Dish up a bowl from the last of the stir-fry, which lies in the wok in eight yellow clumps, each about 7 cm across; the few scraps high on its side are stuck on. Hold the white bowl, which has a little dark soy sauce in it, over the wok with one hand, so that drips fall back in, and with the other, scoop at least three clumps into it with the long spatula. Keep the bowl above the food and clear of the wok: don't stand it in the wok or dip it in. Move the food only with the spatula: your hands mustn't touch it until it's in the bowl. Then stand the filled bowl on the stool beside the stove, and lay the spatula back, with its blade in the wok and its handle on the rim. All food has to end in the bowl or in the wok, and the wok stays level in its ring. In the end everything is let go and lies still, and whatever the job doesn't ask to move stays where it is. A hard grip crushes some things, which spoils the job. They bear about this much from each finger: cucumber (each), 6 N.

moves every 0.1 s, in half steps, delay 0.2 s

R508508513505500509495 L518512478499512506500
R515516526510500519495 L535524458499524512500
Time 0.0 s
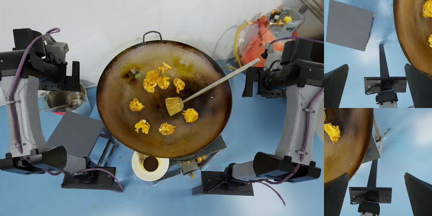C563 R593654339500588547600501497087 L418651341501588548600501497087

R511514523510500519500 L532514462501522510500
R507514523512498521494 L531506456508526513492
R506514532515496524494 L535512450508532515492
R507512527515496524500 L535518450504532516495
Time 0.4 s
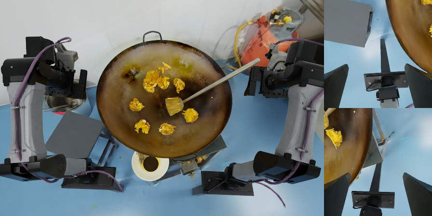C563 R596657343495586551600509495080 L423656335502590544599504488084

R505512530515494526494 L532516448506534517495
R506516534515494528494 L532522446506534519495
R506516532515494526500 L527520451506532517500
R506518534515494528494 L526520449506530517495
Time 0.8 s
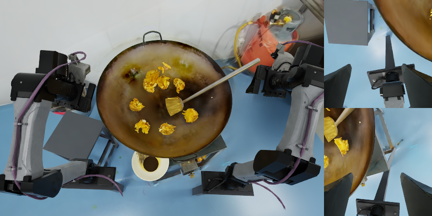C563 R599659347486581557598520495071 L431662325504590542595510469075

R506518536518494530494 L528526446506532517495
R506516532515494528500 L525524453506528513500
R506518536516494532494 L523524453506526513500
R511520541520496536494 L526528449506526513500
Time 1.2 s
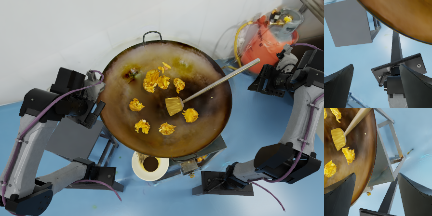C563 R602663353475573564594534497065 L437667315505591541584518449071

R506514532516496530500 L520522462505518509500
R503516530514496537494 L516520462505514509492
R508514539521496540494 L519524456505516509492
R515520543521498544491 L524532447503520512491
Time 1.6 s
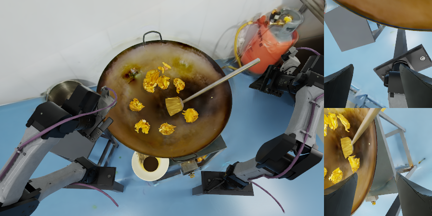C563 R604666358467565568590544501058 L441671309506591541575523438068

R510524537517498546494 L522532447503518510495
R504518534515498545492 L523532451505518509493
R502512532515496543495 L525534453505518507495
R501510530513496541500 L529536450505518507493
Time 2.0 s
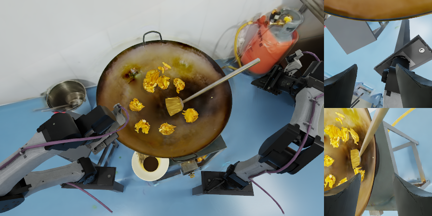C563 R609671366458550576581558506047 L446678299506592539560528425057

R499512530512498539500 L533538450505520507500
R495514529508498535500 L539540449503520510494
R491514527506498536500 L543542449503522510500
R491512523501498530500 L538534461503516506500
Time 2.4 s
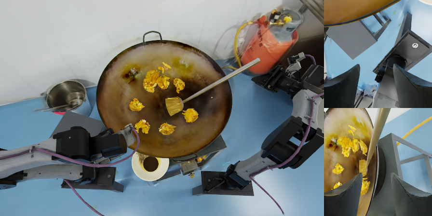C563 R610673373452536580573568513044 L452684289508592538543531415050

R479516529499498528500 L540534461503518506500
R472518541499498524500 L546536459503524506500
R468520538497496523500 L542536463503524506500
R474518521492496519500 L542538463503526508500
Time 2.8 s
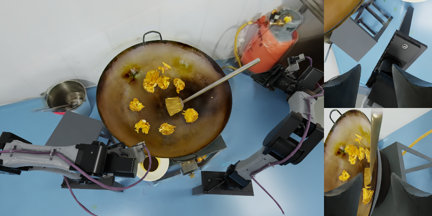C563 R610675379450527582567572517044 L459691282508593537528533410048

R487512506494498515500 L548540462501530508500
R494504501497498508500 L544536465501528510500
R496504498499498506500 L541540467501532512500
R496504498 L548542464501536510500
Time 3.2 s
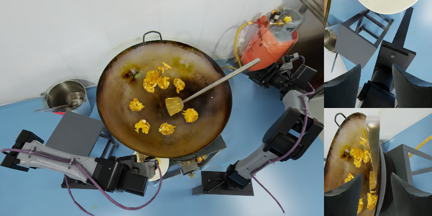C563 R608677382448526581562577515044 L468698275509593536514535407048

R496504498 L545540467499536512500
R496504500 L543546471500538514500
R498504500 L547546473499536512500
L545544475499536510500
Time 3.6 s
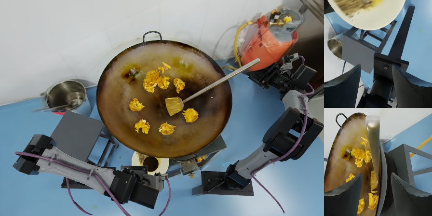C563 R607677382447526581561578515044 L476705270510593535498536407048

L534532480499530510500
L527526487499524506500
L523526489498520504500
L521526492498516502500
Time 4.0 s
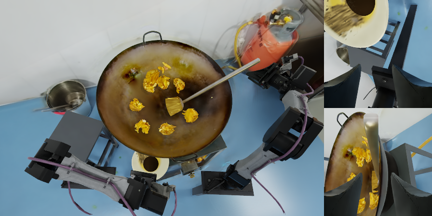C563 R607677382447525581560579515044 L481712268510593534485535408048

L513524494498514504500
L508522497501512506500
L508520499501512506500
L508520499498510504500
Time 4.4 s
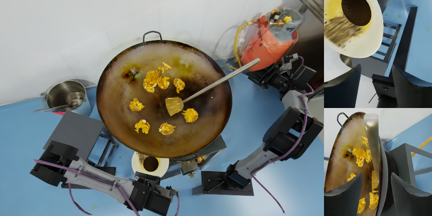C563 R607677382447525581560579515044 L484716267511594533480535409048

L506520499498510504500
L506518499498508504500
L504514498500508504500
L502508500500506502500
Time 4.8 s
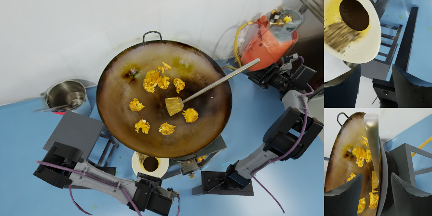C563 R607677382447525581560579515044 L486718267512594533476535409048

L500504500
hold
hold
hold
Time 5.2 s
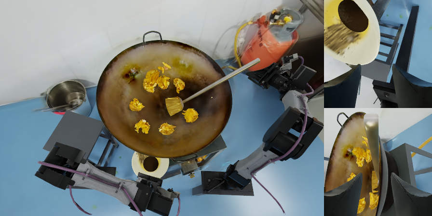C563 R607677382447525581560579515044 L486719267511594533476535409048

R486504518 L503522508
R474510535 L504544516
R465516546 L500554520
R465518548494504505500 L497556523501502506500
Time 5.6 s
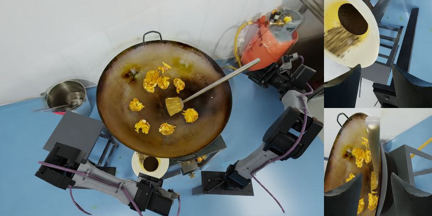C563 R605677384446524581561577518044 L487722267514594532475535410048

R475514547494506503500 L498550520
R479508547494508503500 L500548520
R483502546498508500500 L498544518
R487494548502506500500 L498542516
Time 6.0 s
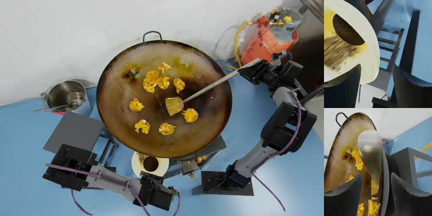C563 R598683391444526579559579516044 L488732271513594532475535410048

R496484537504506498500 L497526510
R505478526504506498500 L496514504
R510472519504506498460 L498504500500500502460
R510470517506504497460 L500504500500500502460
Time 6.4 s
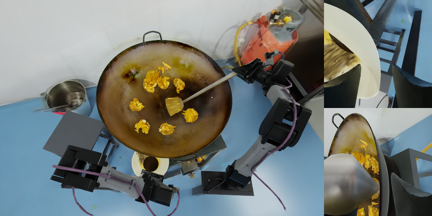C563 R596685394445526579558580514044 L488736272512594533474535410048

R510472517506504497476 L500504500500498502471
R512480513506506495488 L500502502500500502491
R512478513504504496488 L500502502500500502492
R509480511504504498488 L500502502500500502492
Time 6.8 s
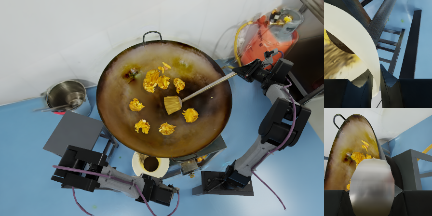C563 R595684395444526579558580515014 L488736272512594532473534410009

R509482509504504498490
R508462503 L500492486
R508438503 L499484472
R510418501 L501476458
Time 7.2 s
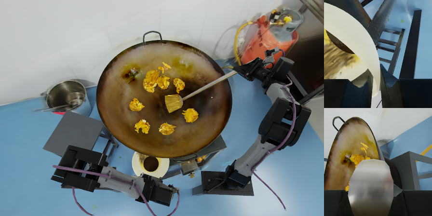C563 R596683397446527580560579514014 L488736272512594532473534410009

R503412494506496501490 L504470447
R499414488506494501490 L516466450499496490492
R494430485506494501490 L526468465498494486492
R492432485506492501490 L529466473502494484492
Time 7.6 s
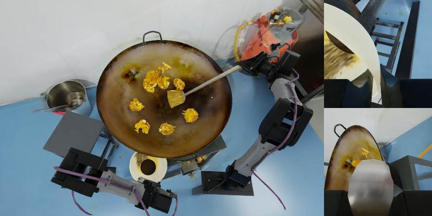C563 R599675399449528581561578511014 L484735266506595531469531410009

R490436483506492503490 L528464481504494485492
R490432483508492503490 L526464481506496485492
R490438481506492503490 L530466482506496485492
R488444479505492506490 L528466485506498485492
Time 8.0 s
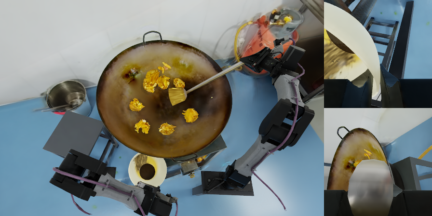C563 R600669400450528582562578511014 L484733262506595529471530409009

R488444479506492503490 L529468487506498485492
R488444479506492503490 L527468487504498485492
R488444479507492505490 L529468487504498485492
R486448479507492505490 L527468489504498485492
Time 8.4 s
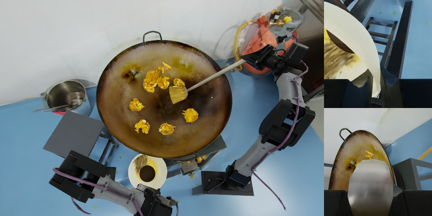C563 R600667400450529582562578511014 L484732260506595530471530409009

R486454479505492506490 L527470493506498485492
R483458478505492506490 L528472495506498485492
R484460480505492506490 L528474497506498485492
R484462480505492506490 L528474499506498485492
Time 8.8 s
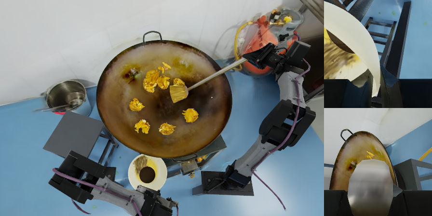C563 R601665400450528582562577511014 L484732259506595529472530409009

R484462480505492506490 L526474499506500485492
R486462479505492506490 L524476501506500485492
R488464483504494504490 L519480504505500489492
R490472487504496502490 L513484505503500492492
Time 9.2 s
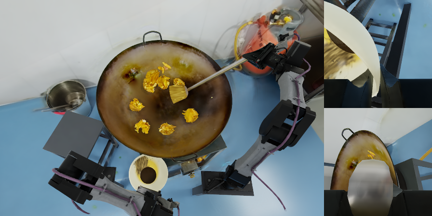C563 R600664399448528581561578512014 L486731258508595531472532409009

R495486494 L510486501501500494492
L506490499
R502508502 L504492500
R502510504 L502496498
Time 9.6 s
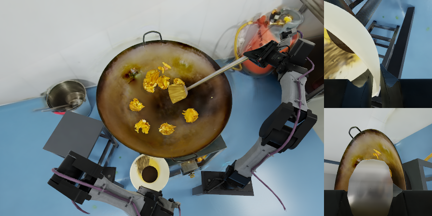C563 R598659397446525581560578516014 L487729259510594533474534410009

R502510504
R502510504
R502510504
R502510502
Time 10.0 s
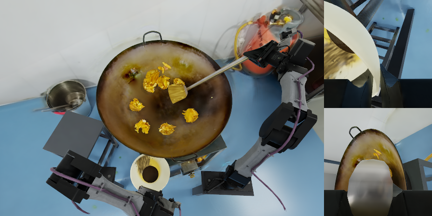C563 R598659397446525581560578516014 L487729259511594532474534410009

R502508502
R502510502
R502508502
R485508494500502502490 L494488479498504500492
R466508484 L487474457498508500492
R448512472498504504490 L483458438498516498492
R435504463499504506490 L484450431496518496492
R434496465501504506490 L485452437496518496492
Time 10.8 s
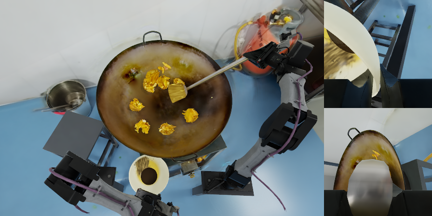C563 R597661396448525582560578514014 L485725254512594533468535412009

R434500465501504506490 L481452442496522496492
R436512465501506506490 L478448444496526498492
R442520468499508506490 L478450452498526498492
R440530469497508506490 L483444454496530498492
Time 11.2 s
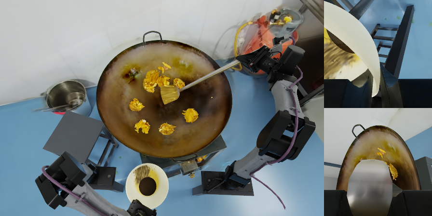C563 R587660391449521583559579516014 L481716244517594530455535418009

R440534469497508506490 L481440456498534498492
R453530473496508504490 L484452468498530500492
R459540478498508504490 L487446473498536500492
R466548482500508502490 L486436479500542500492
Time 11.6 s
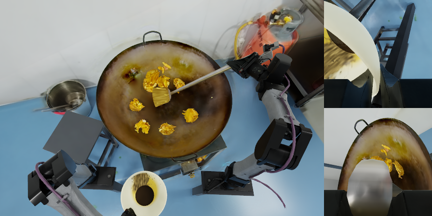C563 R577664386450521584558580515014 L477706236523594526443534425009

R472560483498508502490 L483424488500550500492
R476564485496506502490 L487416491498552498492
R485554490496504502490 L493418513500552498492
R491548493 L497422528502550500492
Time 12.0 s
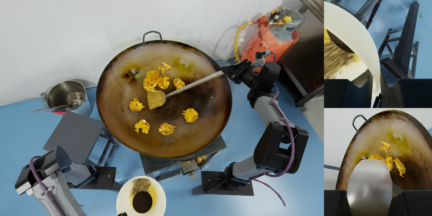C563 R573672384451519585558580515014 L473695235527594520429534439009

R491542495 L501440528502542500492
R492544497 L506448540502536500492
R492548497494502501490 L510454551502532500492
R492552499494502501490 L509452565502530500492
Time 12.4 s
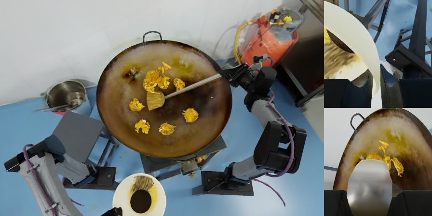C563 R573674383452518586558580516014 L471682241532594514417535456009

R494550499492502503490 L511464545500524500492
R494552499490502503490 L511472547502522500492
R494548497492502503490 L514476553502520502492
R494548497492502501490 L512474569502520502492
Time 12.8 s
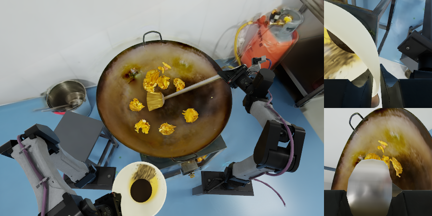C563 R573676383452517586558580516014 L471676251534593511414536463009

R494546497492502501490 L512480549502518502492
R494542499492502501490 L512484549502518502492
R494538499492502501490 L514488555500516504492
R494536497492502501490 L515484565500514504492
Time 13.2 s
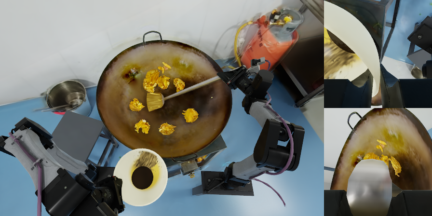C563 R573678383453518586558580515014 L471672262535593511413536467009

R491538493492500503490 L514482569500514502492
R488542487490500503490 L518484566500516502492
R488538485490500503490 L520484556498518500492
R491528491492500503490 L521484558498518500492
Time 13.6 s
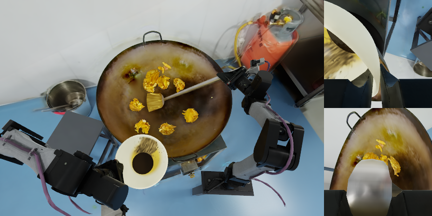C563 R572680383453519586557581514014 L471669276533594513413535465009

R493518495 L523484562496516498492
R496516496 L524484556496516498492
R496516496 L527484557496516496492
R496514496 L531486559496516496492
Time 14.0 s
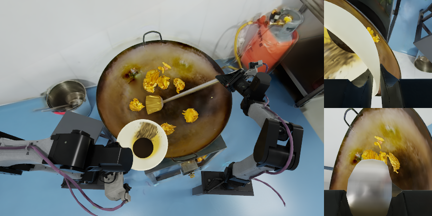C563 R572682382452520586557581513014 L471667290531594516413535464009

R496514496 L534490565494514497492
R496510498 L538494568494514497492
R498506500 L542494570493514495492
L545492573493514493492
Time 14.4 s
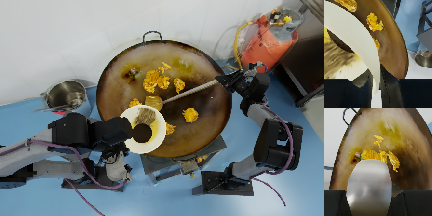C563 R571683381452521585556582511014 L470665303528594518414533462009

L546494549493514491492
L546494551493512489492
L543494562490508487492
L543494578492504487492
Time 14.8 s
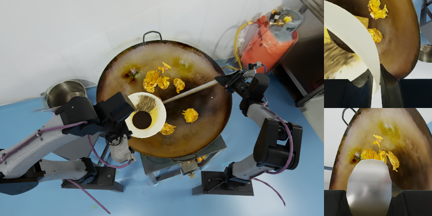C563 R571683382453521585556582511014 L470664314526595519413531461009

L543498558492506487492
L545498557492506485492
L544496565492502483492
L542496584494498483492
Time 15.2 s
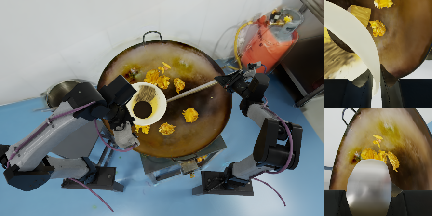C563 R571683382453521585556582511014 L471664323524595520414530458009

L541500564494500485492
L539502564494500485492
L538500572494498483492
L536500588494492483492
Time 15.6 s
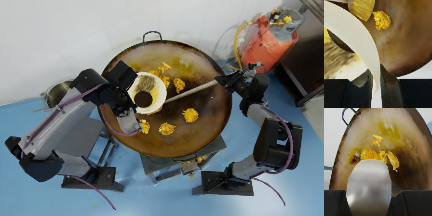C563 R571683382453521585556582511014 L471663334522595521417530453009

L536504566494496485492
L536508566494494483492
L531506575496490482492
L529506593496484482492
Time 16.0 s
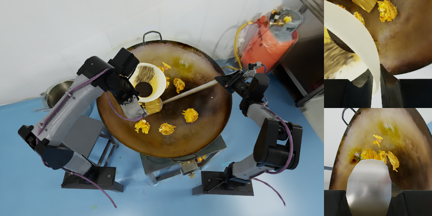C563 R571683382453521585556582511014 L472663347521595523421530446009

L528510571496488484492
L524514572494482485492
L519514576496476482492
L518514585498474482492
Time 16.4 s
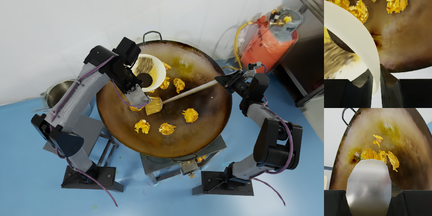C563 R571683382453521585556582511014 L472664357519595524425530441009

L509522581496468484492
L508524574496466484492
L510520555496472484492
L505520544498472484492
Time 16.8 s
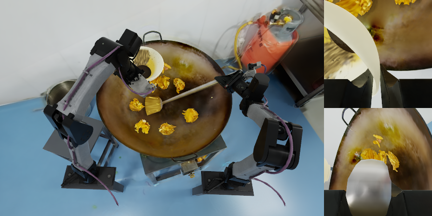C563 R571683382452521585556582511014 L471666369516595528436532430009

L504520538498472484492
L506518536498474484492
L506522536498474484492
L506524532500476484492
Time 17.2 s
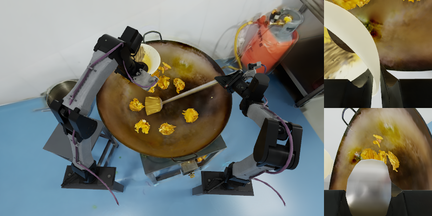C563 R571683382453521585556582511014 L469668372513595529448532421009

L505522530500478486492
L506522521499484488492
L504530514495484489492
L501534512495484489492
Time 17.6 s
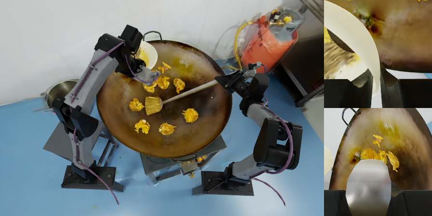C563 R571683382452521585556582511014 L468668375512594533456535417009

L499536512495482489492
L501530508495486491492
L505520509497492490492
L507516511499496490492
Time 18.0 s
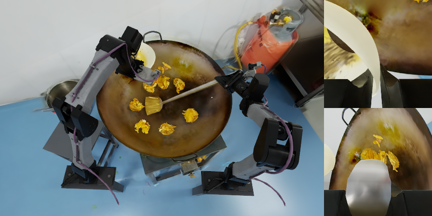C563 R571683382452521585556582511014 L467670375509594533462534414009

L509516511499498488492
L509516509499498488492
L509514507497498490492
L508508503497500490492
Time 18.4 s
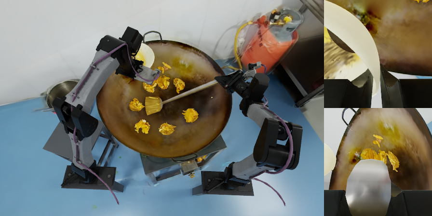C563 R571683382452521585556582511014 L466671376509594534464534413009

L510504503497502492492
L510504503499502494492
L508504501
L504504502
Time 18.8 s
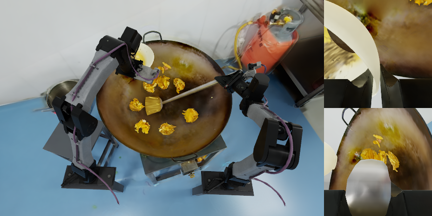C563 R571683382452521585556582511014 L467672376512594533466535413009

L500504498
hold
hold
R492498497502500500490
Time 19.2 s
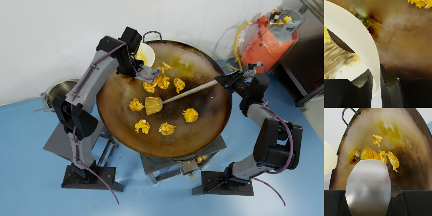C563 R571683382452521585556582511014 L467672376513594533466535413009

R481498496
R473496495
R469492493
R469482493
R463474492
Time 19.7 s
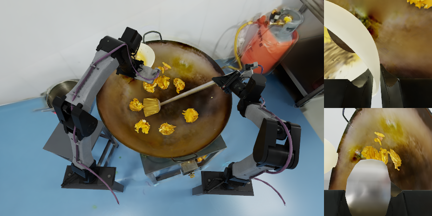C563 R567685381451521585556582512014 L467673376513594532466535413009

R451454495506502499490
R441440497508498499490
R437442493504496502490
R429440492504494504490
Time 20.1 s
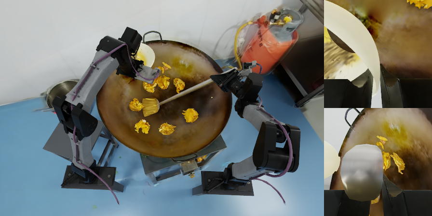C563 R564680382456520588558580511014 L467673376512594532466535413009

R420438487503490506490
R414438484501488508490
R417436481501486510490
R424432483503488510490
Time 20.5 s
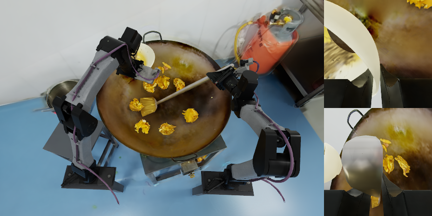C563 R558676382458521589561579510014 L467673376512594532466535413009

R415428479501486512490
R409426476502484514490
R412426474500482518490
R423426475500484518490
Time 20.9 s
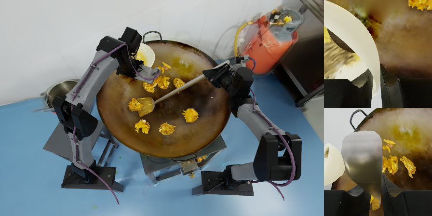C563 R552671382461521589563577510014 L467673376512594532466535413009

R455452479497486523490
R478478480493486529490
R467480480491486529490
R464484484495492523490
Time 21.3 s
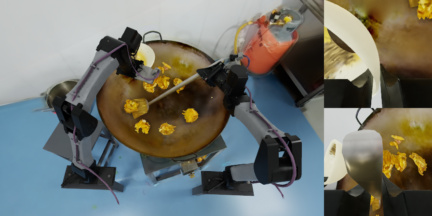C563 R545669380456521587559580510014 L467673376512594532466535413009

R457468493500498516490
R450452500506500513490
R474470503502502514490
R490484503498502516490
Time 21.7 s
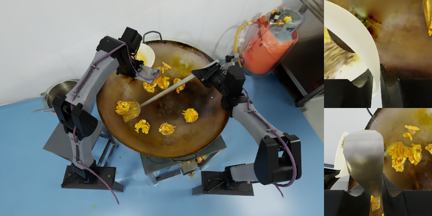C563 R540668378451520585553584511014 L467673376512594532466535413009

R496496500496500519490
R504506498492500519490
R506508497494502515490
R510504499494502515490
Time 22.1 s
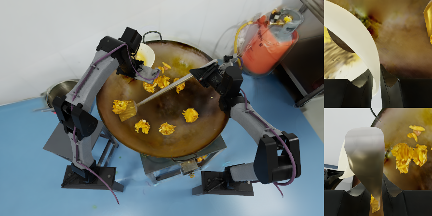C563 R538668378450517585549586511014 L467673376512594532466535413009

R512502501494500517490
R514504502494500519490
R519502504494500519490
R521502504494502517490
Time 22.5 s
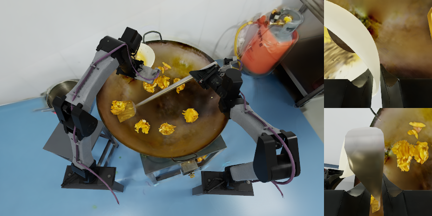C563 R539670378448516584545589510014 L467673376512594532466535413009

R516498502496502515490
R512494501497502512490
R510492501497502510490
R510492503497502508490
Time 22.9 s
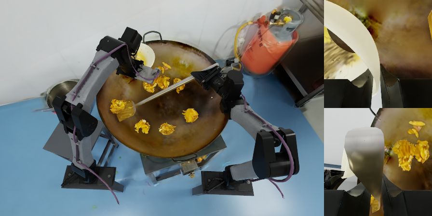C563 R540672378447515584540591509014 L467673376512594532466535413009

R510492503499502506490
R510490503499504506490
R508490503
R504492502
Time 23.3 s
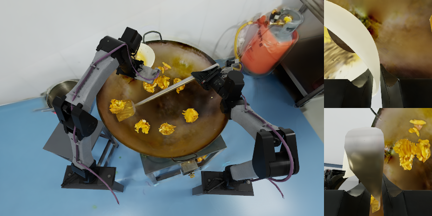C563 R541672378447515584539592508014 L467673376512594532466535413009

R504492502
R502494502
R502494502
R502494500
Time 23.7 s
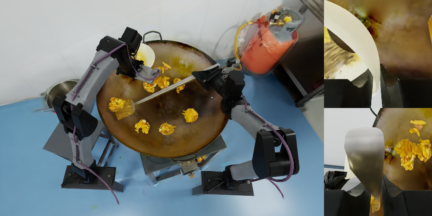C563 R541671379448515584537593507014 L467673376512594532466535413009

R500494500
R500496500
R500496500
R500496500
R500496500
R500496500
R500496500
R500496498
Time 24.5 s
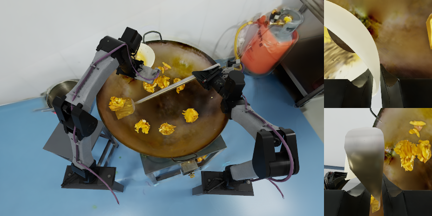C563 R542671379448515584537592507014 L467673376512594532466535413009

R500496498
R524474501
R547454505500498496490
R567438506
R570414510511494495490
R557412506513492494490
R554422500511490495490
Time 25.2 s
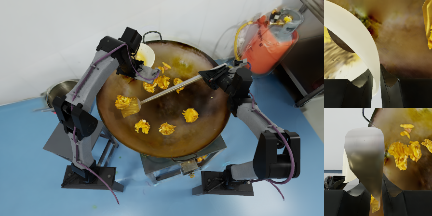C563 R555667381453520586539592500013 L467673376512594532466535413009

R556432500507488493490
R554438500507488493490
R557436504509488493490
R557442506507488493490
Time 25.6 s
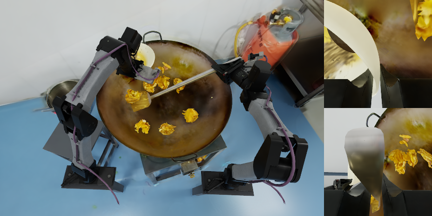C563 R565660382453520586540591500013 L467673376512594532466535413009

R553454506503488494490
R558464512500490496490
R560468513498490496490
R558470516498490496490
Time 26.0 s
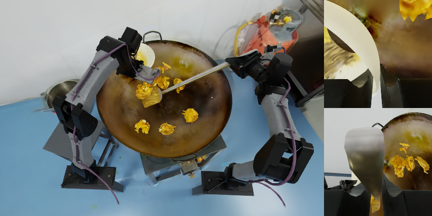C563 R576651382454519587543590502013 L467673376512594532466535413009

R567458519500492496490
R577450521500492496490
R582438527500494498490
R582434533500496500490
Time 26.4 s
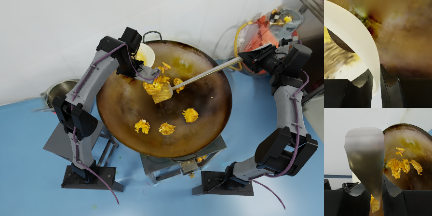C563 R591643386457523587544590498013 L467673376512594532466535413009

R565430539502498504490
R549430543501500506490
R525434543499504510490
R507438545499508512490
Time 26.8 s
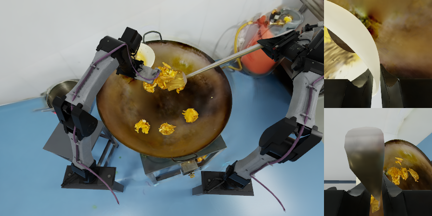C563 R603631392460522589545589498013 L467673376512594532466535413009

R485448548500512514490
R470456552500516514490
R444472553501516512490
R433482552505518509490
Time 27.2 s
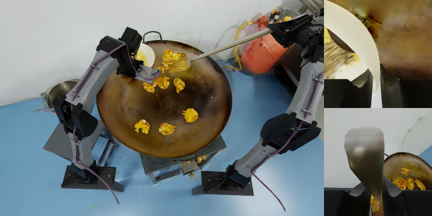C563 R602618398466516593542591500013 L467673376512594532466535413009

R454496539501516506490
R453510527499518506490
R440502519504516502490
R447500514506518499490
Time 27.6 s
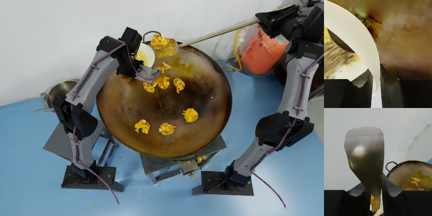C563 R592617405470512595541591501013 L467673376512594532466535413009

R440488501509514495490
R438478489513512492490
R444444470524510483490
R452416453531506474490
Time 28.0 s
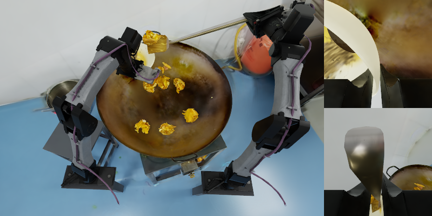C563 R582618408476509597543590503013 L467673376513594532466535413009

R457402438537506468490
R456398431540506465490
R447408427540506463490
R445422428538504463490
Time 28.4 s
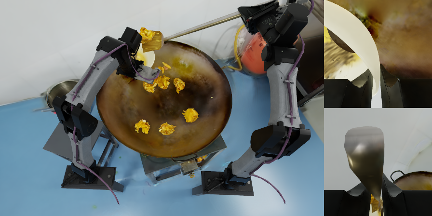C563 R573605400476494597554582518013 L467673376513594532466535413009

R450440435534506464490
R457452440530508466490
R473470461521510473490
R478476466519510476490
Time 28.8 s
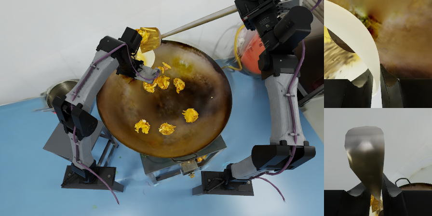C563 R562592388472478593565567535013 L467673376513594532466535413009

R480482470520510478490
R479488472518510478490
R486494481512510481490
R490494485512510483490
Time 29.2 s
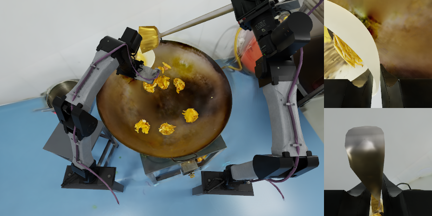C563 R557587382470470591570558542013 L467673376513594532466534413009

R494496487512510483490
R492498487510510485490
R492498487508510485490
R495496489508510485490
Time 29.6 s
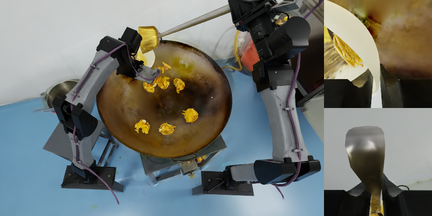C563 R554586378469467589573552545013 L467673376513594532466534413009

R497496490509510487490
R497496490509510487490
R497498492509510487490
R500500496507510489490
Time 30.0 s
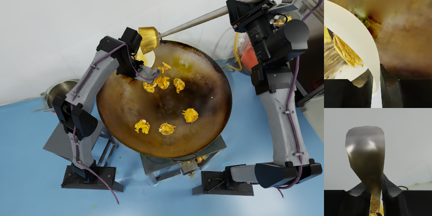C563 R552585376468465588574548546013 L467673376513594532466534413009

R504502500505510489490
R506504503503508492490
R506504503503508492490
R504504504503508492490
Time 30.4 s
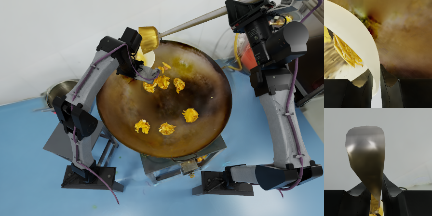C563 R552584375468464588575546547013 L467673376513594532466534413009

R504504504503508492490
R504502502503508494490
R504500502502506496490
hold
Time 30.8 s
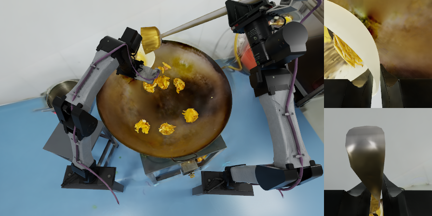C563 R552585376469465588577544545013 L467673376513594532466534413009

hold
hold
R498498498
R498498498
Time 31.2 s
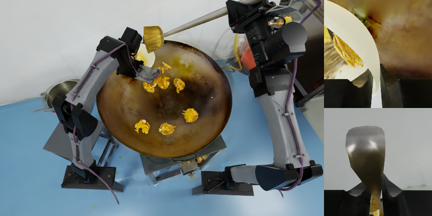C563 R552585376470465589579543544013 L467673376513594532466534413009

R498498498
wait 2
R514490498
R526484499
R542476501500496498490
R555464504
R561474519498492496490
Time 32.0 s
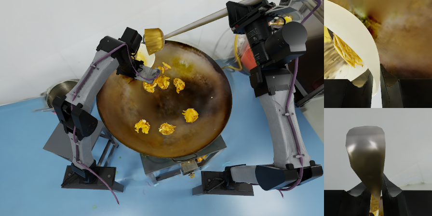C563 R555586376470467590580543542013 L467673376513594532466535413009

R559500540489486495490
R549540563481482494490
R537568574477480493490
R526576571475480493490
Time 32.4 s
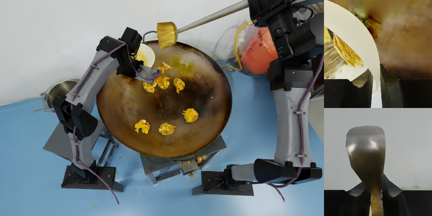C563 R569582380469469590581541543013 L467673376513594532466535413009

R517576564477480495490
R513572557482482498490
R510574555484482498490
R509554541488486499490
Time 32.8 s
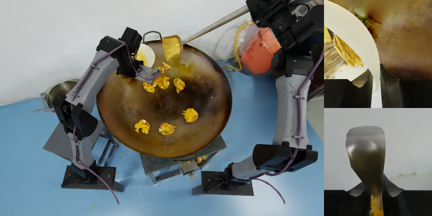C563 R571593388462479590579544543013 L467673376513594532466535413009

R509566543486488502490
R507578545484488504490
R506596554478488504490
R510596551476490505490
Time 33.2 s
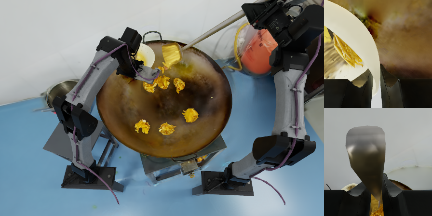C563 R571598392456482588577544547013 L467673376513594532466535413009

R508608553475490507490
R506612552475490509490
R502618552473488509490
R505600544477490509490
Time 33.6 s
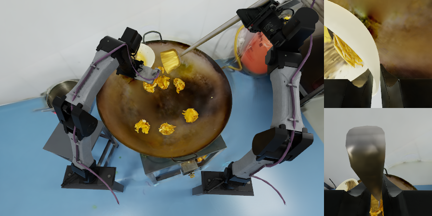C563 R571610398452488587574548547013 L467673376513594532466535413009

R501604542475490509490
R497608541475488511490
R491618543473486513490
R494604537475488511490
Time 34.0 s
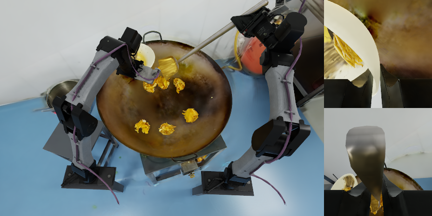C563 R570618402450492586572552546013 L467673376513594532466535413009

R490612535471486511490
R485610532471484511490
R480620533469482514490
R483606526473486511490
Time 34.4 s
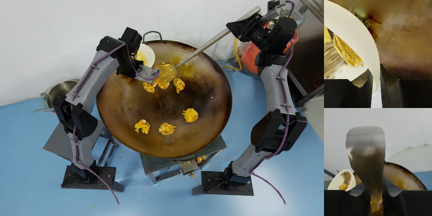C563 R570629406447497585568558544013 L467673376513594532466535413009

R477612525471482511490
R470612523469480514490
R468616524467478514490
R462624520465474514490
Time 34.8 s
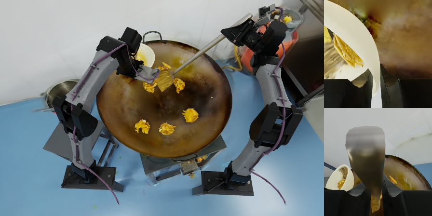C563 R568640410443503582564564542013 L467673376513594532466535413009

R458620517463472514490
R463596510469476512490
R458588505471474511490
R456578501473472511490
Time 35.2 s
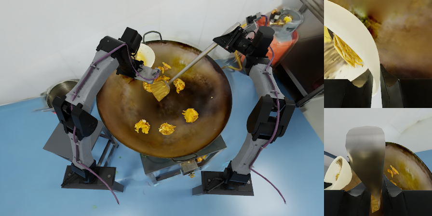C563 R563658413436513575558573537013 L467673376513594532466535413009

R453580497473470511490
R451590493473470511490
R455590491475474511490
R462582488479476508490
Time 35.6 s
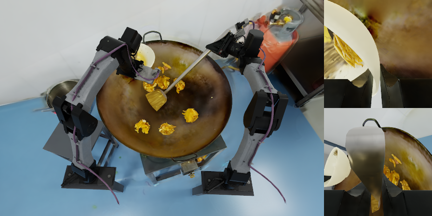C563 R557668414428519567553578534013 L467673376513594532466535413009

R472562487483480508490
R480558486485482508490
R483558488487484508490
R483562488485486508490
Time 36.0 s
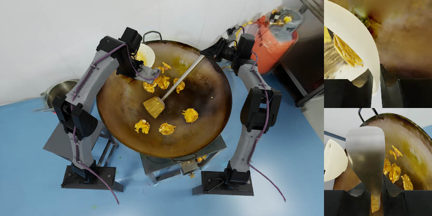C563 R553675413425521562550580533013 L467673376513594532466535413009

R485558488487486508490
R484560486485488508490
R486564483485488508490
R486570481483488506490
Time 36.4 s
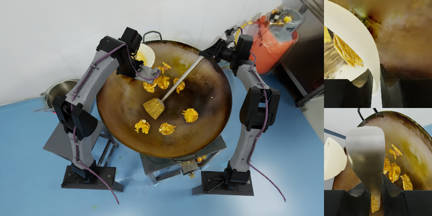C563 R552676413424520561549580535013 L467673376513594532466535413009

R486572481481488506490
R488566483483488508490
R490562483483488508490
R488558479481490508490
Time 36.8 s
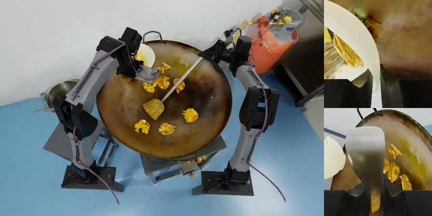C563 R552678413423520561549580535013 L467673376513594532466535413009

R485554476479490508490
R487552475481490508490
R488544479483490508490
R490538481485490508490
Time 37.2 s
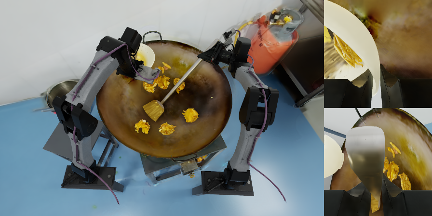C563 R551681412423521560549581534013 L467673376513594532466535413009

R490536481485490508490
R490536481485490508490
R490536481485490508490
R490532485487492508490
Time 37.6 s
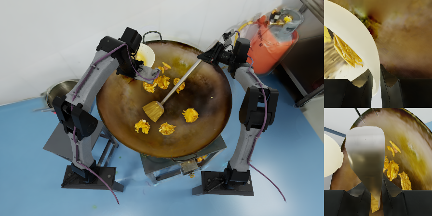C563 R551681412423521560548581533013 L467673376513594532466535413009

R493528489489494505490
R497524494490496503490
R498512498
hold
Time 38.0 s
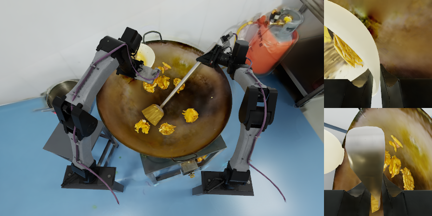C563 R550685410420522556545584531013 L467673376513594532466535413009

hold
R500494502
R500494502
R500494502
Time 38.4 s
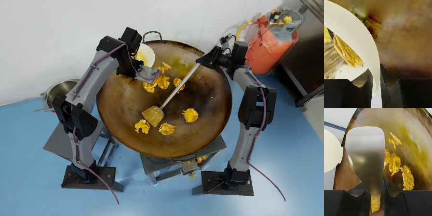C563 R550686410420523555544585530013 L467673376513594532466535413009

R500494502
R500494502
R500494502
R500494502
R500494502
R495490494
R488488487504500502490
R484484480
R479480472
R474472467
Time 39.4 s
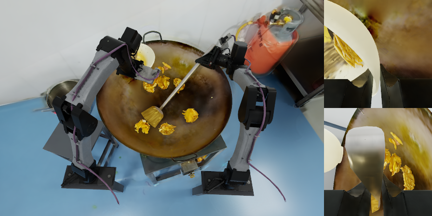C563 R549686410420522555544584531013 L467673376513594532466535413009

R463466462
R455462461
R451458457
R453458457
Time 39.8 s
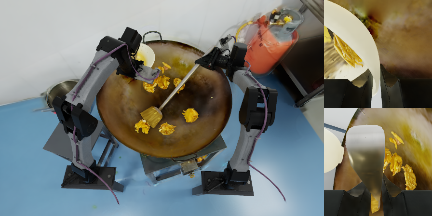C563 R546684407421523557545584530013 L467673376513594532466535413009

R459456458
R459456458
R459456456496496504490
R457454455497496506490
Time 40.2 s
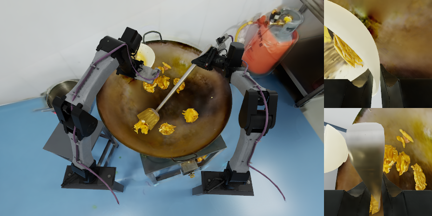C563 R542680404421523557546583532013 L467673376513594532466535413009

R459454454495496507490
R463454454495498507490
R465452454495498507490
R467450453495498507490
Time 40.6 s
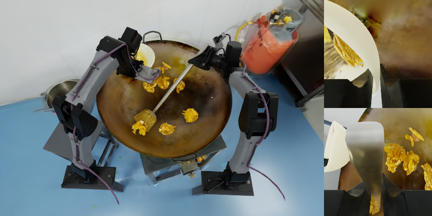C563 R537677400420522556546583533013 L467673376513594532466535413009

R471450459495500507490
R489442475495502509490
R509432493497504510490
R503440488497504510490
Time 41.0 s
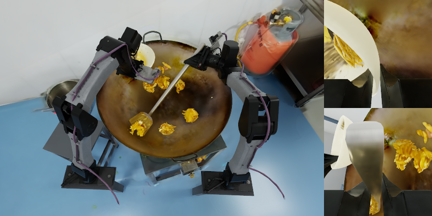C563 R532672396418522553544584532013 L467673376513594532466535413009

R489442477501504508490
R478446466503504508490
R471448457505504506490
R484470468499502508490
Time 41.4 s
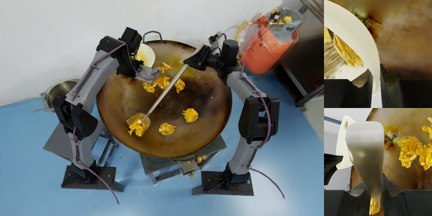C563 R531670395418522553542586528013 L467673376513594532466535413009

R502490486493504511490
R518504498489506513490
R520506500487506512490
R524512501485504512490
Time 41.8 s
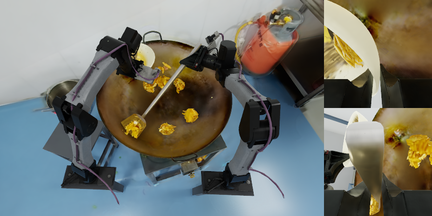C563 R527668391417519552539587530013 L467673376513594532466535413009

R523516503485504512490
R523522505485502512490
R523530505483504512490
R523534507481504512490
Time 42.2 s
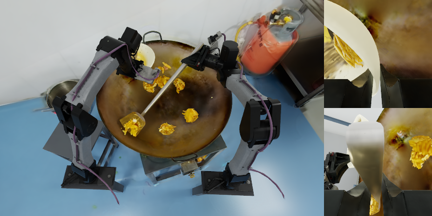C563 R529667392417517553535589528013 L467673376513594532466535413009

R521530506483504510490
R518524502485502508490
R514520500489502505490
R512516499491502505490
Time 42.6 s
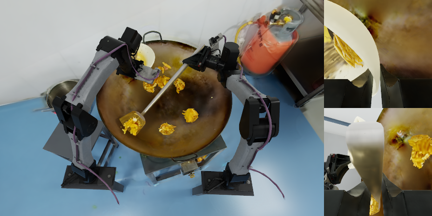C563 R530669393416516552532592524013 L467673376513594532466535413009

R512516501493504505490
R512516501493504505490
R512518501490504503490
R512518501490504503490
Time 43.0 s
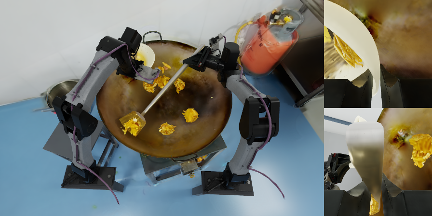C563 R531669393416515552531592524013 L467673376513594532466535413009

R508510501494504501490
R504506500
hold
hold
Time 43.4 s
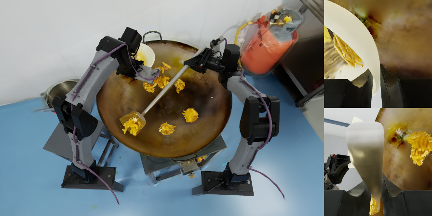C563 R532671393416516552530593520013 L467673376513594532466535413009

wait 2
R527480505500504500490
R553462510502506498490
R578452511504508498490
R586432512516508496490
R576420510524504495490
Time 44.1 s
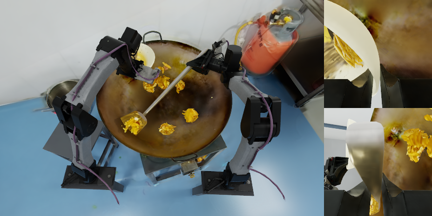C563 R539674394419522555532594509013 L467673376513594532466535413009

R569418502524502495490
R568412498524500495490
R566410495524500495490
R570404496526502495490
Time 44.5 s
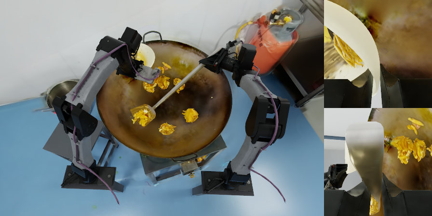C563 R554673397424523561534594506013 L467673376513594532466535413009

R570402496526502495490
R566402493524502495490
R564398495524502495490
R564396495522502496490
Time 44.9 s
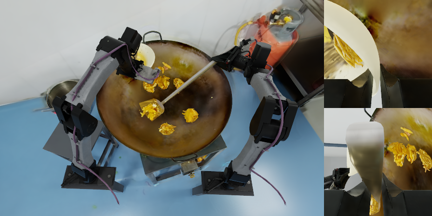C563 R569668399430523567534594505013 L467673376513594532466535413009

R560396495522502496490
R568392498520506498490
R579390501518508498490
R583384507516512500490
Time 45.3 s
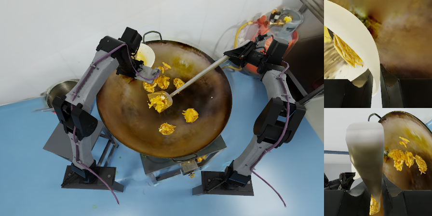C563 R582658400435521573535594505013 L467673376513594532466535413009

R584384511512514503490
R572394516509516505490
R563398519507518505490
R545398523507522505490
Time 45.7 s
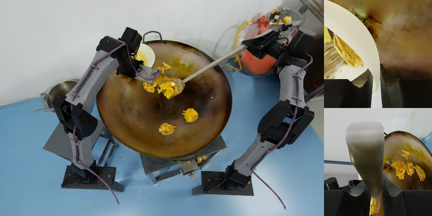C563 R596643402442517580535593506013 L467673376513594532466535413009

R533394524508524503490
R509398527510528501490
R489406529510530499490
R463422532509530495490
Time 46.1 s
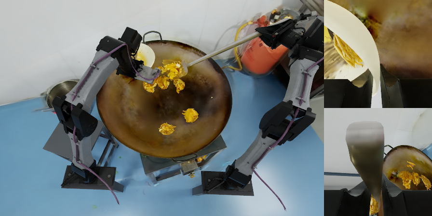C563 R602630406452514586534594504013 L467673376513594532466535413009

R436430535513528492490
R446446524511522493490
R445444516515522492490
R439438509517522490490
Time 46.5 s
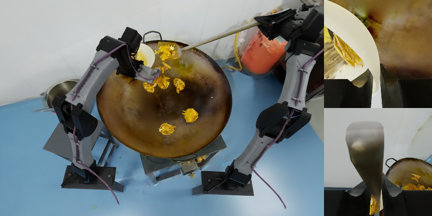C563 R594625412462515591535594500013 L467673376513594532466535413009

R448438500517522490490
R433430492521520488490
R424422483526518485490
R431390460538514478490
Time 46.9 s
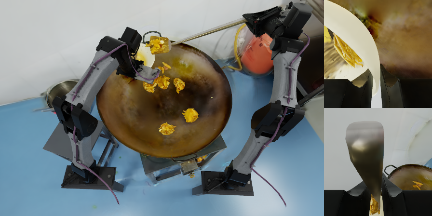C563 R586627417470515594538592497013 L467673376513594532466535413009

R445362438547510471490
R471370439541508475490
R474362429545506471490
R467362423549506468490
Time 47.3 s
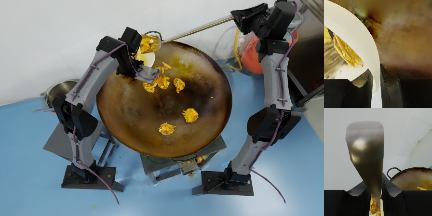C563 R574619414472506596546589507013 L467673376513594532466535413009

R454366413552506464490
R439366402554504462490
R457390418543504471490
R465396419543508471490
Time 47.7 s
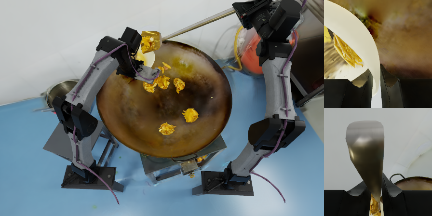C563 R568606406472492596557579523013 L467673376513594532466535413009

R465402419545510471490
R469410419545512469490
R467412419543510471490
R475414424540510477490
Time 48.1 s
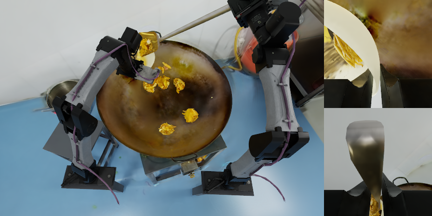C563 R559598397468482593565567536013 L467673376513594532466535413009

R491424439534512482490
R496432446531512486490
R498438450529512487490
R496438450527512487490
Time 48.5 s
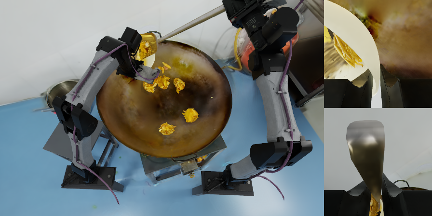C563 R555594391465475590570558543013 L467673376513594532466535413009

R496436448527512489490
R500430448529512491490
R502430447529512491490
R504432449527512491490
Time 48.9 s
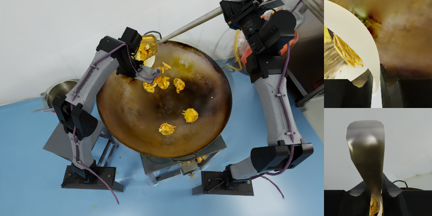C563 R552594388464473589572553545013 L467673376513594532466535413009

R503434451527510491490
R505436457525510493490
R510440461524510495490
R510442463522510496490
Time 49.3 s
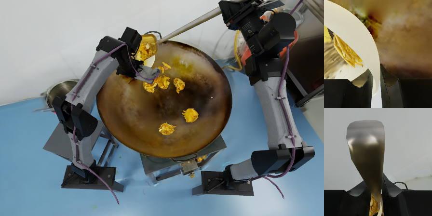C563 R551592387463471588573550547013 L467673376513594532466535413009

R510442463522510496490
R510438463522510496490
R510440463522510498490
R510444465518510498490
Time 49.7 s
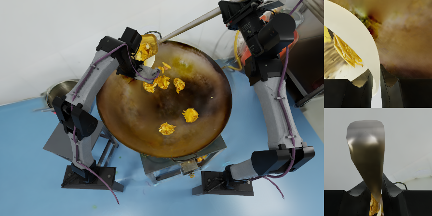C563 R550592386463471588574548547013 L467673376513594532466535413009

R509460475514508498490
R505480489506504499490
R501500506
R500510514
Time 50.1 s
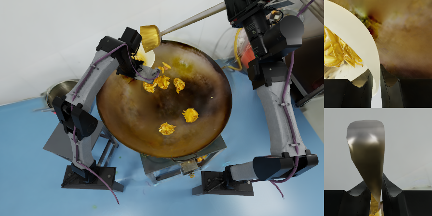C563 R552584380467462586576544548013 L467673376513594532466535413009

R497510512
R497510512
R497508512
R497508510
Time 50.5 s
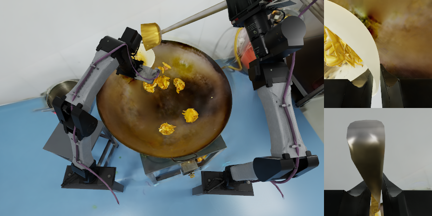C563 R552584381467462586576544548013 L467673376513594532466535413009

R499504506
hold
R500496496
R500496496
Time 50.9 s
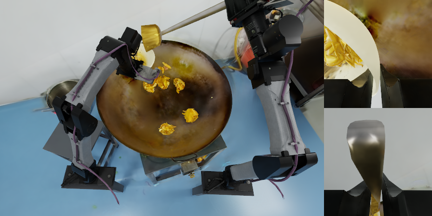C563 R552585382467464587576544547013 L467673376513594532466535413009

hold
hold
R514490496
R528484497
R542476495500500498490
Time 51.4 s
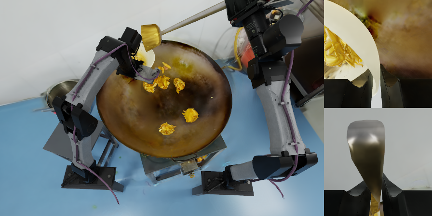C563 R552584382466464587576544548013 L467673376513594532466535413009

R554478496496502498490
R559484491490504497490
R563490485486504498490
R560502475479508494490
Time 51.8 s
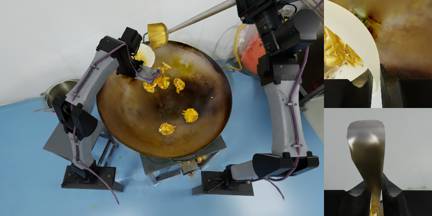C563 R560581380468466588578543545013 L467673376513594532466535413009

R557510469475512491490
R549524468472514487490
R545526469474516485490
R543534473474516483490
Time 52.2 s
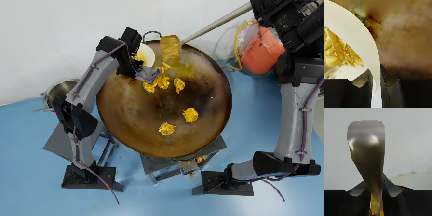C563 R570583376473484595582547532013 L467673376513594532466535413009

R546540479472518481490
R551550490472520481490
R556560498470522481490
R561570503470524481490
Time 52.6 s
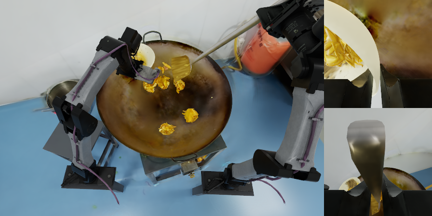C563 R576589369479503598588545517013 L467673376513594532466535413009

R561574505467524480490
R561578505468522482490
R559582505470520481490
R547564507478516486490
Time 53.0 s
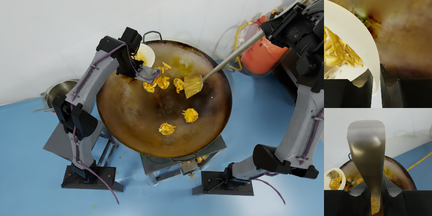C563 R583601368491523597592538499013 L467673376513594532466535413009

R541574507479514488490
R537592504473512489490
R528576503479508492490
R524564497485508492490
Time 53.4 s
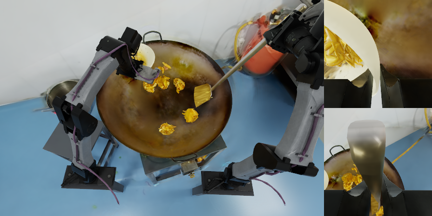C563 R589610369500534594594532488013 L467673376513594532466535413009

R519554490489506493490
R515544486491506495490
R511542489494504497490
R509542493496502496490
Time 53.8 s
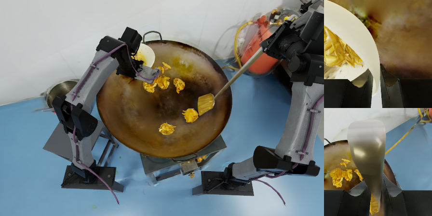C563 R592619369504541591595528483013 L467673376513594532466535413009

R507544491494502499490
R505536491494502499490
R503532492
R503530492
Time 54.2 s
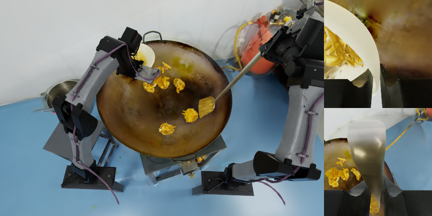C563 R593623369506542591595527482013 L467673376513594532466535413009

R501532490
R499532490
R499526492
R499522492
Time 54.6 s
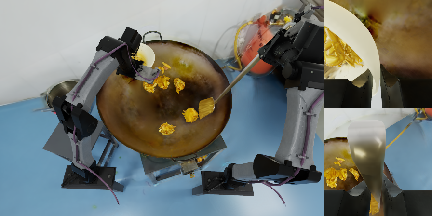C563 R593625369507541591595526481013 L467673376513594532466535413009

R499520490
R498522486
R498522486
R499518488
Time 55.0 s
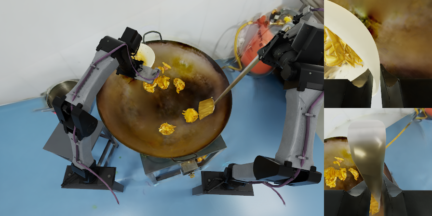C563 R593627369507542591595526481013 L467673376513594532466535413009

R499516492
R499518492
R499518492
R499518492
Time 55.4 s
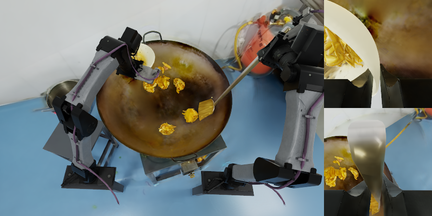C563 R593627368507541591595526481013 L467673376513594532466535413009

R499514494
R500508498
hold
hold
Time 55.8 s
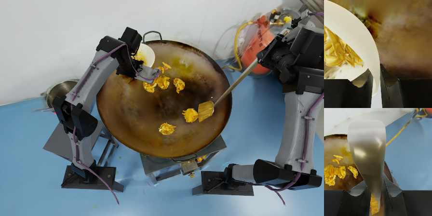C563 R593629367507543590595526481013 L467673376513594532466535413009

hold
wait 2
R502506500
R502512498
R504524500499500506490
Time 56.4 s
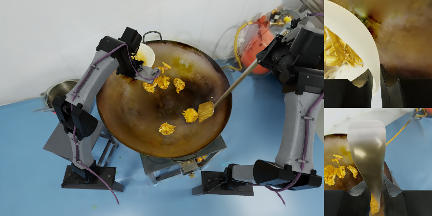C563 R593629367507542590595526481013 L467673376513594532466535413009

R506532499499500510490
R506538503500498514490
R500542504500496518490
R497552506499494522490
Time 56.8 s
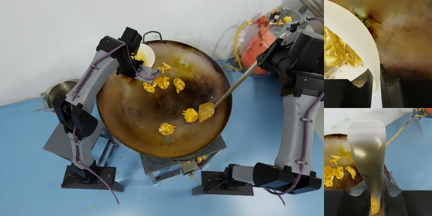C563 R595633367507541591594528480013 L467673376513594532466535413009

R495558507497494525490
R493562507497494527490
R491560507497494527490
R489556505499492526490
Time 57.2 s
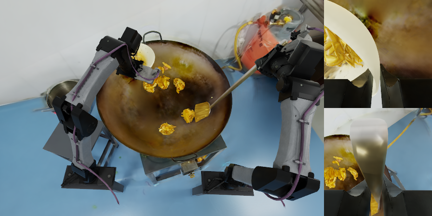C563 R597642369503540592591536481014 L467673376513594532466535413009

R487556506499492528490
R479568506495490531490
R475578507492490533490
R470580503492490533490
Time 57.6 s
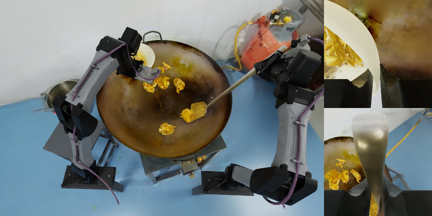C563 R599646369501535593589543483014 L467673376513594532466535413009

R468578502492490533490
R468572502494490533490
R468564502496492533490
R468564500494492533490
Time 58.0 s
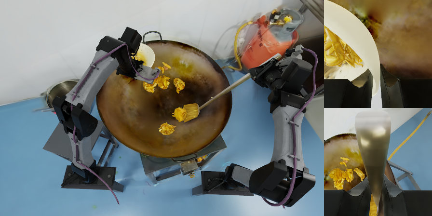C563 R598656371496535593584552484014 L467673376513594532466535413009

R466568500492492533490
R460582501490490535490
R452596501486488538490
R442596501482486538490
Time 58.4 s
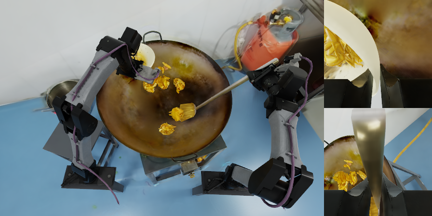C563 R598661371495529595580558486014 L467673376513594532466535413009

R434592499482484538490
R430582502484484534490
R432572502485488532490
R436560503489490529490
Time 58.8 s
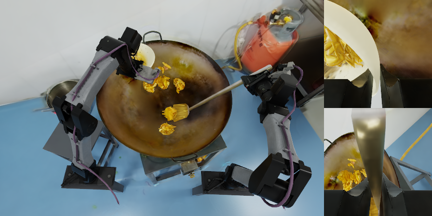C563 R594671372490529595574566487014 L467673376513594532466535413009

R430564502485490530490
R425568498484488532490
R421568497482488534490
R421568497482486534490
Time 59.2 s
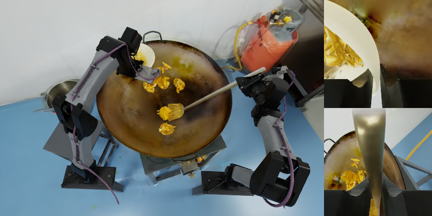C563 R590673373490525596572569489013 L467673376513594532466535413009

R421566497484486534490
R423562497484488532490
R427556496484490532490
R425536496487490528490
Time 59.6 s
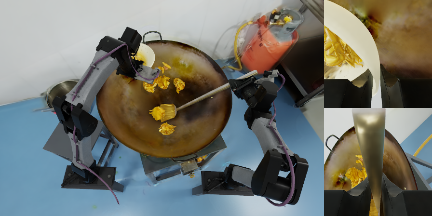C563 R583678373487525596567574491013 L467673376513594532466535413009

R427516496491492525490
R422492501495492523490
R416474504497492523490
R412470502497490523490
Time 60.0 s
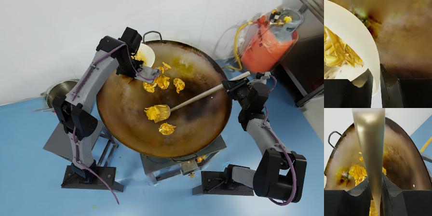C563 R576679373486524596565575491014 L467673376513594532466535413009

R405470501495488525490
R401470501493486527490
R397470500493486527490
R395468498493484529490
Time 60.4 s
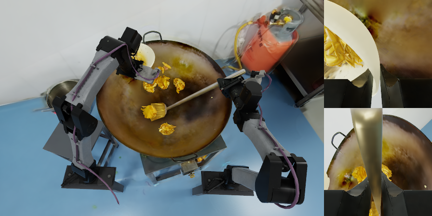C563 R570675374489522597567574490014 L467673376513594532466535413009

R393466496493482529490
R393464496493482531490
R399458497495482529490
R405454501495486527490
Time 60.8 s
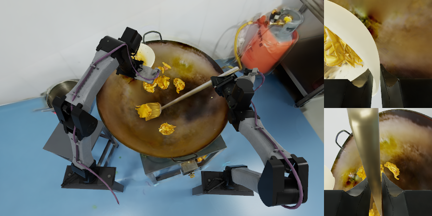C563 R561673374488524596566575490014 L467673376513594532466535413009

R414452506495488525490
R419450509497492523490
R421450509497492523490
R432452508497494525490
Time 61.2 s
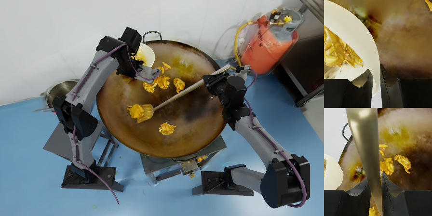C563 R552669373484525596565576491014 L467673376513594532466535413009

R438452507497494527490
R464470502498494534490
R488486497499494540490
R480498498498494538490
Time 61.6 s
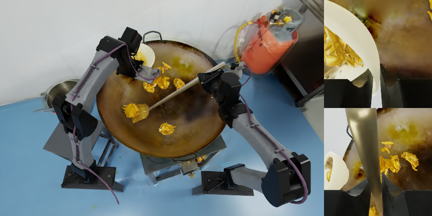C563 R547667373483526595564577490015 L467673376513594532466535413009

R470512497494496533490
R448486502497496527490
R435460509503498526490
R452470505503498528490
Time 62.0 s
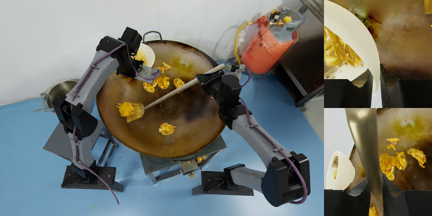C563 R545668372479524595557582492015 L467673376513594532466535413009

R472480503501500530490
R479492496498498534490
R491508495495498531490
R495512493495496529490
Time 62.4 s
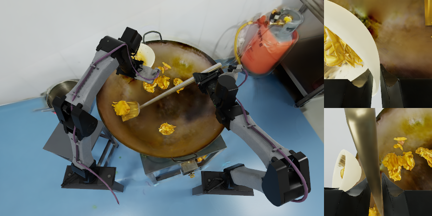C563 R542665372478520596553585494015 L467673376513594532466535413009

R497500494497498528490
R499494494499498528490
R499490494501498530490
R501488494502496532490
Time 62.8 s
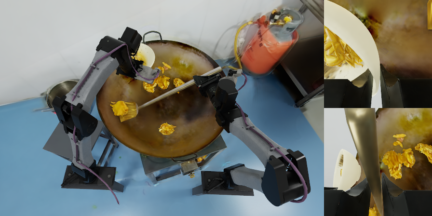C563 R543670371478520595549587493015 L467673376513594532466535413009

R499484494501498530490
R495478494501498526490
R490474497501496524490
R490474499500498522490
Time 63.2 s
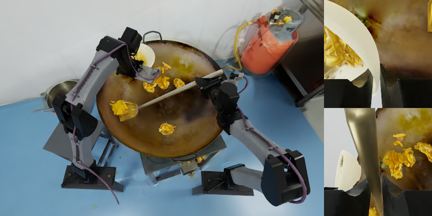C563 R545672371476519595545589493015 L467673376513594532466535413009

R492474499500498522490
R492474499500498520490
R492476499500498518490
R494480501502500516490
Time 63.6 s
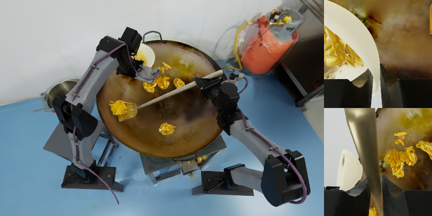C563 R544671370475518595542590494015 L467673376513594532466535413009

R496484502501500512490
R500488502501502506490
R500496502
R500496502
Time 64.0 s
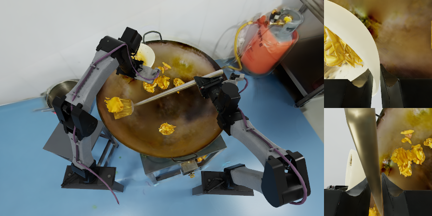C563 R543669370474516595536593494015 L467673376513594532466535413009

R500496502
R500496502
R500496502
R500494502
R500494502
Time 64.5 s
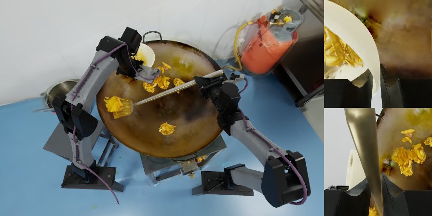C563 R543669370474516595536593494015 L467673376513594532466535413009

R498494502
R498492502
R500494502
R500494502
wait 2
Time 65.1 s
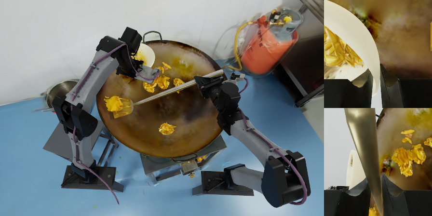C563 R544669370474516595536593494015 L467673376513594532466535413009

hold
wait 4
R525480505
R551460510500498498490
R570446516
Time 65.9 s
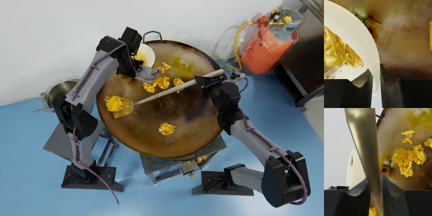C563 R544669371474517595537593493015 L467673376513594532466535413009

R572440518506494497490
R558456512502490498490
R551472510500486496490
R551478510498486496490
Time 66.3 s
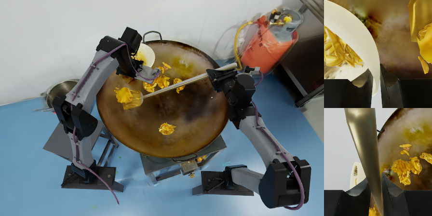C563 R559659375479516596537593492015 L467673376513594532466535413009

R550482512498486496490
R553490520496486496490
R557500524492486497490
R555508524490488497490
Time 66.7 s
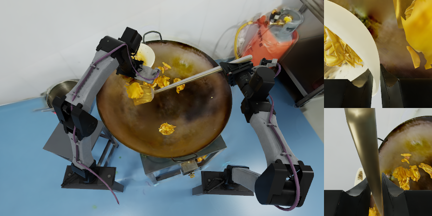C563 R572650377478514597540592496015 L467673376513594532466535413009

R555506524490488499490
R557502526492488499490
R555504526492488501490
R557504528490490501490
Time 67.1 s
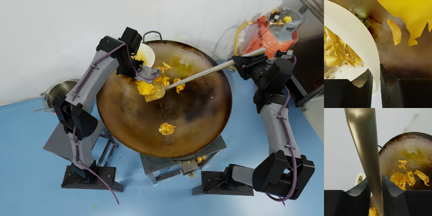C563 R582645381477515596541591496015 L467673376513594532466535413009

R558504530488490501490
R556504530490490501490
R565494537492492503490
R573486544491492505490
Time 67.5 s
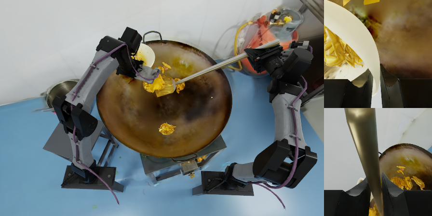C563 R593639385477515596543590496015 L467673376513594532466535413009

R569474557491494507490
R560468564493496509490
R530466569497496512490
R508468572498498516490
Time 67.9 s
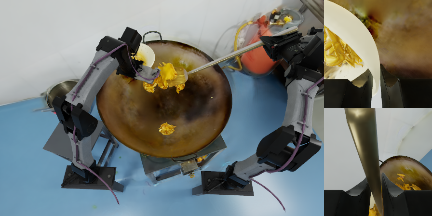C563 R605628393479515596543590495015 L467673376513594532466535413009

R478478575496500519490
R457486581496502521490
R441504581496502519490
R441520579496504517490
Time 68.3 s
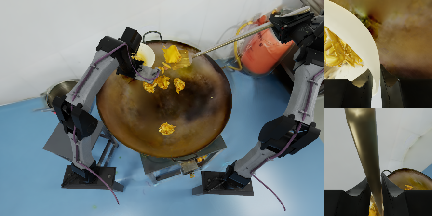C563 R603615403478507597542591503015 L467673376513594532466535413009

R454532572493506513490
R456538571497508510490
R454538572501508506490
R453542568501508506490
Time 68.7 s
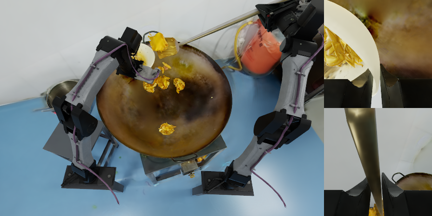C563 R591611411476502597539592508015 L467673376513594532466535413009

R446548558500506504490
R441548549502506500490
R454524519509506493490
R465508496515508486490
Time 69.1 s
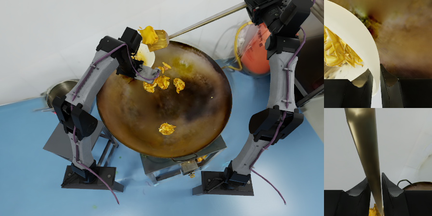C563 R579607416475491596540590518015 L467673376513594532466535413009

R474478465522508479490
R473440439533510474490
R467420419539508473490
R458424414539506473490
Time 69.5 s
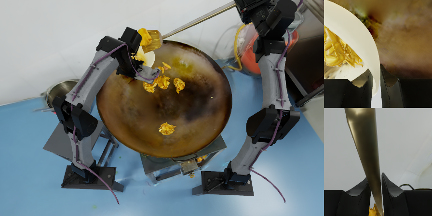C563 R572605414474482595548583529015 L467673376513594532466535413009

R457452424532506476490
R465482442526508477490
R481512472514510482490
R484524484510512485490
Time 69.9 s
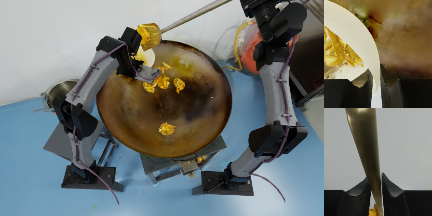C563 R563586397468460586556565551015 L467673376513594532466535413009

R485528488508512485490
R485530488508512483490
R494532499504514485490
R498532502504514485490
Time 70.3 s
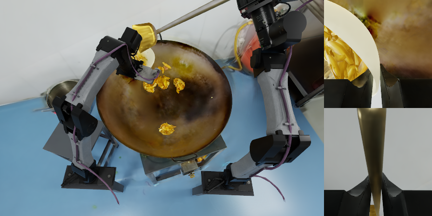C563 R558582390465453581559557558013 L467673376512594532466534412009

R499536506503514488490
R499540508501514488490
R499542510501514490490
R501540512501514490490
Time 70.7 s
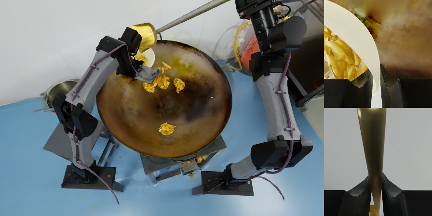C563 R556580386464449578561551561013 L467673376513594532466535413009

R502540514499514490490
R502540514499514490490
R502538514499514490490
R504540520497514492490
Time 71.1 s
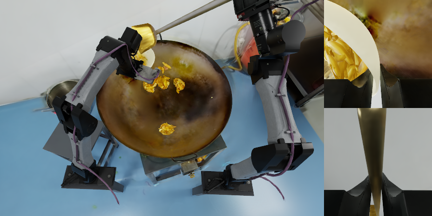C563 R554579383463447576562547563013 L467673376513594532466535413009

R509542523495514493490
R509544527493514493490
R509546529493514495490
R511546529493512495490
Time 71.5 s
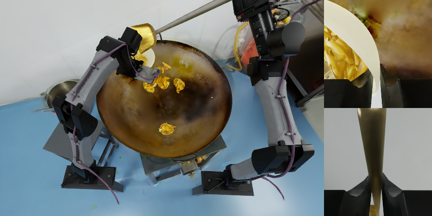C563 R554578382462446575563545564013 L467673376513594532466535413009

R511546529493512495490
R509538527493512495490
R508524519496508496490
R503512512
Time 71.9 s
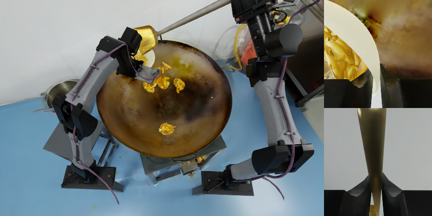C563 R555582384464448578566545561013 L467673376513594532466535413009

R501512508
R499510506
R496508504
R498504502
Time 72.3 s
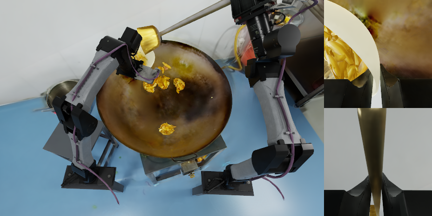C563 R555584385466449579568545559013 L467673376513594532466535413009

R498504502
R498504502
R498504502
R498504502
R498504502
R498502502
R498502502
R498502502
R498502502
R519492506
R539482508
R561470509494502501490 L483490490500496500492
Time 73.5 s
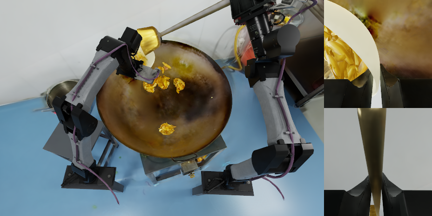C563 R556584385464450579567545559013 L467673376513594532466535413009

R581452503494506503490 L464482482500492500492
R561446491 L464482480500492500492
R558456481496502504490 L450472471500490500492
R565478485486502504490 L443462462502488498492
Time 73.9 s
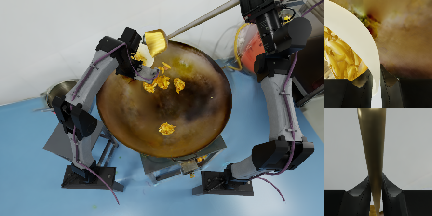C563 R567583388468455583569550553013 L465673376512594532467534412009

R571490488480504504490 L441460458502488498492
R565506487484504504490 L433460457502486498492
R549522488486502504490 L431464458500484500492
R543544489484500504490 L426470454498482500492
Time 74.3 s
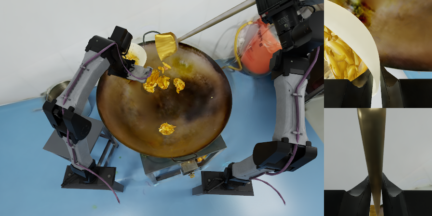C563 R578586388472465590569558544013 L457668372510594534473535410009

R529540491486500504490 L446480464498488500492
R523548489486498504490 L441484462500486500492
R518548484490498503490 L435484459498484500492
R522558483490498503490 L422482454498482500492
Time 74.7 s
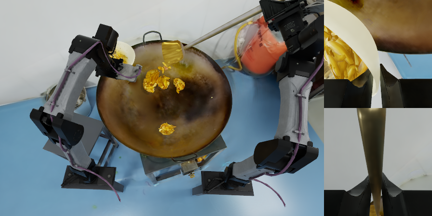C563 R584595390474474593568563537013 L447664368508594534480535409009

R518534482 L438484465500484500492
R514534482498498500490 L437490463500486500492
R512538481498496500490 L433496461498484500492
R514554482496496500490 L425500458496484498492
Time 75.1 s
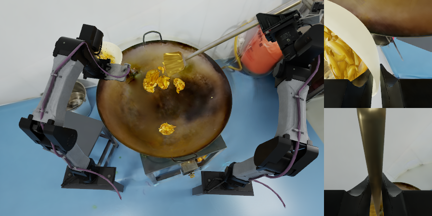C563 R588608391474481595567567532013 L435661363504593536489536407009

R510538485 L440500467498486500492
R509540487496496500490 L442506466498486500492
R509544487496496500490 L440514465496486498492
R513560490494496501490 L430518466496484498492
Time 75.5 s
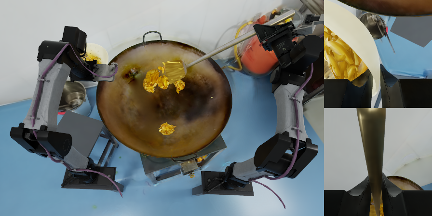C563 R591620391473485595566569529013 L423661358499593536500536407009

R509546491496496500490 L443514474498488500492
R509546493496496500490 L445522478500488500492
R510556497494496501490 L443530478500486500492
R512576503488496503490 L435540475498482498492
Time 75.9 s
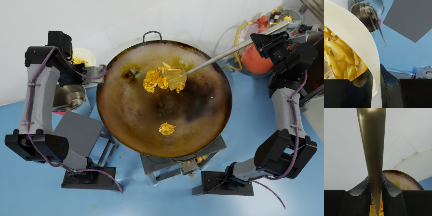C563 R592628391472488595565570528013 L413663355496593536509536407009

R510564503490496503490 L449532476496486498492
R511570507488496503490 L454540481496486498492
R511580509486496504490 L454546483498486498492
R513592511484496504490 L448558484498482498492
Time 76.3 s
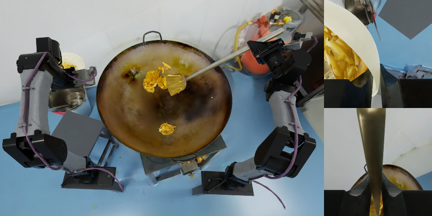C563 R593639391472493596564573525013 L401670353491593535521536409009

R511576509488496501490 L460548480496486498492
R509576507488496501490 L466552482496484498492
R507574505488496501490 L464558486498482498492
R507586507484496502490 L458570487500478496492
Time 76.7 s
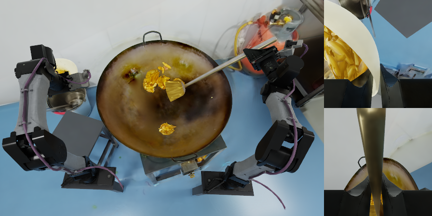C563 R594650393471498596562576520013 L394677351488594533528535411009

R507572505486496502490 L467558480496482496492
R504566504490496501490 L473564479495480494492
R504558502492496501490 L476572487498478496492
R504566502490496503490 L473586489498476496492
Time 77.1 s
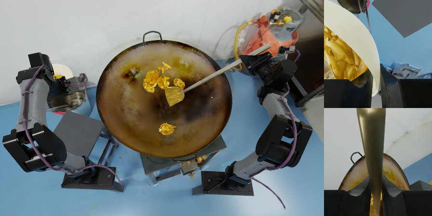C563 R595661395471505596561578514013 L388686350485593533536536414009

R502558500490496503490 L480572482493478495492
R502554498490496503490 L479580478489476495492
R502546498494496501490 L480592482489474495492
R502548500496494500490 L478608482489472495492
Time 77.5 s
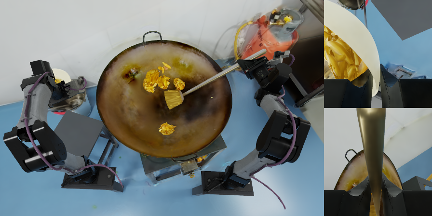C563 R595670395471509595560580511013 L383695351481592535545540420009

R502544498494494501490 L485594476487476493492
R500544496494496501490 L490594469487474493492
R499538494 L491594473491472495492
R500540496 L489604473491468495492
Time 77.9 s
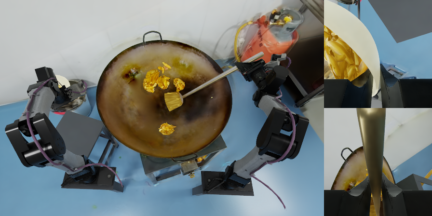C563 R595675396471510595560580510013 L381708350479592533554539426009

R500536496496496500490 L494592464487472493492
R500536496496496502490 L499596456485470494492
R500532496 L501596458487468495492
R500534496 L501604458490466497492
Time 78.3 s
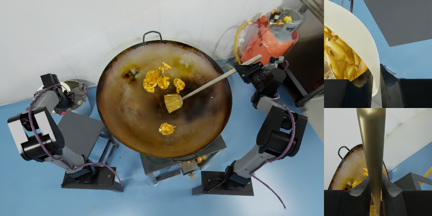C563 R595678396471510595560580510013 L380718349477592531562538432009

R499532494494496503490 L505588453486472498492
R499524494494496503490 L512592446483470496492
R499516494 L512594446488468497492
R499514494 L514602448488468499492
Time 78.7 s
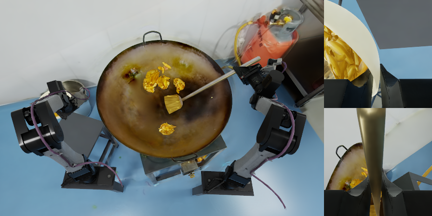C563 R595681396471510595560580510013 L380729347474593528571537441009

R499514494 L518586446484474498492
R499514494 L522590443484476498492
R499514494 L520592445486476500492
R500512496 L522602445486476502492
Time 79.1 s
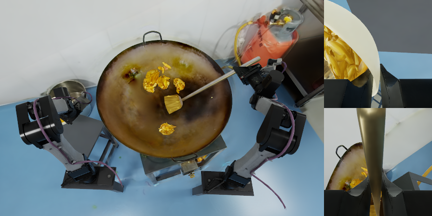C563 R595681396471510595560580510013 L381741344472593525579537450009

R498506498 L521586439482480500492
R498502498500498500538 L523590435480482498492
R500500500500498500538 L518592442482484500492
R500500500500500498528 L514596448484486502492
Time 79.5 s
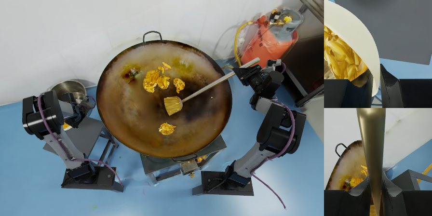C563 R595683395469511594559580510021 L384752342471593524583536457009

L516598442480490502492
L514596442480492502492
L512586442480494502492
L508576449480494502492
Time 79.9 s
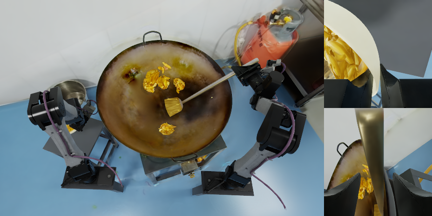C563 R595683395468511594558581510050 L384765342471593524585537461009

R506494481 L505560455482496504492
R509488459 L502548466487496506492
R516482432 L501540472489496505492
R521472417 L499538472487496506492
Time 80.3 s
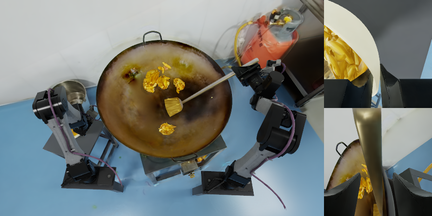C563 R597684392470513594558581507050 L385774340472594521585535461009

R513474434506496497500 L500532468487496506492
R508480433504494498500 L504526463487496506492
R508488425502494498500 L504520461485496506492
R503490439502494498500 L504520461485496506516
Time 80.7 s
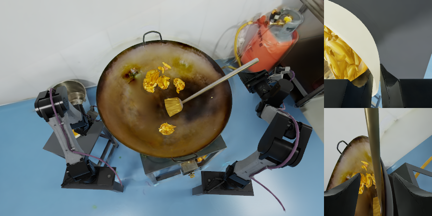C563 R601681381471512595558581507050 L385777341471593522585535461009

R496486466504494498500 L503520459485498506516
R486492485504492498500 L505520459484498504512
R487498489 L511524458486498498500
R491498491 L514524462487500493500
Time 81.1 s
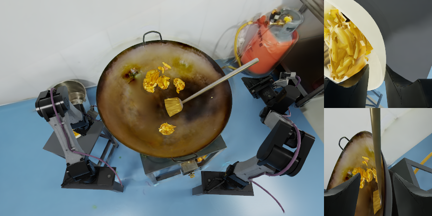C563 R602680376471511595559580509050 L383776341466592521584539462023

R493498493 L517520470491500491500
R493494495 L516514480493500493500
R496494496 L514510484497500492500
R498494498 L519486486497500494500
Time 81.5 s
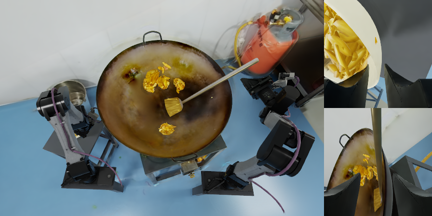C563 R601680375469512594559581509050 L384778338466593517584538461023

L522460485
L525436487
L521424494
L518432496
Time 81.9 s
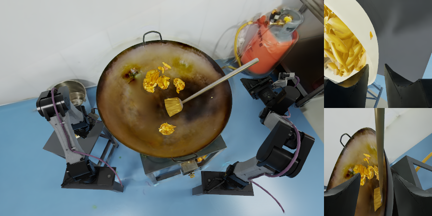C563 R601680375469511594559580510050 L386774335467593514584536459023

L512450501506498499500
L507454511510500499500
L506456513508500499500
L505456511508500499500
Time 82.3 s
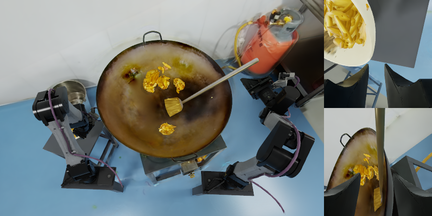C563 R601679375469511594559580510050 L388767332468594512585534459023

L504460516508500501500
L506464513508500501500
L505466511508500501500
L505464509508500501500
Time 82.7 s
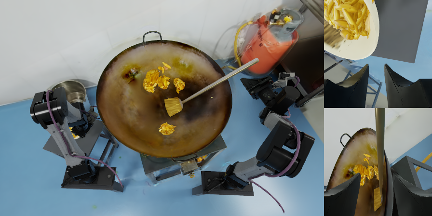C563 R601679375469511594559580510050 L388763333468594512585534459023

L505464509508500499500
L503470512508500499500
L503478512508500501500
L503482510506500499500
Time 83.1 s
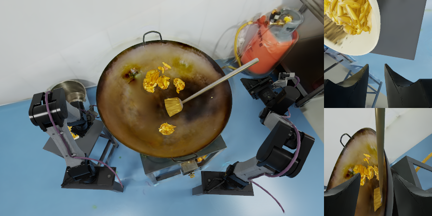C563 R601679375469511594559580510050 L388760333468594513585534459023

L503484510506500499500
L503482512506500499500
L504482514508500501500
L503486512506500501500
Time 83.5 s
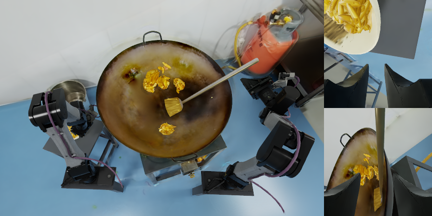C563 R601679375469511594559580510050 L388760333468594513585534459023

L503492506
hold
hold
hold
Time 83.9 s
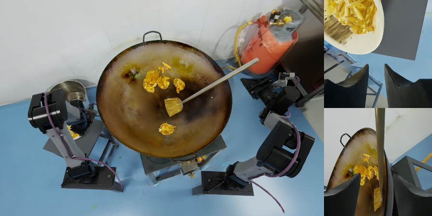C563 R601679375469511594559580510050 L389758334468593515584536460023

hold
hold
hold
hold
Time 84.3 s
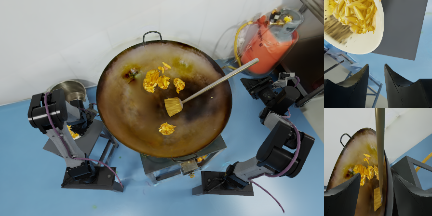C563 R601679375469511594559580510050 L389758334468593515584536460023

hold
hold
hold
hold
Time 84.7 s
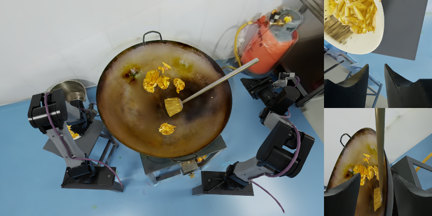C563 R601679375469511594559580510050 L389758334468593515584536460023

hold
hold
hold
hold
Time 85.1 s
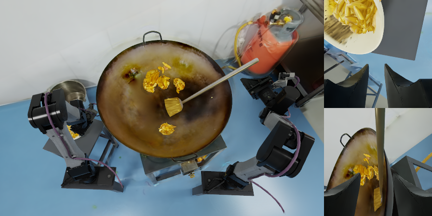C563 R601679375469511594559580510050 L389758334468593515584536460023

done
